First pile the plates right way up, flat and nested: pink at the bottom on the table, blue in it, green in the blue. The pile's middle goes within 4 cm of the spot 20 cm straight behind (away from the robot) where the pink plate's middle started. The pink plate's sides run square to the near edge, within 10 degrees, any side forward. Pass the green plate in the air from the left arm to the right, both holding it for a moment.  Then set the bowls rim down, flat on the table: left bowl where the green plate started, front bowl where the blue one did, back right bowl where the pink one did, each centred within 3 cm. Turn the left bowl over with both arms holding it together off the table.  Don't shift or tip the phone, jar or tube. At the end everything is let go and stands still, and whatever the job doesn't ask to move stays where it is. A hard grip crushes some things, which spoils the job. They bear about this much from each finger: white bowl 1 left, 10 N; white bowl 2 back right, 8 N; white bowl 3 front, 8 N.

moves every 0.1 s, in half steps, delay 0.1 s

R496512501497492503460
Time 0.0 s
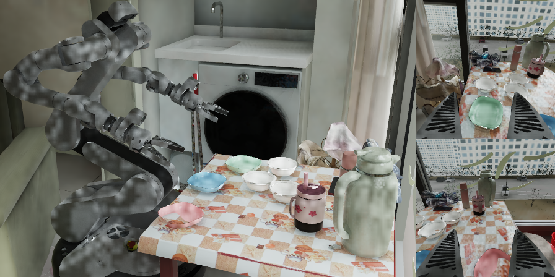C520 R474662636589536470468501405119e329610707 L516661752586537465464496407119e366608812

R492524501492486507460
R488538502488478509460
R487544505484472510460
R485548506483470513460
R485548506483470513483
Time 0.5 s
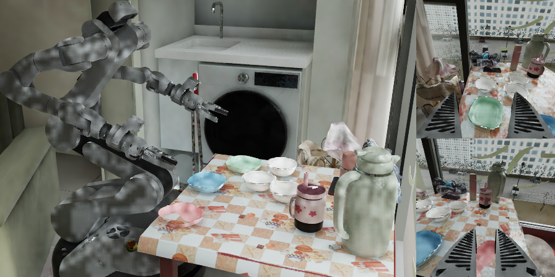C520 R470671636590541482484490402034e326612698 L516661752586537465464496407119e366608812

R485550506483468513500
R486550503483468513500
R486550503483468511500
R486548503483468511500
R484550504481470513500
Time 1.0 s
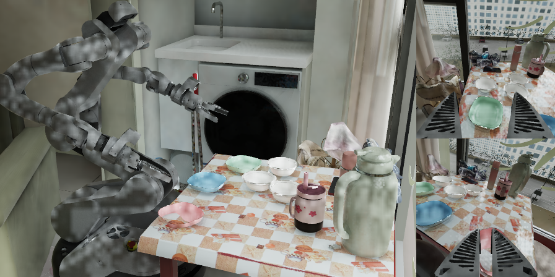C520 R466684637587550500513476404024e323616683 L516661752586537465464496407119e366608812

R484550504481470513500
R484548502483468511500
R485548499483468511500
R487544500483472511500
R489538500484474510500
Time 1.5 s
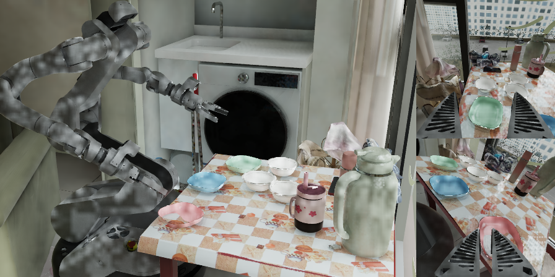C520 R461697638579560514541466415024e324617668 L516661752586537465464496407119e366608812

R492528501490480508500
R495520498491486505500
R499508498494492502500
hold
hold
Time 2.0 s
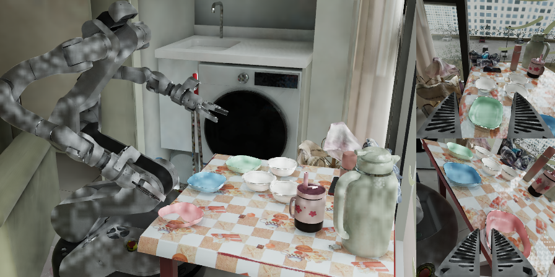C520 R459703639573565519553463424024e325618660 L516661752586537465464496407119e366608812

R503498497
R503498497
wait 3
R511512502
R522522507
R531528508500502500500
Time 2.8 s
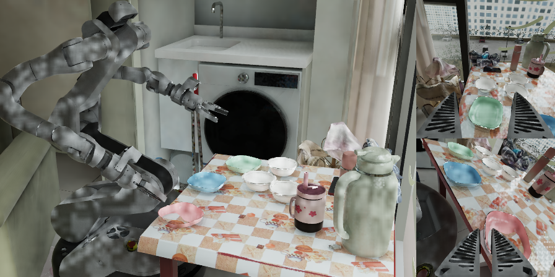C520 R461704639573565520554463424024e326620660 L516661752586537465464496407119e366608812

R534530505
R531526503
R527522503500504500500
R515512501
R506504498
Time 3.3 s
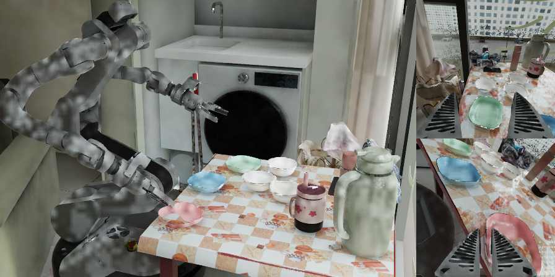C520 R467710641574565519553462424024e331625658 L516661752586537465464496407119e366608812

R499504498500500500476
R500504500500500500476
R501500502500500500495
hold
hold
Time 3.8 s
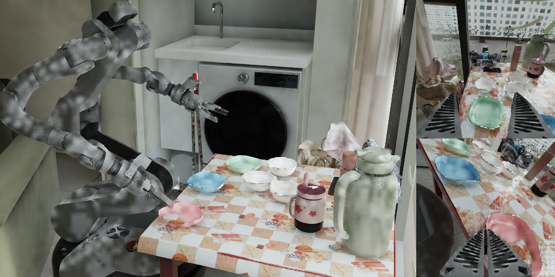C520 R468710641574565518552462424002e331626657 L516661752586537465464496407119e366608812

hold
R502482499
R503464497
R515450488502492499499
R528446483503486501499
R540450477500484500499
R542456476499482498499
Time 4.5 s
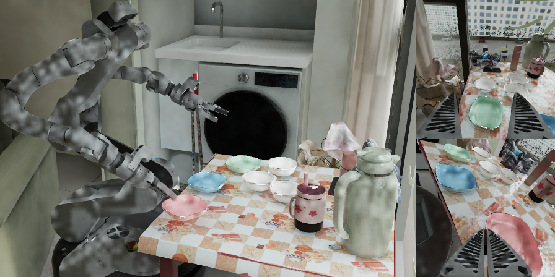C520 R472699638572565524558463428002e334626651 L516661752586537465464496407119e366608812

R534468477499486498499
R530472483499490498499
R516482492
R507490495
R502496499
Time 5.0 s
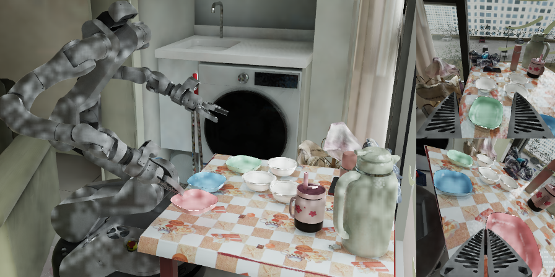C520 R478695634570565529563462432002e340628643 L516661752586537465464496407119e366608812

R502496499
R502496499
hold
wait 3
R520502486500490500499
R542506474500482500499
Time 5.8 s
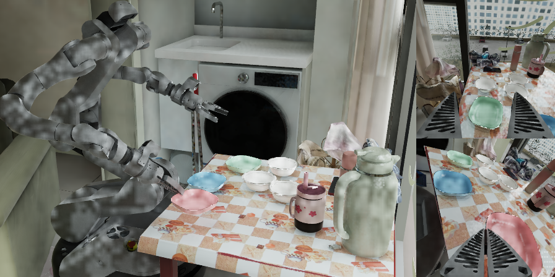C520 R479695633569565531565463434002e345629638 L516661752586537465464496407119e366608812

R570508457497472499499
R587508447497464499499
R600500431495462498499
R607490420493464494499
R600492425495472491499
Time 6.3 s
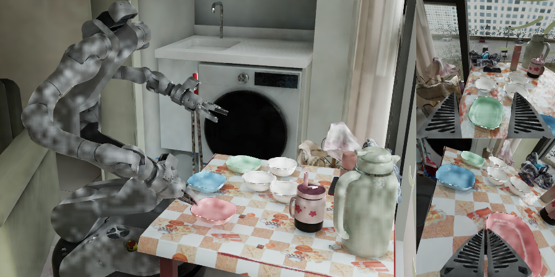C520 R493702626556566550582466453002e369632622 L516661752586537465464496407119e366608812

R594498436495476491499e671508473
R570508457495486493499e627500485
R550510467497494492499
R521530488
R513534500
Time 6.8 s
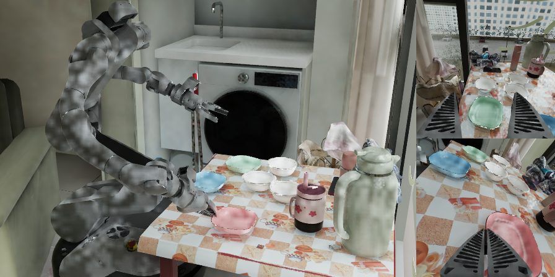C520 R507706615550565556586462466002e400635617 L516661752586537465464496407119e366608812

R505520502e516494496
R503508503e501492491
R502498493498500501523
R500500500500498500523
R499502503500498500517
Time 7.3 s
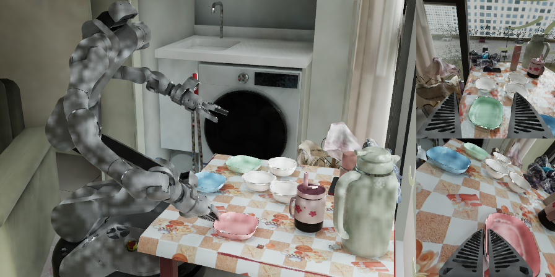C520 R508710615550565557587462467014e404635617 L516661752586537465464496407119e366608812

R500502504
R499502503
R498504501
hold
hold
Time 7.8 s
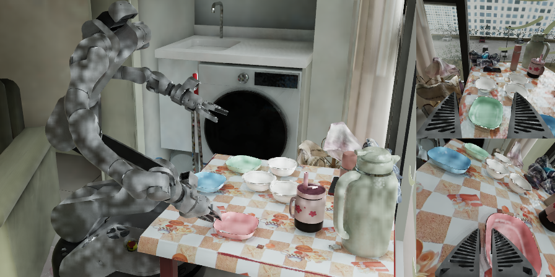C520 R508710615550565557587462468024e405635617 L516661752586537465464496407119e366608812

hold
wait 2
R491480493 L507512502500502504460
R483460483 L517522505498506507460
R475438473 L522524502497508510460
R471428472e440450458 L524528502497508510460
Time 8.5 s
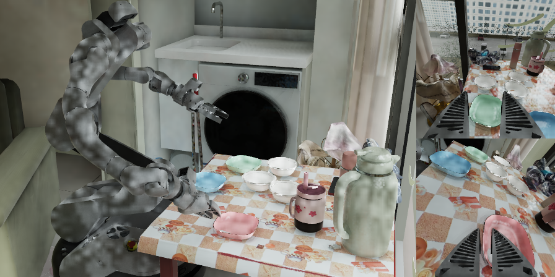C520 R506704613550565557587461468024e401632615 L518665753584540463462494408070e368612813

R464446518504504499500e408448464 L529534502496508512460
R460464553506506493500 L534542505497510514483
R447500594511504494500 L537542503497512516500
R446520609513504495500 L539542503495512517500
R449524615514502497500 L539540503495512515500
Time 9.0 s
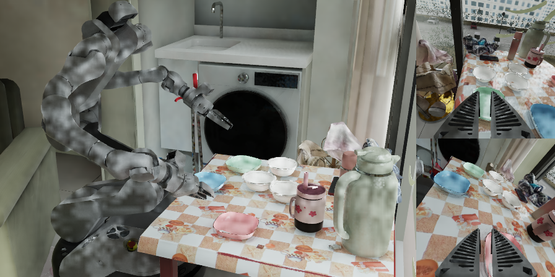C520 R500691624557557559582457463024e380623610 L525675755574550455456486411024e381626816

R452522613511502496500e427500527 L540542504495512515500e585542533
R456520612508504497500e427506533 L539542507497512516500
R448532619510506503500 L540544509497512516500
R450530619504504505500 L541542506497512514500
R457526614500504506500e442500532 L540542509497510514500
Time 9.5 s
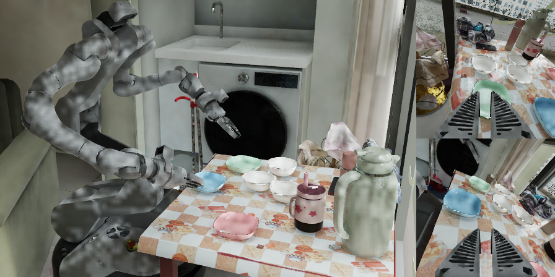C520 R491695655562550560578456456024e362620616 L535688757560558445449475417024e404635824

R456526612497504510500e445506537 L538538510497510514500
R462522610497506510500 L536536510497510514500
R464520609493506511500 L533532509499510513500
R465522609490504514500 L530532506499508513500
R468518597490504512500 L525524504497506510500
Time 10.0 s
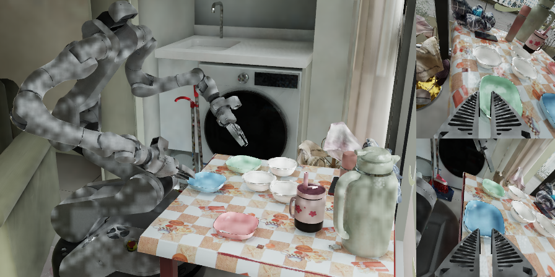C520 R483700680560558556580460456024e353620621 L542697759549563440447468422024e421636829

R481510582490504508500e494526524 L518518504496506508500e546482521
R490504559493504505500e498530524 L516516503498506507500e542480521
R500498540495504504500 L518516508500504506500
R502498516 L511506502
R506494500 L506500498
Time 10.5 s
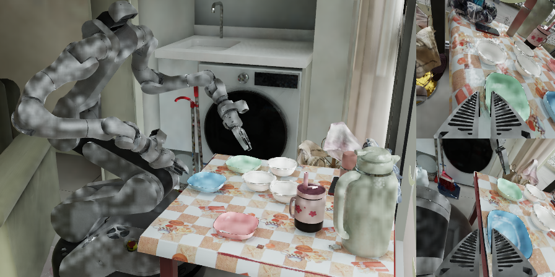C520 R477703697556565551582463456024e352624625 L546702760542566437446463425024e432633833

R503498497 L500498496
R502498495 L499498496
R502498495
R503500497
hold
hold
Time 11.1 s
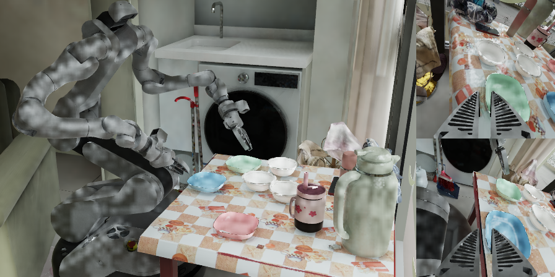C520 R478703697557565550582463456024e352626626 L546702760542566437446462425024e433634832

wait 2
R509510507 L507510489
R518520515 L514522480
R530526512499498498500 L522528479
R535526513 L526530478
R532520512 L523526481
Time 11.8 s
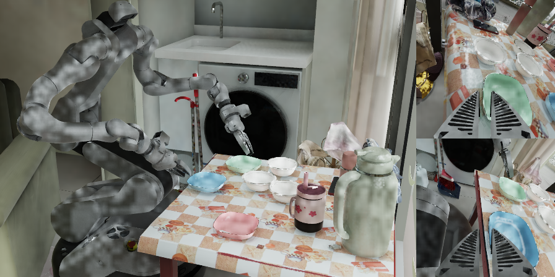C520 R481708701556566551583463457024e355630628 L548707754540566436445461426024e436635831

R528514511 L522520485501498497500
R517510505 L515512494
R509504497 L509504501
R503502497500500500476 L504502505501500497476
R499502498500498500476 L504502505501500497476
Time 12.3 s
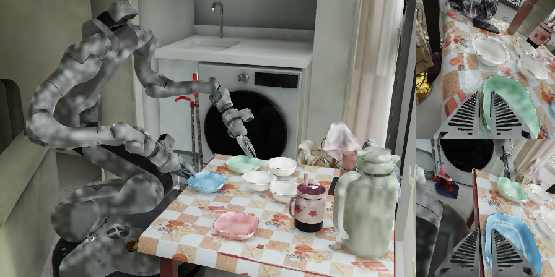C520 R484710703556565551582462457015e358635630 L551709752541565436445462426015e438637829

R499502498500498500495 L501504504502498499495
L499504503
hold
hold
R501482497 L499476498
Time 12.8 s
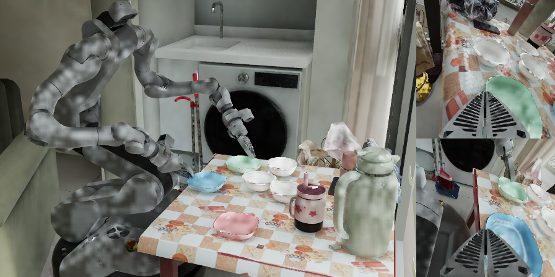C520 R484710703556565551582462458001e358634630 L551709752542565437445463425001e437638828

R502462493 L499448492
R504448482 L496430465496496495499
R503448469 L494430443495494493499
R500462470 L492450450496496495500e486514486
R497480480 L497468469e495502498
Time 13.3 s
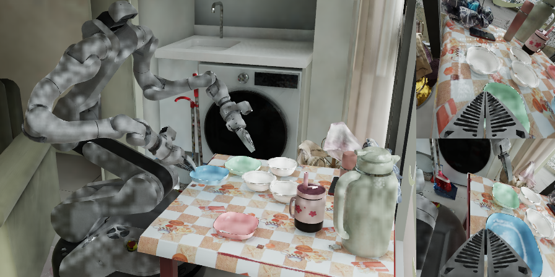C520 R487700697557565551582462458001e359631626 L550698746545564438447463424000e435640826

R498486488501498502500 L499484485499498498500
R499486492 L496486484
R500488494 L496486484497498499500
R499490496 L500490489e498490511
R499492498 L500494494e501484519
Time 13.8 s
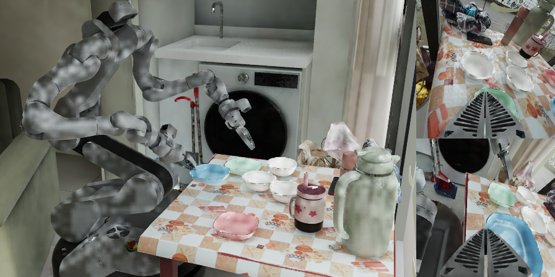C520 R488696692556565551583462458001e359628623 L549694741547562437448463423000e435641825

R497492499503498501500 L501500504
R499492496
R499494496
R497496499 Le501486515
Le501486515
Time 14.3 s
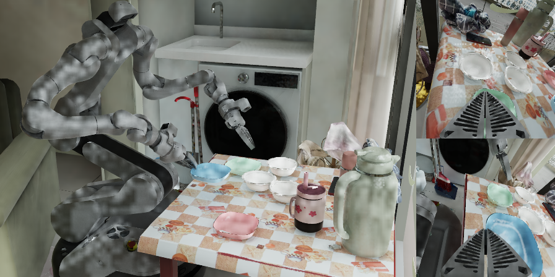C520 R488695690555565552583463458001e360628622 L549694742547562438448463423000e435639827

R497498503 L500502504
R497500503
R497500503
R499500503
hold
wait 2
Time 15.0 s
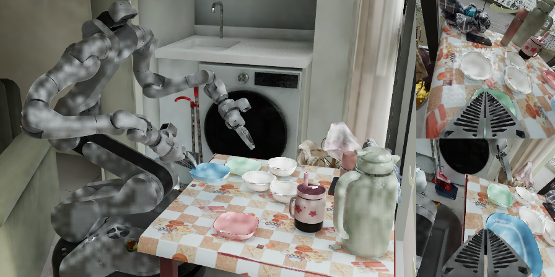C520 R488695690555565552583463458001e359627622 L549694742547562438448463423000e435638828

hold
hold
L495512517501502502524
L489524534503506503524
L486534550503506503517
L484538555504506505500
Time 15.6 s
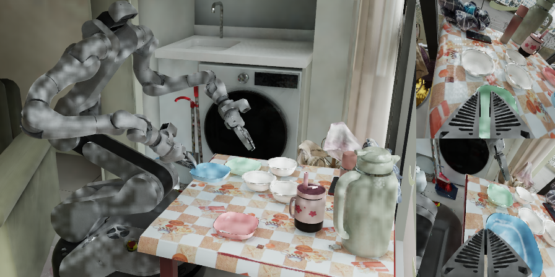C520 R488694690555565552583463458001e359627622 L548696745545563437446463425022e435635831

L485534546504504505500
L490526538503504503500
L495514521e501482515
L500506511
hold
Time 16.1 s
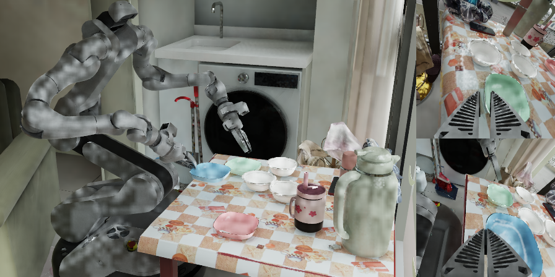C520 R488694690555565552583463458001e359627622 L545702753541565436444463426022e435629836

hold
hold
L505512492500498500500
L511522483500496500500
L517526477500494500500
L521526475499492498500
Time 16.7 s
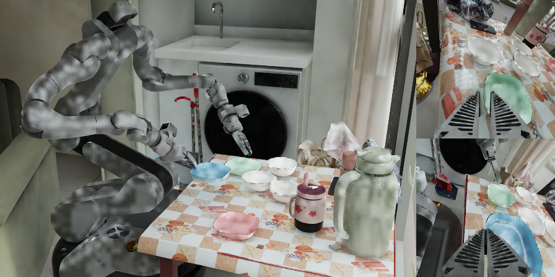C520 R488694691555565552583463458001e359627622 L546706751542566437446462424022e436631834

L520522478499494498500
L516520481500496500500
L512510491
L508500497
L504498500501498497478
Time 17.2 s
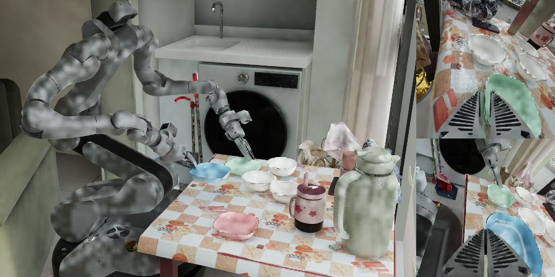C520 R488694691555565552583463458001e359627622 L549710747544565438449462423022e437635831

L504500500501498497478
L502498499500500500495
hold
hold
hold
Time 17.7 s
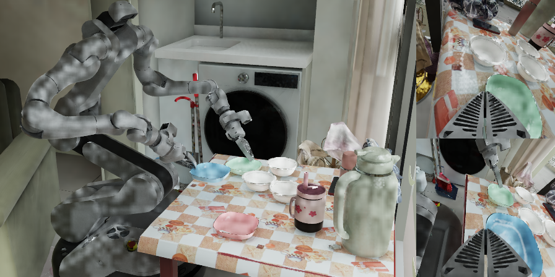C520 R488694691555565552583463458001e359627622 L549710747545565439449463423002e437636830

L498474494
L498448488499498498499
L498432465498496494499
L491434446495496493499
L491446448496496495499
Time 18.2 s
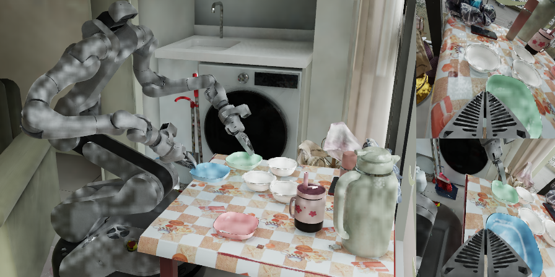C520 R488694691555565552583463458001e359627622 L549701743547564440450464422002e435637829

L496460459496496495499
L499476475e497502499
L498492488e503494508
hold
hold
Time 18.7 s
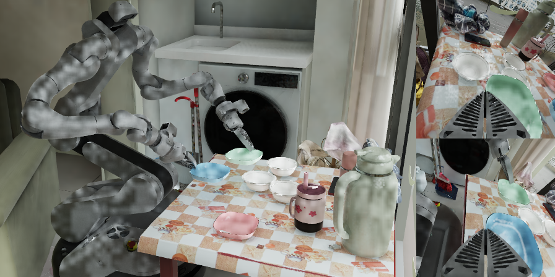C520 R488694691555565552583463458001e360627622 L548694736550562439450463421002e433640826

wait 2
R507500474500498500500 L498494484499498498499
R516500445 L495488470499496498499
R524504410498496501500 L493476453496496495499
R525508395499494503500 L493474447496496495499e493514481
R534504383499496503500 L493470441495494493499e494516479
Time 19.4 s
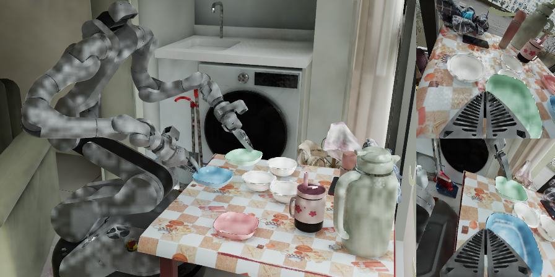C520 R491695679553565554585464460001e362626619 L547692730553561440452464420002e432643822

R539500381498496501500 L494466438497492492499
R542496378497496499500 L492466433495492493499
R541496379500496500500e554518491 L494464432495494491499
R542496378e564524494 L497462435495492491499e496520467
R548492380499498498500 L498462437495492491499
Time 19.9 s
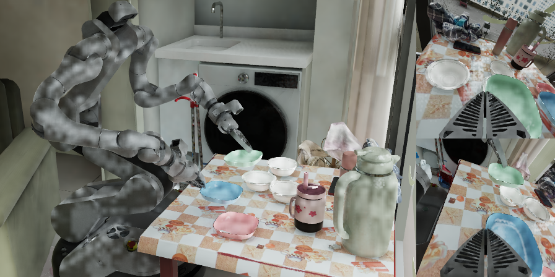C520 R498697650548567557587467464001e374627615 L544686715559556443455464418002e430648814

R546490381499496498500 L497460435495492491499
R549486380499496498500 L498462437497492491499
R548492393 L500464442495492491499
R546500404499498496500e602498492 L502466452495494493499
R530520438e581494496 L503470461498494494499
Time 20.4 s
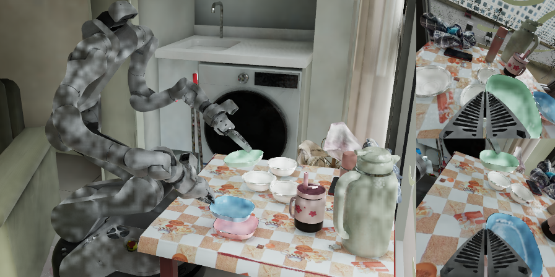C520 R505700623545567559589469467001e394632615 L542680699566551445457465417002e430653805

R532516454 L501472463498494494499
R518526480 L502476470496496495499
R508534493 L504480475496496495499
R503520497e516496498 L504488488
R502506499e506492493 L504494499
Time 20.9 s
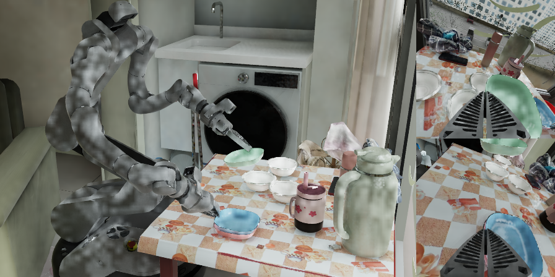C520 R508707616545567559589468468001e407633616 L541675691570547446459464416002e430655799

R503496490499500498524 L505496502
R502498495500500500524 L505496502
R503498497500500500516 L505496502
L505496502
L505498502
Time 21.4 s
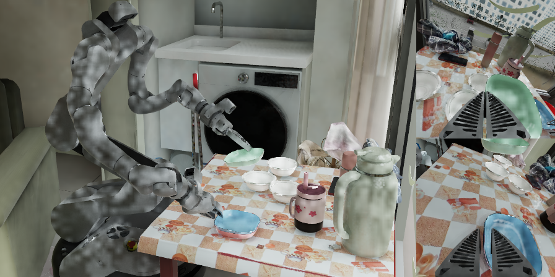C520 R509707616545567559589468468023e408632615 L541675690570547446459464416002e430655799

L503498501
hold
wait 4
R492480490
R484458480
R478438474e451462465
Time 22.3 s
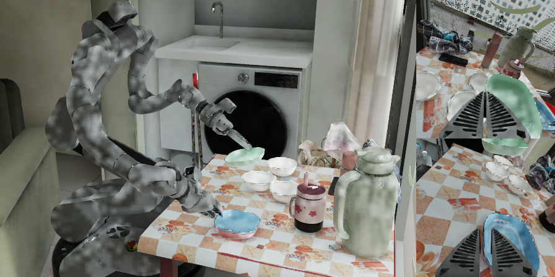C520 R508704614545567559589467469023e407631614 L542675691570547446459464416002e430655799

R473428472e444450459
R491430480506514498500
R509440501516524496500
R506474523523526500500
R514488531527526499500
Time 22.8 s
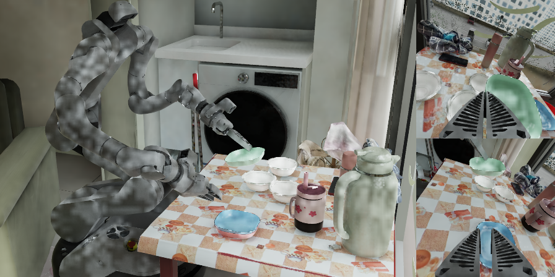C520 R508687612554560559584468456023e394622607 L542675691570547446459464416002e430655799

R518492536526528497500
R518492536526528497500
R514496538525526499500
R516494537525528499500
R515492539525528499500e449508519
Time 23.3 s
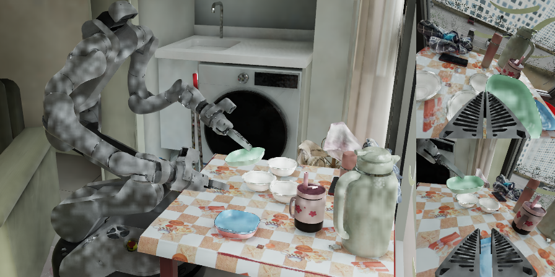C520 R516681620573542554566477428023e380621609 L542675691570547446459464416002e430655799

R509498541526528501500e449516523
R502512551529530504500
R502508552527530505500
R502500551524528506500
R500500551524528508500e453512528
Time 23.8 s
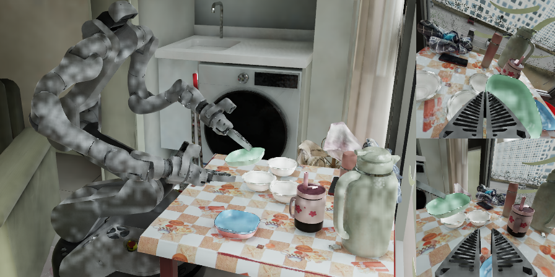C520 R521676628585531542546492412023e370621612 L542675691570547446459464416002e430655799

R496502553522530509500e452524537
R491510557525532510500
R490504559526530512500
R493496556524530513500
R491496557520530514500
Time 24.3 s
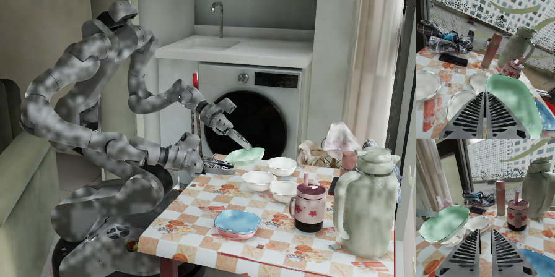C520 R522674639593531522520512403023e361624619 L542675691570547446459464416002e430655799

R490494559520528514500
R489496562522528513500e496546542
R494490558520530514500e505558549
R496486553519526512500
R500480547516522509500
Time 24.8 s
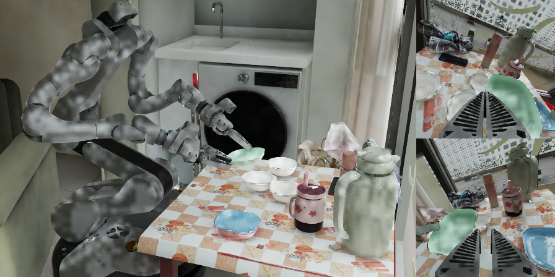C520 R520673652592540502490529405023e359633627 L542675691570547446459464416002e430655799

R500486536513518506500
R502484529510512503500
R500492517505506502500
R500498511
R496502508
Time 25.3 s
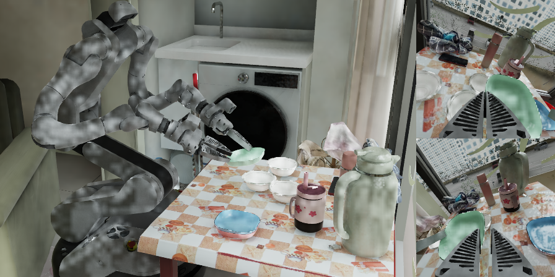C520 R520670657590544494477535409023e364641635 L542675691570547446459464416002e430655799

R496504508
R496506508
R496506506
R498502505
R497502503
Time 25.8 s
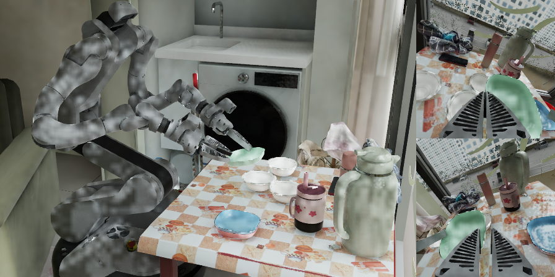C520 R520670658590544495477535409024e365642635 L542675691570547446459464416002e430655799

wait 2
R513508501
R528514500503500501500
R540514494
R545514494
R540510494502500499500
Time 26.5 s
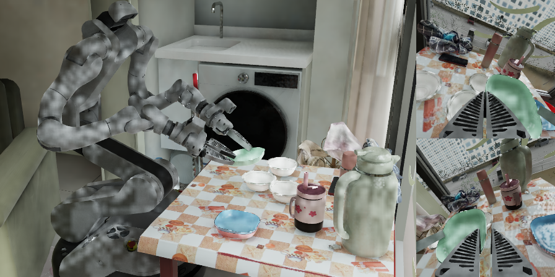C520 R524674659589545496477537410024e368644636 L542675691570547446459464416002e430655799

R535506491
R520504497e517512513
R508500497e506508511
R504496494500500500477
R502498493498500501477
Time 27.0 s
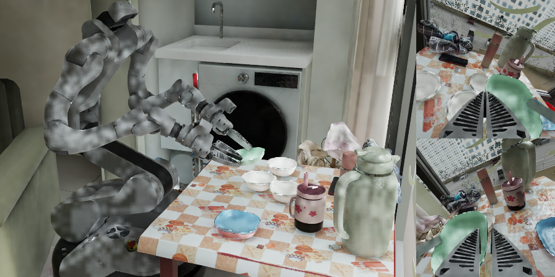C520 R530676659589545497477538410015e373647638 L542675691570547446459465416001e430655799

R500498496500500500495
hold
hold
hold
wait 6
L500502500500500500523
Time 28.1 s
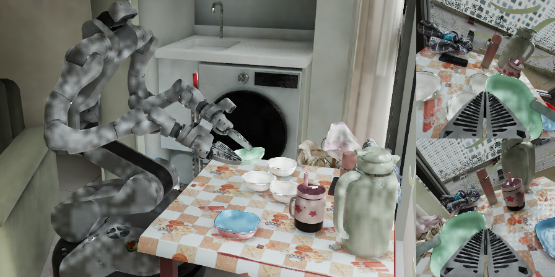C520 R530675658589545497477537410002e373647638 L542674691570547446459465416001e430655799

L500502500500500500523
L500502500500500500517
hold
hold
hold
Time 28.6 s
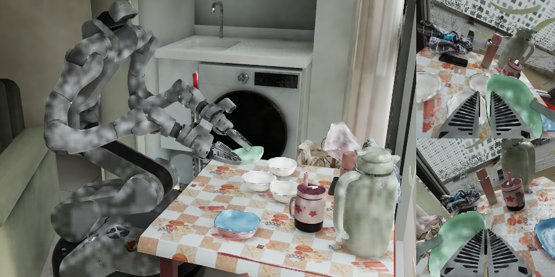C520 R530675658589545497477537410002e373647637 L542674691570547446459464416023e430655799

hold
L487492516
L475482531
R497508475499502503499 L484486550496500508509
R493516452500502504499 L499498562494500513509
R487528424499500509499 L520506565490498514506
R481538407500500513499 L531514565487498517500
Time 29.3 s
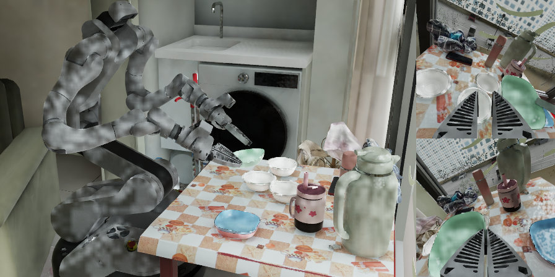C520 R529677649588547496476537410002e372644634 L542672704568549445463458417031e426653803

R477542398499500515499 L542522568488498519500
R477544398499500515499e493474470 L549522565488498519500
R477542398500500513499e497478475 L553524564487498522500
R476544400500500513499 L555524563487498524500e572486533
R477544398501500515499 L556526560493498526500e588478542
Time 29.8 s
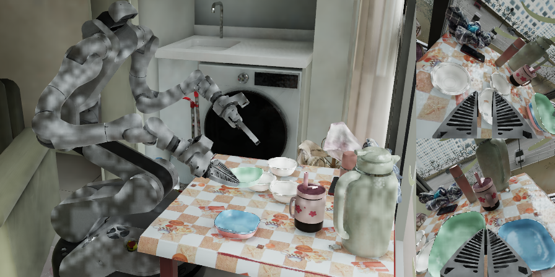C520 R525684625583555496472536411002e371638626 L552678719559554440473443422031e432653804

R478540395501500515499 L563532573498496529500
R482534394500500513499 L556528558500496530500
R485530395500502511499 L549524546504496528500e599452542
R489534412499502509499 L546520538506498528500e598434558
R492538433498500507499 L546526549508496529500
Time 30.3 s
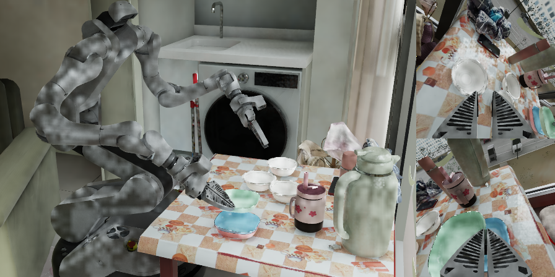C520 R520694599576564497468534412002e374632618 L564688732542568440493437423031e457643813

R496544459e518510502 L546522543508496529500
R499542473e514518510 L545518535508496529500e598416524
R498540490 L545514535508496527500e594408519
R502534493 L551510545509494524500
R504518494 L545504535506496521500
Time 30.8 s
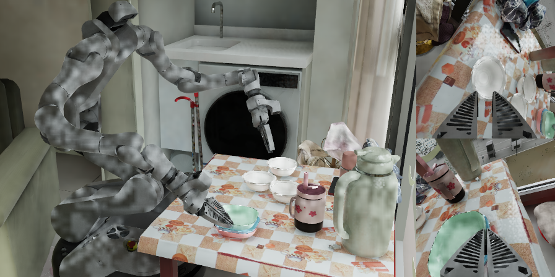C520 R519704593575566497468532411001e377633619 L570696739524580445510442419031e478627818

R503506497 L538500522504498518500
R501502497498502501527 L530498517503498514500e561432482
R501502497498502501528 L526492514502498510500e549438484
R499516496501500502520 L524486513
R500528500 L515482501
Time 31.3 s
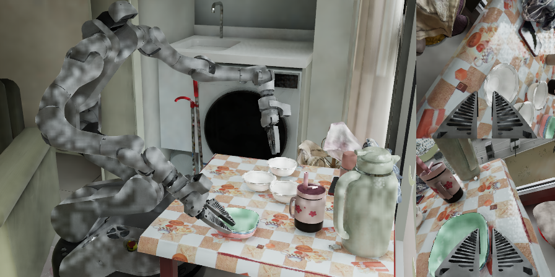C520 R519706593575566496467532411026e378634619 L576700744512585450520448417031e493612813

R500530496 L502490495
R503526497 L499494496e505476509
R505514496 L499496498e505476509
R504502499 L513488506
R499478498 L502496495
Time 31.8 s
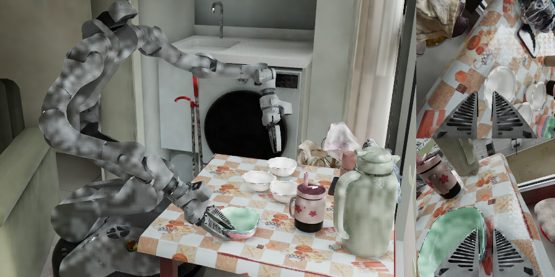C520 R519712593575566497467533411028e378635620 L578697744514585449520447418031e495608814

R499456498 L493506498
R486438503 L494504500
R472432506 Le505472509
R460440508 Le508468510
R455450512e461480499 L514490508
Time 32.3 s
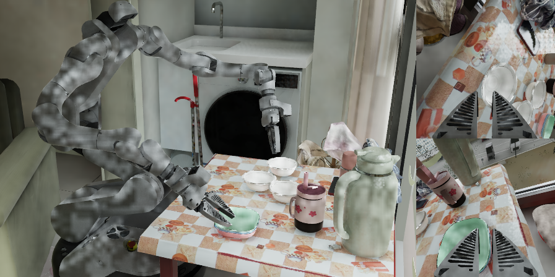C520 R517696591576565496467533411028e375631617 L576699744512585449520448417031e495607814

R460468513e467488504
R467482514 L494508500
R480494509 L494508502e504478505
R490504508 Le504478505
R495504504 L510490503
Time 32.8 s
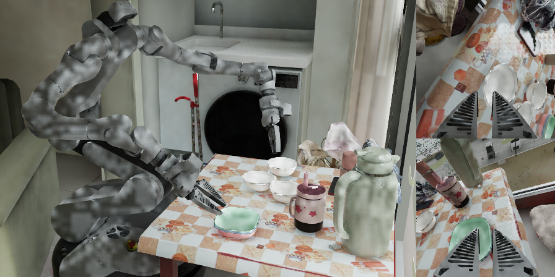C520 R511688592575566497467533411028e369627617 L576699744512585449520448417031e496604815

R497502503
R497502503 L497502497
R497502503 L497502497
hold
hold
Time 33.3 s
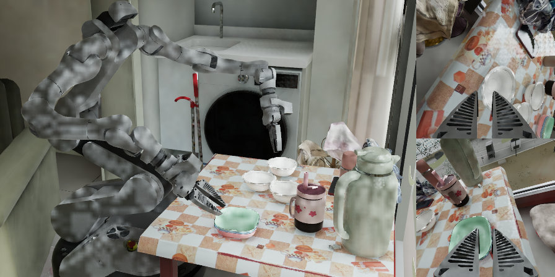C520 R511689593575566497467533411028e369627617 L577698744513585449520447417031e496603815

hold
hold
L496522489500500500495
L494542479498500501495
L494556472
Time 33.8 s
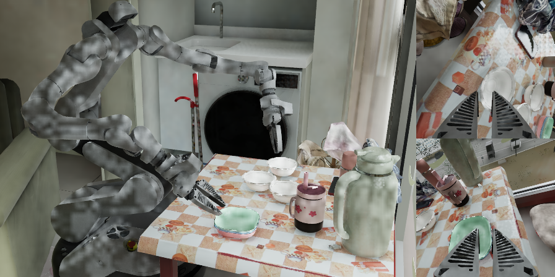C520 R511689593575566497467533411028e369627617 L577699742513585448520447418028e497603814

L500556472
L504546471
L506538475
L503522486
L500508496
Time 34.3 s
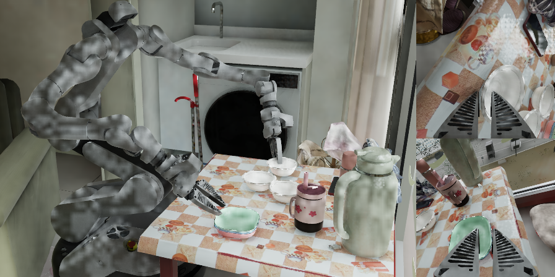C520 R511689593575566497467533411028e369627617 L578711736513584448520446418026e499607808

L501504502502500499483
L499506503502500499483
L497506503502500499495
L498506507
L500502504
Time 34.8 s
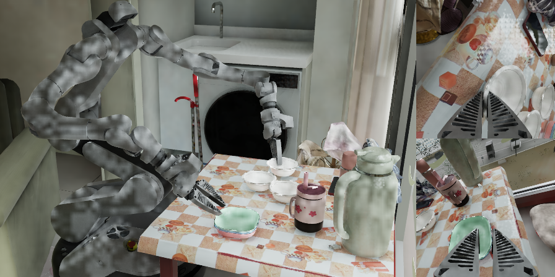C520 R511689593575566497467533411028e369627617 L578711736513584448520446418009e499607808

hold
L497474497
L492448490500504500500
L478438474499512496500e494480524
L464436460500520494500
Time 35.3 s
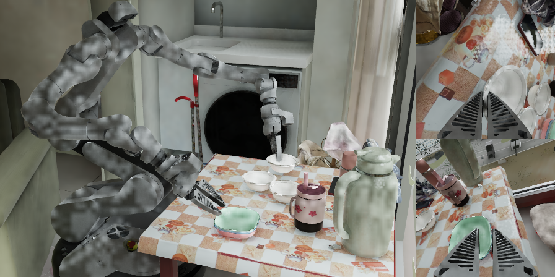C520 R511689593575566497467533411028e369627617 L575704733511584448517446417009e498606810

L470448464502518493500
L478462470500514494500
L487478483499506498500
L493492494
hold
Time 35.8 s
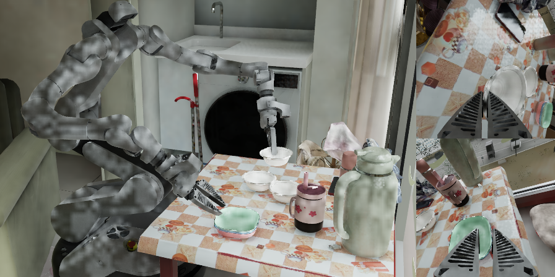C520 R511689593575566497467533411028e369627617 L571696728509584447507447416009e497604813

hold
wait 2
R506492523501496504500 L487494483499506498500
R511486547505492509500 L476490470499512496500
R521476575507484512500 L464488460500518494500
R526468588507482514500 L456486455502522493500e506486500
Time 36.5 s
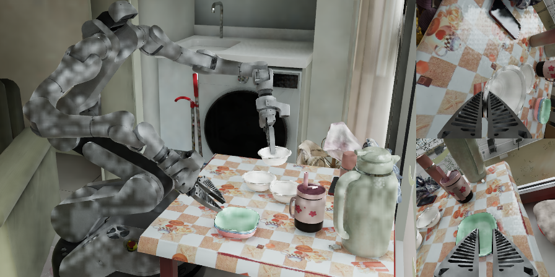C520 R511688600571570502469534411028e373626615 L568694724509584446502446416009e497604813

R531458591507480514500 L451484448500526494500e509482497
R534454588509480514500 L460470444498524490500
R539448582509482514500e596492477 L455472442498526490500
R542444578507482512500e605496485 L448480440501528491500
R546440585508480510500 L448480440501528491500
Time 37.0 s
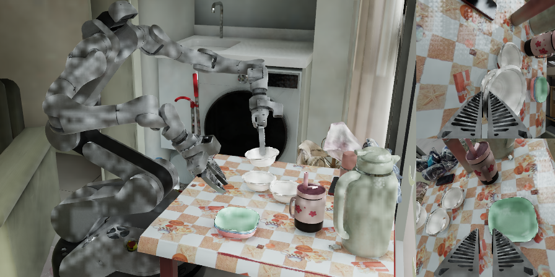C520 R515684627556580522478539411028e391622608 L556689710502584445480447418009e499602812

R547440587510482509500 L447476438499526492500e518482480
R546442590510482511500 L451480443499524492500e518476480
R544446590511480513500e608466499 L469470450498522490500
R544450578508482510500e596458499 L473476455499520492500
R546446560507488506500 L468482459500518494500
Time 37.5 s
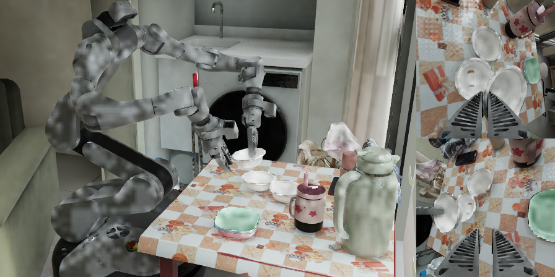C520 R520676652537584539487546412028e416620608 L544685697496584445460449424009e503599807

R533460550506490504500 L473488467500514496500
R523474539503492503500 L478492474500512496500e512478487
R512486521e519474495 L487496488501508497500e509478495
R507492506e505478490 L507486495
R513490489 L506494500
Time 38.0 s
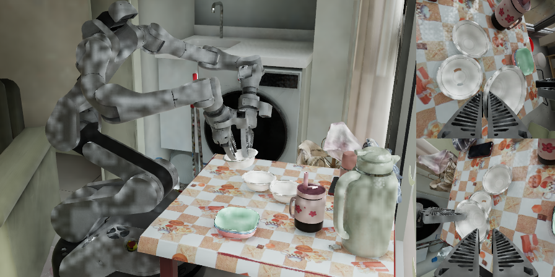C520 R525670663530584545492549413028e429614609 L538682690493584446451450428009e505597803

R508498493
R507500495
R507500495
R503500497
hold
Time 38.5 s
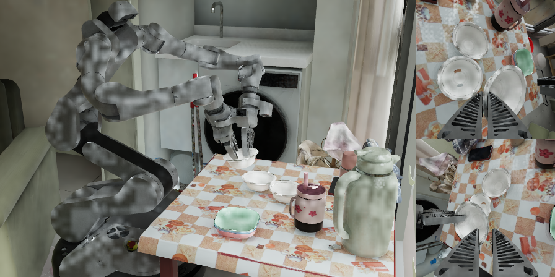C520 R525669662531584544492549413028e429613609 L539682690494584446451450428009e505597803

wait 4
R505514507
R509526514
R510536522504500500500
R511538524e505500502
R511540524e504496500
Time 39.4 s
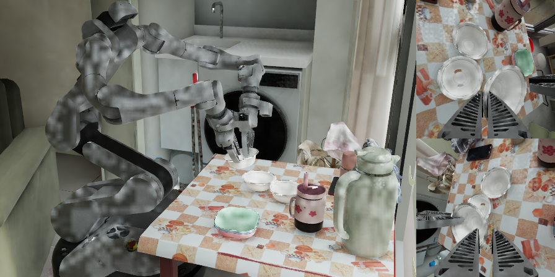C520 R527675664531584545492549413028e430615611 L539682690494584446451450428009e505597803

R520528514
R515524518502498499500
R508528521
R499520513
R495510508e497498497
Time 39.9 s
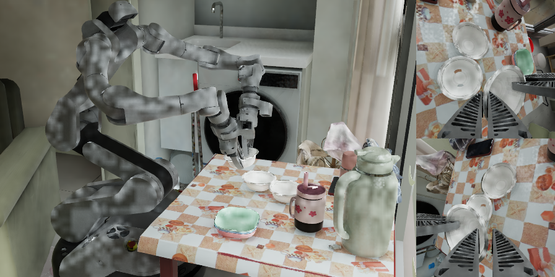C520 R531682668532583546492550414028e432616612 L539682690494584446451450428009e505597803

R495504504503500501482e496496495
R503496497501502497482
R502496499499500498493
hold
hold
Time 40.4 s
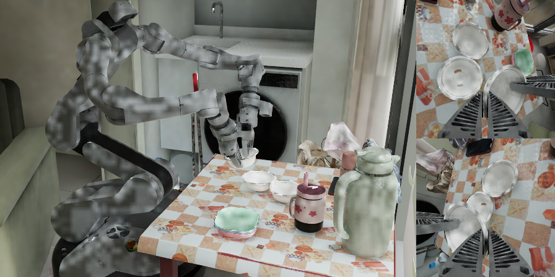C520 R530683669531583546492551414010e431616612 L539682690494584446451450428009e505597804

hold
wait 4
R502490499497500491500 L502492499496500489500
R504480499492500479500 L504482499492500479500
R501482497491500476500 L497482499489500476500
R497484499491500476500 L494484500491500476500
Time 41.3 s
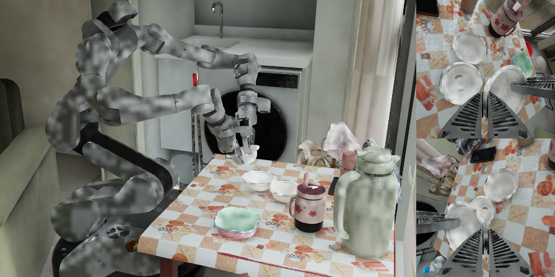C520 R532680668539581543498548412010e426617610 L540679690502582443446453430009e502597809

R497484499490502474500 L494482500490500474500
R497482499490502472500 L494480500490500474500
R496482500490500472500 L492480501488500473500
R496480500490500472500 L492480501488500473500
R496478500489500470500 L490480502490500472500
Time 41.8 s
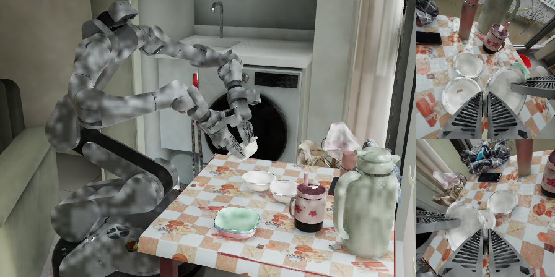C520 R533672668561571535510537408010e408617605 L541671690525571435434463435009e492597822

R496476500490502467500 L492478501489500470500
R496476500490502467500 L492476501488500468500
R494476502488500468500e431502504 L490476502488500468500
R494472502488500466500e434506507 L490474502486500469500e458508530
R489480506490500467500 L489474504486500469500e458514526
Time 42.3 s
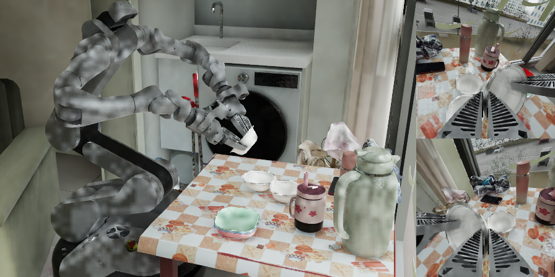C520 R534663667579554528519523405010e393616604 L542662689543555428425477438009e484596830

R487482505488500468500 L482486504486500469500
R490474502488500466500 L484480504486500469500
R490474502489500466500 L486476503486500469500
R492472503489502466500e453532528 L488474502486500467500e469542507
R492472503489502466500e456544536 L490474502486498467500e463556505
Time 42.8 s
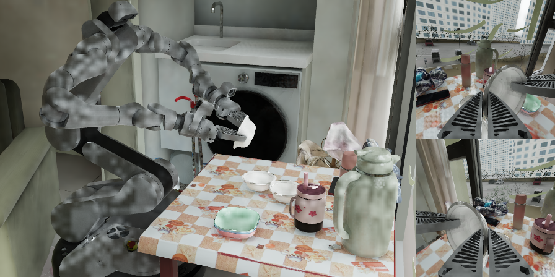C520 R534654667593528524524504403010e380617607 L542653690556529423420496440009e476600834

R489482504490502467500 L486482503486498469500
R491476503489500466500 L488476502484500468500
R492470503489500464500 L492470503484500468500
R492468503491500463500e481552546 L492470503484500468500
R492466503491500463500e486554550 L492468503484498468500e468566484
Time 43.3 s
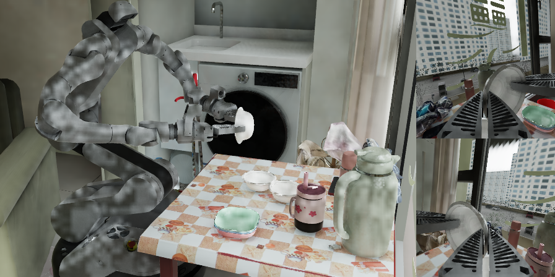C520 R533645668598499522522484404009e373627615 L540645690561500421422515439009e469613834

R492468503489500466500 L494468502484498468500e469568479
R492468503489500466500 L492470501484500468500
R492468501489500466500 L492468501484500468500
R494464502491500463500 L494464502486500467500
R494462502491500465500 L496464501486500467500
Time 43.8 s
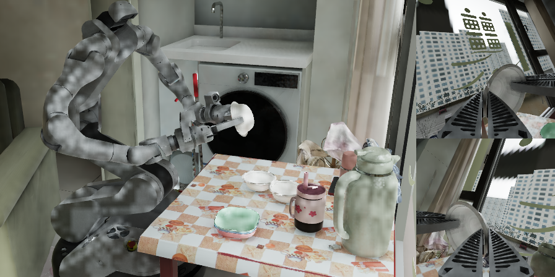C520 R531637668593472524514467407009e375638625 L538637691557471423429532437009e464627827

R494464502489500466500 L496464501484500469500
R492464503489500466500 L494464502484500469500
R493466505492500467500 L495466504484500469500
R493468505491500469500 L497466503485500471500
R494468502491500469500 L496466501486500473500
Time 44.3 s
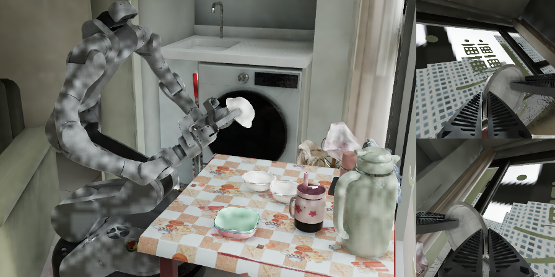C520 R529629669581449528503455411009e385648634 L536630691545448427440544433009e466637817

R494466502491500469500e561524539 L494466502488500473500
R494468502492500471500 L494468502488500473500
R493472505492498473500 L496470501487500475500e522518445
R495472504493498475500 L496470501487502477500
R498480501496498484519 L498480501491502488500
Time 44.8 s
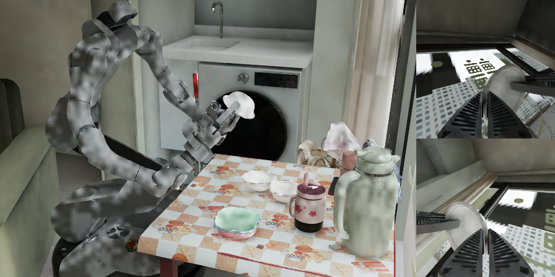C520 R527622670565432535489447416009e400652642 L534623692528432433453551428009e472641805

R500490500500500496519 L502490499
R498496501502500499511 L498496501
L498496501
L498496501
L498496501
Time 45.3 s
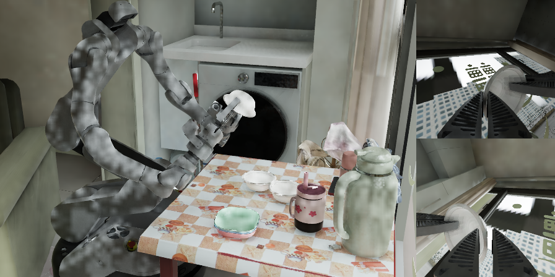C520 R527621670563430535488448416028e404652643 L535622692527430434454551428009e474642802

L498496501
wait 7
R484522491498500501500
R467544480496500501500
R473572478485500512505
R483586476476500522505
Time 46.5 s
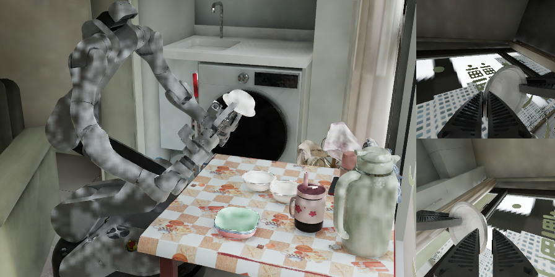C520 R523627668564432536489446417029e402652642 L534621692527430434453550427009e473641803

R510588481464502530500 L504526518511492496500
R534584488457502535500e444466433 L507550536523482494500
R540582494452502539500 L511582553538472493500e431492585
R542580493453502541500 L508604563548468493500e417484592
R540582494453502541500 L506620568551466494500
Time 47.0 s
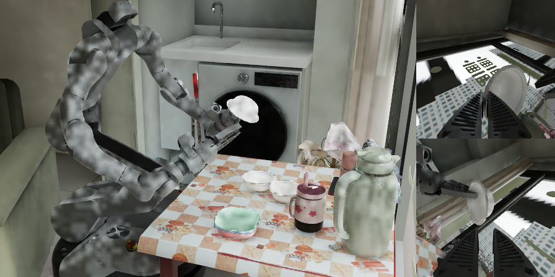C520 R529647664579468552508421439032e391644628 L537630701534440427467565431009e465640813

R540582494453502541500 L504622569553466493500
R541578491455502540500 L507620572552466491500
R545572488454502538500 L505618573550466492500
R548566486454502536500 L507616572550466492500
R547564489454502536500e545494490 L508614574550466492500
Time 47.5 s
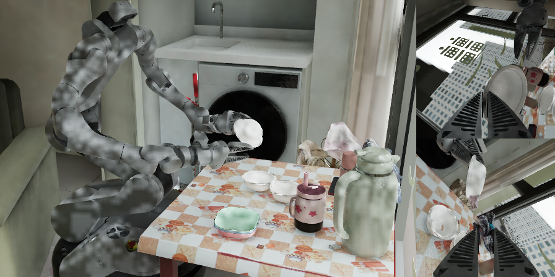C520 R539669663582520554539411474032e389633616 L541657719555470422492591459009e446632831

R550562490456502536500e565506502 L508604569547468493500
R552556491456502536500 L506592564540470494500e438498510
R555554493456502536500 L505568547530478495500e454504502
R560544491457502533500 L504550535521484499500
R557536494462502529500 L502524518510492498500
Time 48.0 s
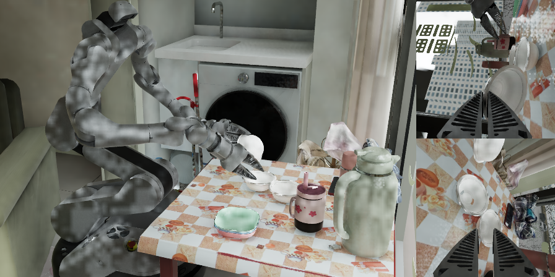C520 R548690660565567535569428508032e407634618 L543678733571492431503600492009e433630835

R556528494465502526500 L501510508
R544518497473502519500 L501504504
R537506497481502511500 L501504504
R520502497491502505500
R510496498
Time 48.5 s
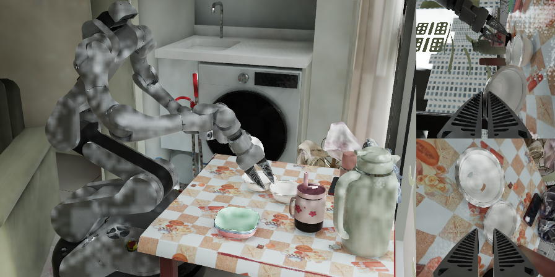C520 R557699659551584516581446523032e430634626 L544680735573493432504600494009e432630835

R503498497
hold
hold
hold
hold
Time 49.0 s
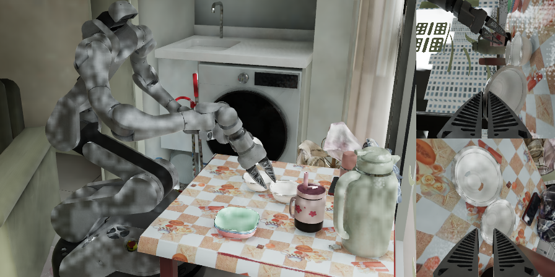C520 R558698659551585515581447523032e431633626 L544680735573493432504600495009e432630835

hold
L501514497
L501526497
L503532497
L504532494
L502528495
L502522495
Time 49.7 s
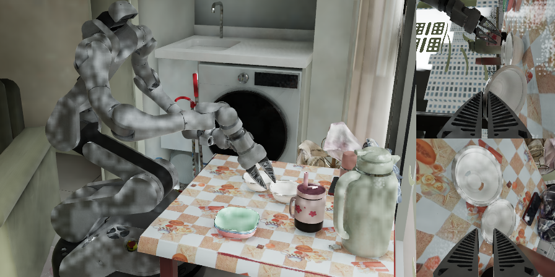C520 R558698659551585515581447523032e431633626 L544687735573494432504600495009e434633832

L500512496
L500504496
L489502504501502504516
L477502513505502507516
L475510518508502510519
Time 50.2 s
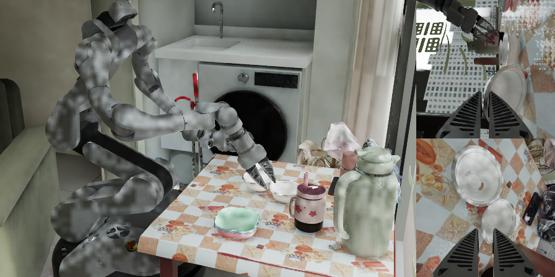C520 R558698659551585515581447523032e431633626 L544689735573495432504600496019e434634832

L476518517509502512512
L480520516509500512516
L480520516510500511511
L480520516510502511516
L482520515510502511512
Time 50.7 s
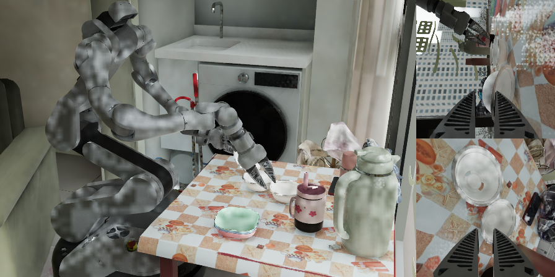C520 R558698659551585515581447523032e431633626 L539693740572507431495600505044e431627837

L483522511510500511516
L484522510510500511511
L484526510509500512508
L486530509509502512500
L490530508510502511500
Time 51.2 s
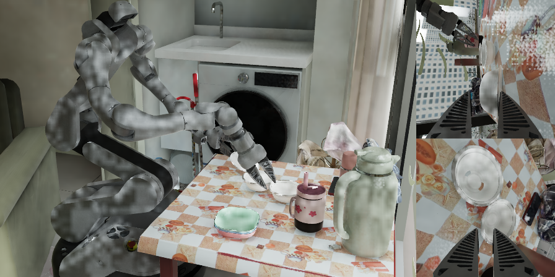C520 R558698659551585515581447523032e431633626 L536699743571520432486598514062e429622841

L491528505510500511500
L492522503510500511500
L494516502510500511500
L488508509505500507500
L478504516
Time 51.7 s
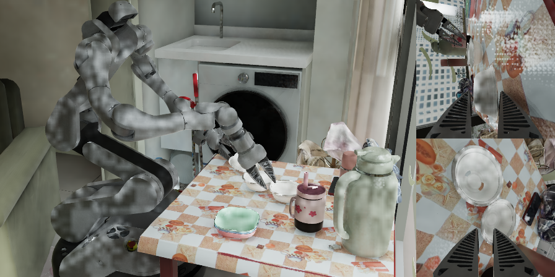C520 R558698659551585515581447523032e431633626 L534705744568532434478595523063e429619843

L469502526
L462502531
L458490530
L457478529
L468486512
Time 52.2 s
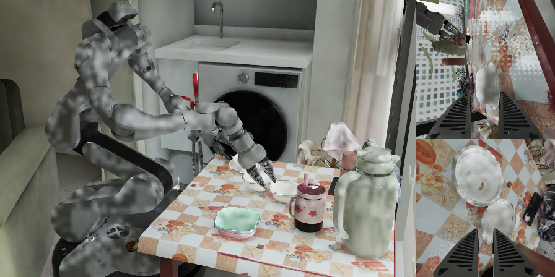C520 R558698659551585515581447523032e431633626 L528703752569532435478595523063e426614845

L480500499
L493500494
L496498495
L496498495
L497498497
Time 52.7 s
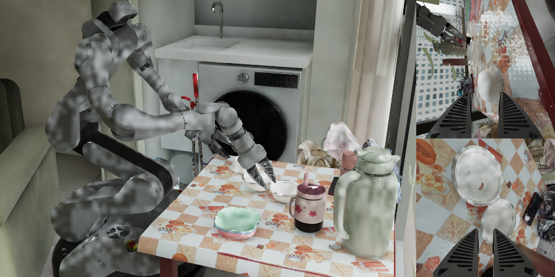C520 R558698659551585515581447523032e431633626 L525703753568533435477595523063e424611847

hold
hold
hold
hold
L502474495500504500470
R500500500 L504450492503506501470
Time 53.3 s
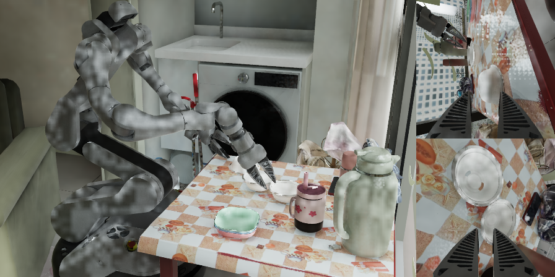C520 R558698659551585515581447523032e431633626 L526700753568532434478595523047e427610847

R500500500 L526466454508512504486
R498500501 L548490416508518505500
R498500501 L575486398511522502500
R498500501e502488489 L585484396516522503500
R497502499e504486488 L578488399525524510500
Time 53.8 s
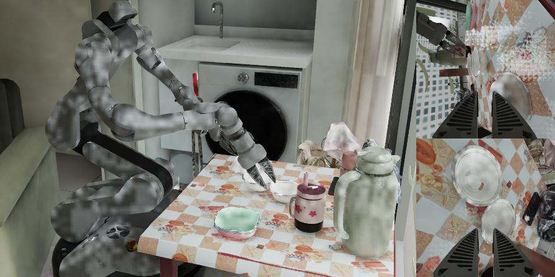C520 R557699659550585515582447524032e431633626 L536697734555543428476590535031e442609845

R505492496 L571486397533524515500
L555480407540524517500
R500500504 L547472419543522518500
L543468431538518516500
L542466434533516514500
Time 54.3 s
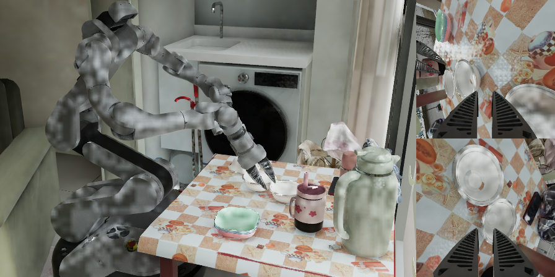C520 R558698659551585515581447523032e431632625 L541702716530574440468567567031e468613834

L538468448522510509500
Re505488490 L531470457515506505500
Re505488490 L515486477507504502500
R504494492 L510490488
L504500499
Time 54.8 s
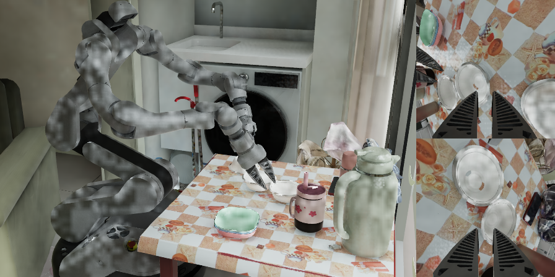C520 R558698659551585515581447523032e431630624 L545698707520585451469553579031e483618821

hold
R498504501
R499504503
hold
hold
hold
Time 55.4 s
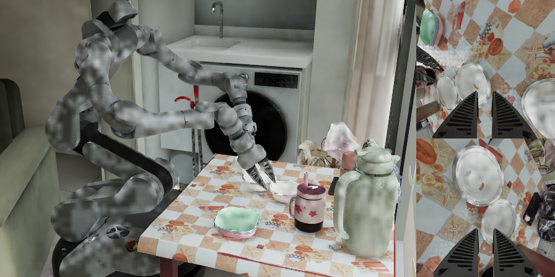C520 R558698659551585515581447523032e432631624 L546698707520585451469553579031e484618819

hold
R505518507499500503495 L498520490500500500496
R510536516499500503495 L495538481
R521544518 L499546475
R528546511 L509546471
R527540509 L511540472
R525534510 L510532475e514506476
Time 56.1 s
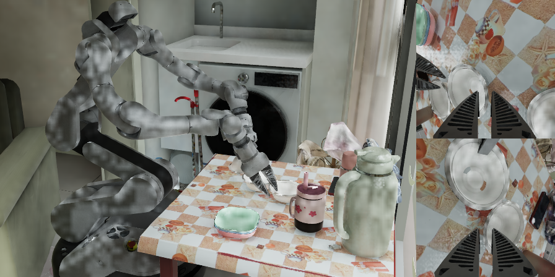C520 R561708661550585515582448523026e435632628 L546708702520585451469553579027e485622815

R515518507 L507516485e510498488
R504504505 L512500498
R501500502499498498483 L507498502498498501483
R501500502500498500483 L503500501498498501483
R501502502500498500495 L501498502500498500494
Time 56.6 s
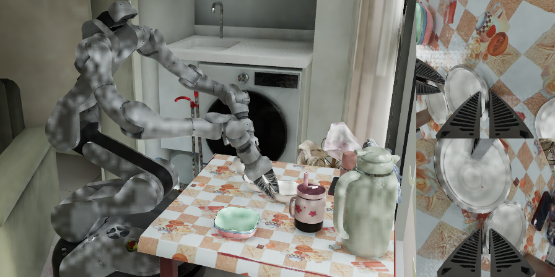C520 R564711662550585515582448523009e437632631 L547712699519585450469553579010e486623813

R499500503
R500498500
hold
R495474498 L498474505
R489448493 L497448510
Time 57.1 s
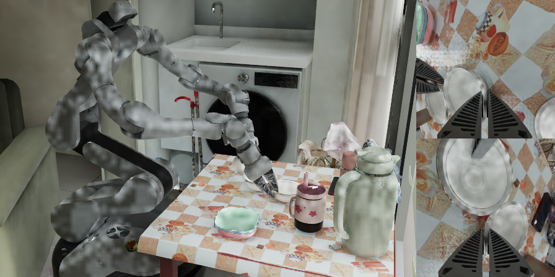C520 R564711663550585516582448524009e437632630 L547711700520585451469553579010e486622814

R470436483 L491438529
R452434475 L486438548
R451454476 L484456549
R457470482 L485472542e492456537
R476488492 L491490522e499470520
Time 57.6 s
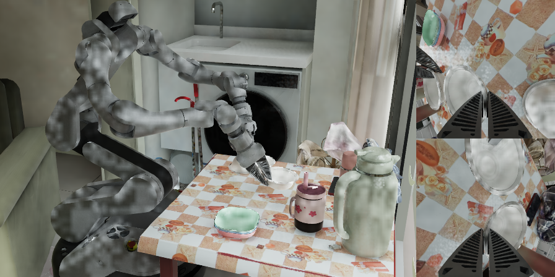C520 R556696659551585515581447524010e431630622 L545696707520584450469554578010e484616821

R490498495 L501496508
R496502500 L499498498
R496502501
R497502503
hold
hold
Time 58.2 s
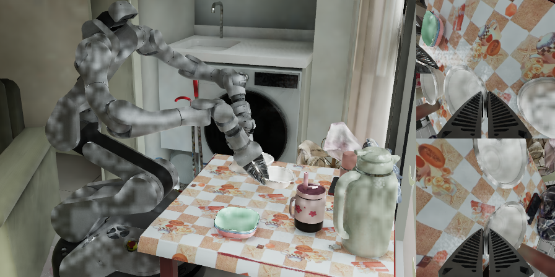C520 R554695658550585515582447524010e427630620 L544696710520585451469553579010e483612824

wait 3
R490492495510512498500 L494492496491490510500
R478484491522522496500 L487486494484482519500
R462486484534532494500 L481482494477472525500
R452486479541540491500 L473480491473466531500
R444492476542542493500 L468482493470464534500
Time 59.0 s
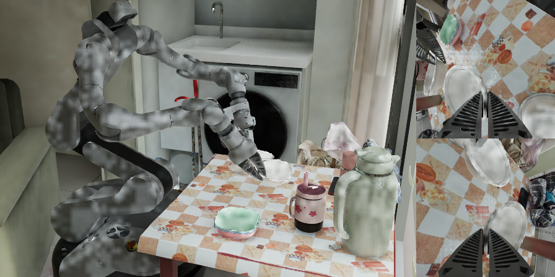C520 R550689656558578522581441498010e418631618 L542690707516580442450558565010e480613827

R439498478543542495500 L468484493471462536500
R439498480545542494500 L464488494471462536500
R436502483545540496500 L462486490469464537500
R434504488546540498500 L460490489470466539500
R436504489546540498500 L462490489470466541500
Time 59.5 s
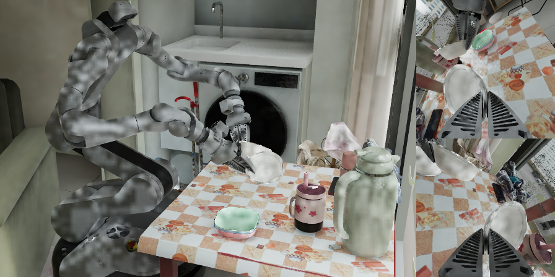C520 R538680649576560525561448441010e391637620 L535682703516563424415548522010e466618833

R435508492550538497500 L462490489470466541500
R438508493552536496500 L464490488469466543500
R438506495552534496500 L464492488469468543500
R442500494554534495500 L465492487469470543500e434542494
R443500491555534493500 L465492487470472545500e436540487
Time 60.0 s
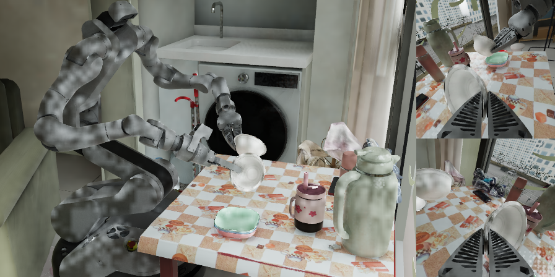C520 R526677644585547522537476410010e371643634 L528677700519549415402518489010e452628833

R445498488557532492500 L468494488470472547500
R446498486557530492500 L470496488469474548500
R449500483557530492500 L470496488469476548500
R447504479559528493500 L473500491469478548500
R449504476559526491500 L473504491469478548500
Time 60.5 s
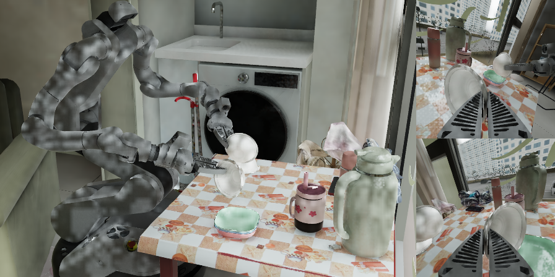C520 R513675640594530518511523403010e356647658 L520674696521532408409472469010e436638828

R449506476559526491500 L475508490469480550500
R448508474559524491500 L473510491468482552500
R448510474560522489500 L476512492467484550500
R448514474560520489500 L474514493467486550500
R448518474560518489500 L476516492467488550500
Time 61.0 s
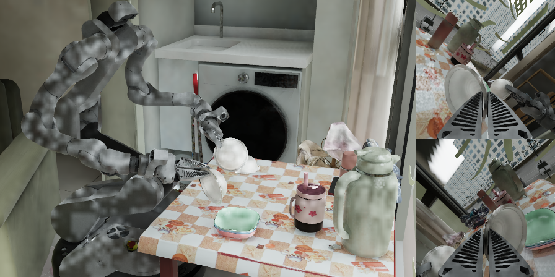C520 R501675635599513510498569428010e353646677 L513674693525514404436428473010e422645818

R449520476560516489500 L475518490467488550500
R449522476560516489500 L475518490467490550500
R449522478560516489500 L474520493467490550500
R453520481556514490500 L478520493470490547500
R457518482552512490500 L478518493473492542500
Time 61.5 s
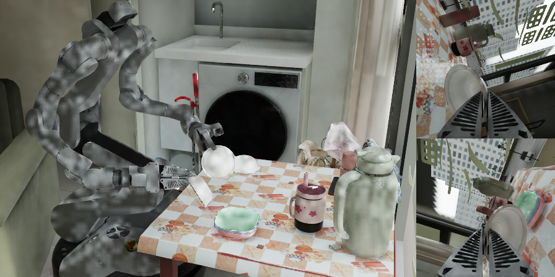C520 R487677628600498498502598478010e354646686 L506677690531496405480402497010e413649808

R467516486538508493500 L483514495479494531500
R476514492526506495500 L489514498486496524500
R488508496514504497500 L496510501492496514500
R496508500 L499508503
R499504498 L501504504
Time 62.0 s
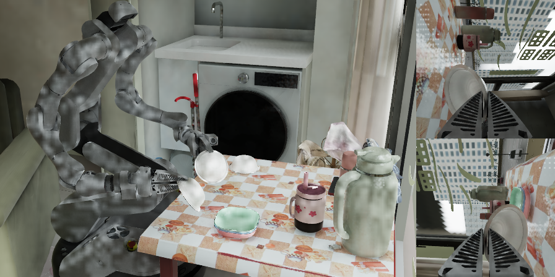C520 R482679626599494492506600498010e354645688 L503679688535491407496400508010e409650803

R500504500 L501504504
L503504503
L503504503
L503504503
hold
hold
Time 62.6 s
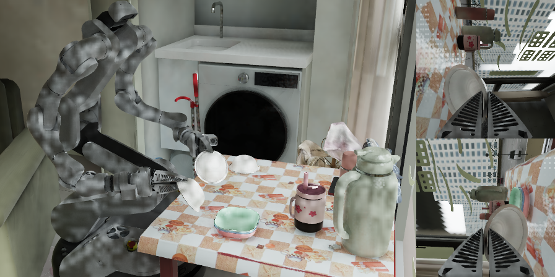C520 R482680626599494492506600498010e354645688 L504679689535491407497400508010e409650803

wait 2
L500514500
L499526498
L500532496503500501500
L502534495
R502510499500506500500 L502530495501498502500
R501518497497512499500 L502526495
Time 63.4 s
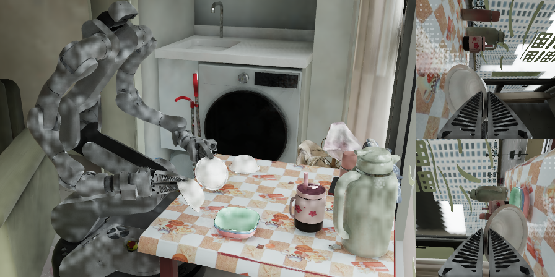C520 R482680626599494491506600498010e355645690 L504688689537493407498400507010e410651803

R500522496497516499500 L500512496
R502524493499516498500 L500502496
R502524493499516496500 L494500507504500500515
R502524493499516496500 L489502517509500501515
R502520493499516498500e504496516 L489506521510502505519
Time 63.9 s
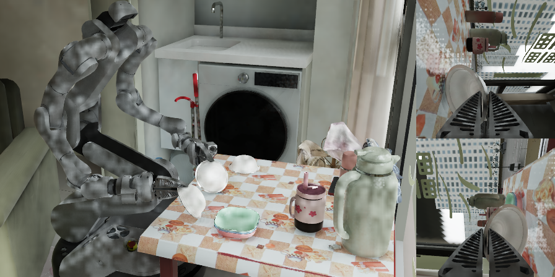C520 R483686626598492479507600496010e359645696 L504690690538495408498400505019e410650803

R500518494499514498500e497494510 L486510520513502506512
R493512492498508501500 L486514520513502506516
R494504496 L485514518513502506512
R485502501501500504515 L487514517513500506516
R476504505503498508515 L488514515512500504511
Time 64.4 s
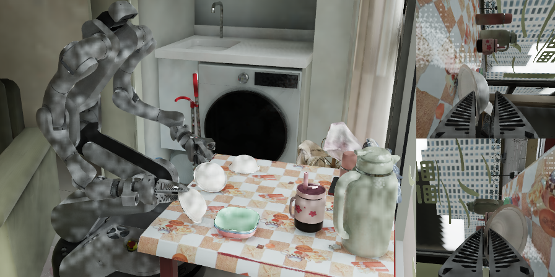C520 R483689625596492472507600495016e358644698 L502694696538509408503400491047e405647805

R472510504504496511518e451478488 L488516513512502504516
R471514502506496515512e450478484 L490516512513502506512
R472518504504494516515 L491520510513500506508
R472518504504494516511 L490522508513500506500
R473518501504496516515 L492524507513502506500
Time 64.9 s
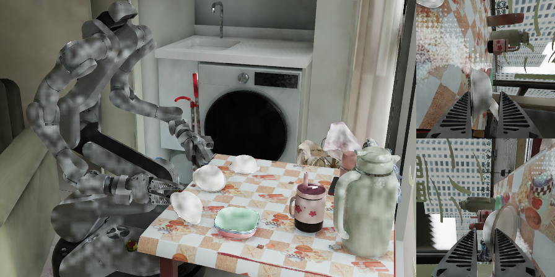C520 R477692626597503476496600499040e350640697 L500700700537521410508402480062e401646806

R475516503504496516511 L494524507512502504500e501496508
R477518502503496514515 L495518504512502504500e501496508
R480518503503494514511 L496514501513500506500
R482524502506494515508 L493504509508500504500
R484526502506496515500 L488498519
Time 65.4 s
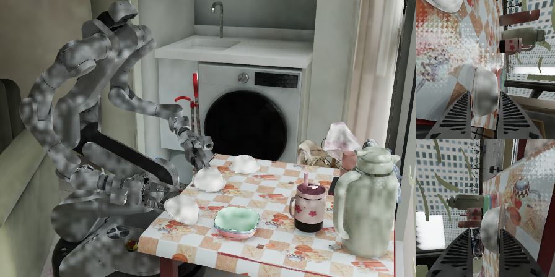C520 R472698627596517480483598502062e345637696 L499706702536533413512406469062e400645807

R486528503503496514500 L482496532e494480536
R487526500503494514500 L478492538e495474544
R491520499504494516500 L477486542
R494514500504494516500 L479474542
R484504504501498508500 L481452530
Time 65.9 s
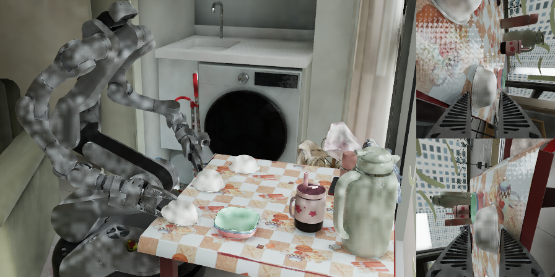C520 R470706627593532485468595505064e342636693 L496704712536534413513406469062e397640814

R474500503 L482440521
R459500504 L486462507e495478527
R450500503 L489488498e505484526
R447490507 L495500498
R448480509 L497496497
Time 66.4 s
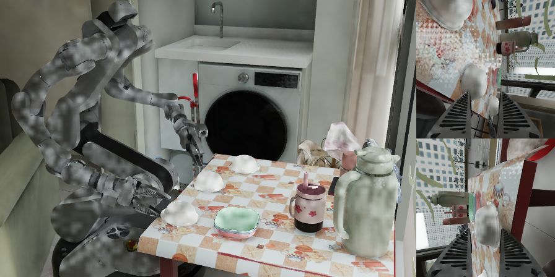C520 R461705628593533485467594504064e338631694 L494696715536534413513406469062e394635818

R459456509 L499496496
R468440505 L499496496
R481462505 L499496496e508496510
R491490503 L499498496e506496511
hold
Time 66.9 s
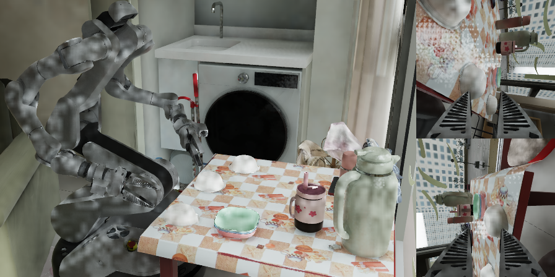C520 R455696629593533485467594504064e333624697 L493696715536533413512406469062e395635819

hold
hold
hold
hold
hold
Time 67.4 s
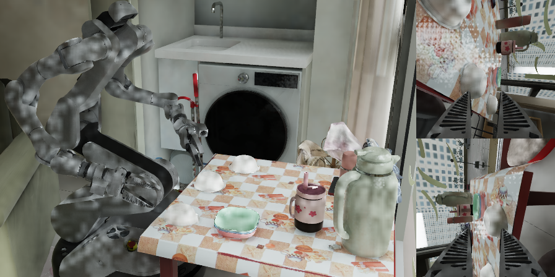C520 R455696629593533485467594504064e333624697 L493696715535533413512406469062e395634820

hold
hold
hold
hold
hold
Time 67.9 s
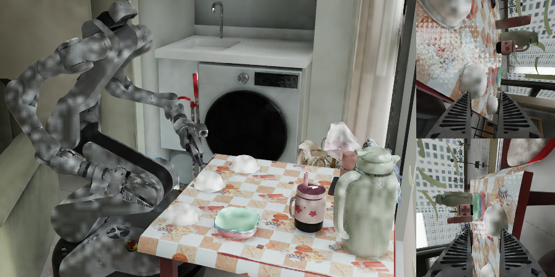C520 R455696629593533485467594504064e333624697 L493696715535534413512406469062e395634820

hold
hold
hold
hold
hold
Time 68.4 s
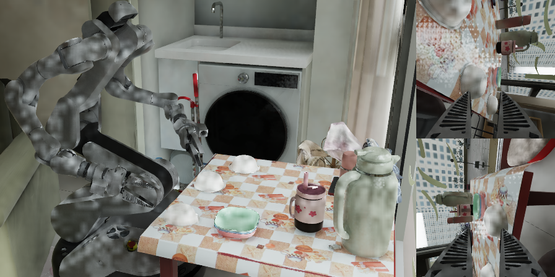C520 R455696629593533485467594504064e333624697 L493696715535533413512406469062e395634820

done
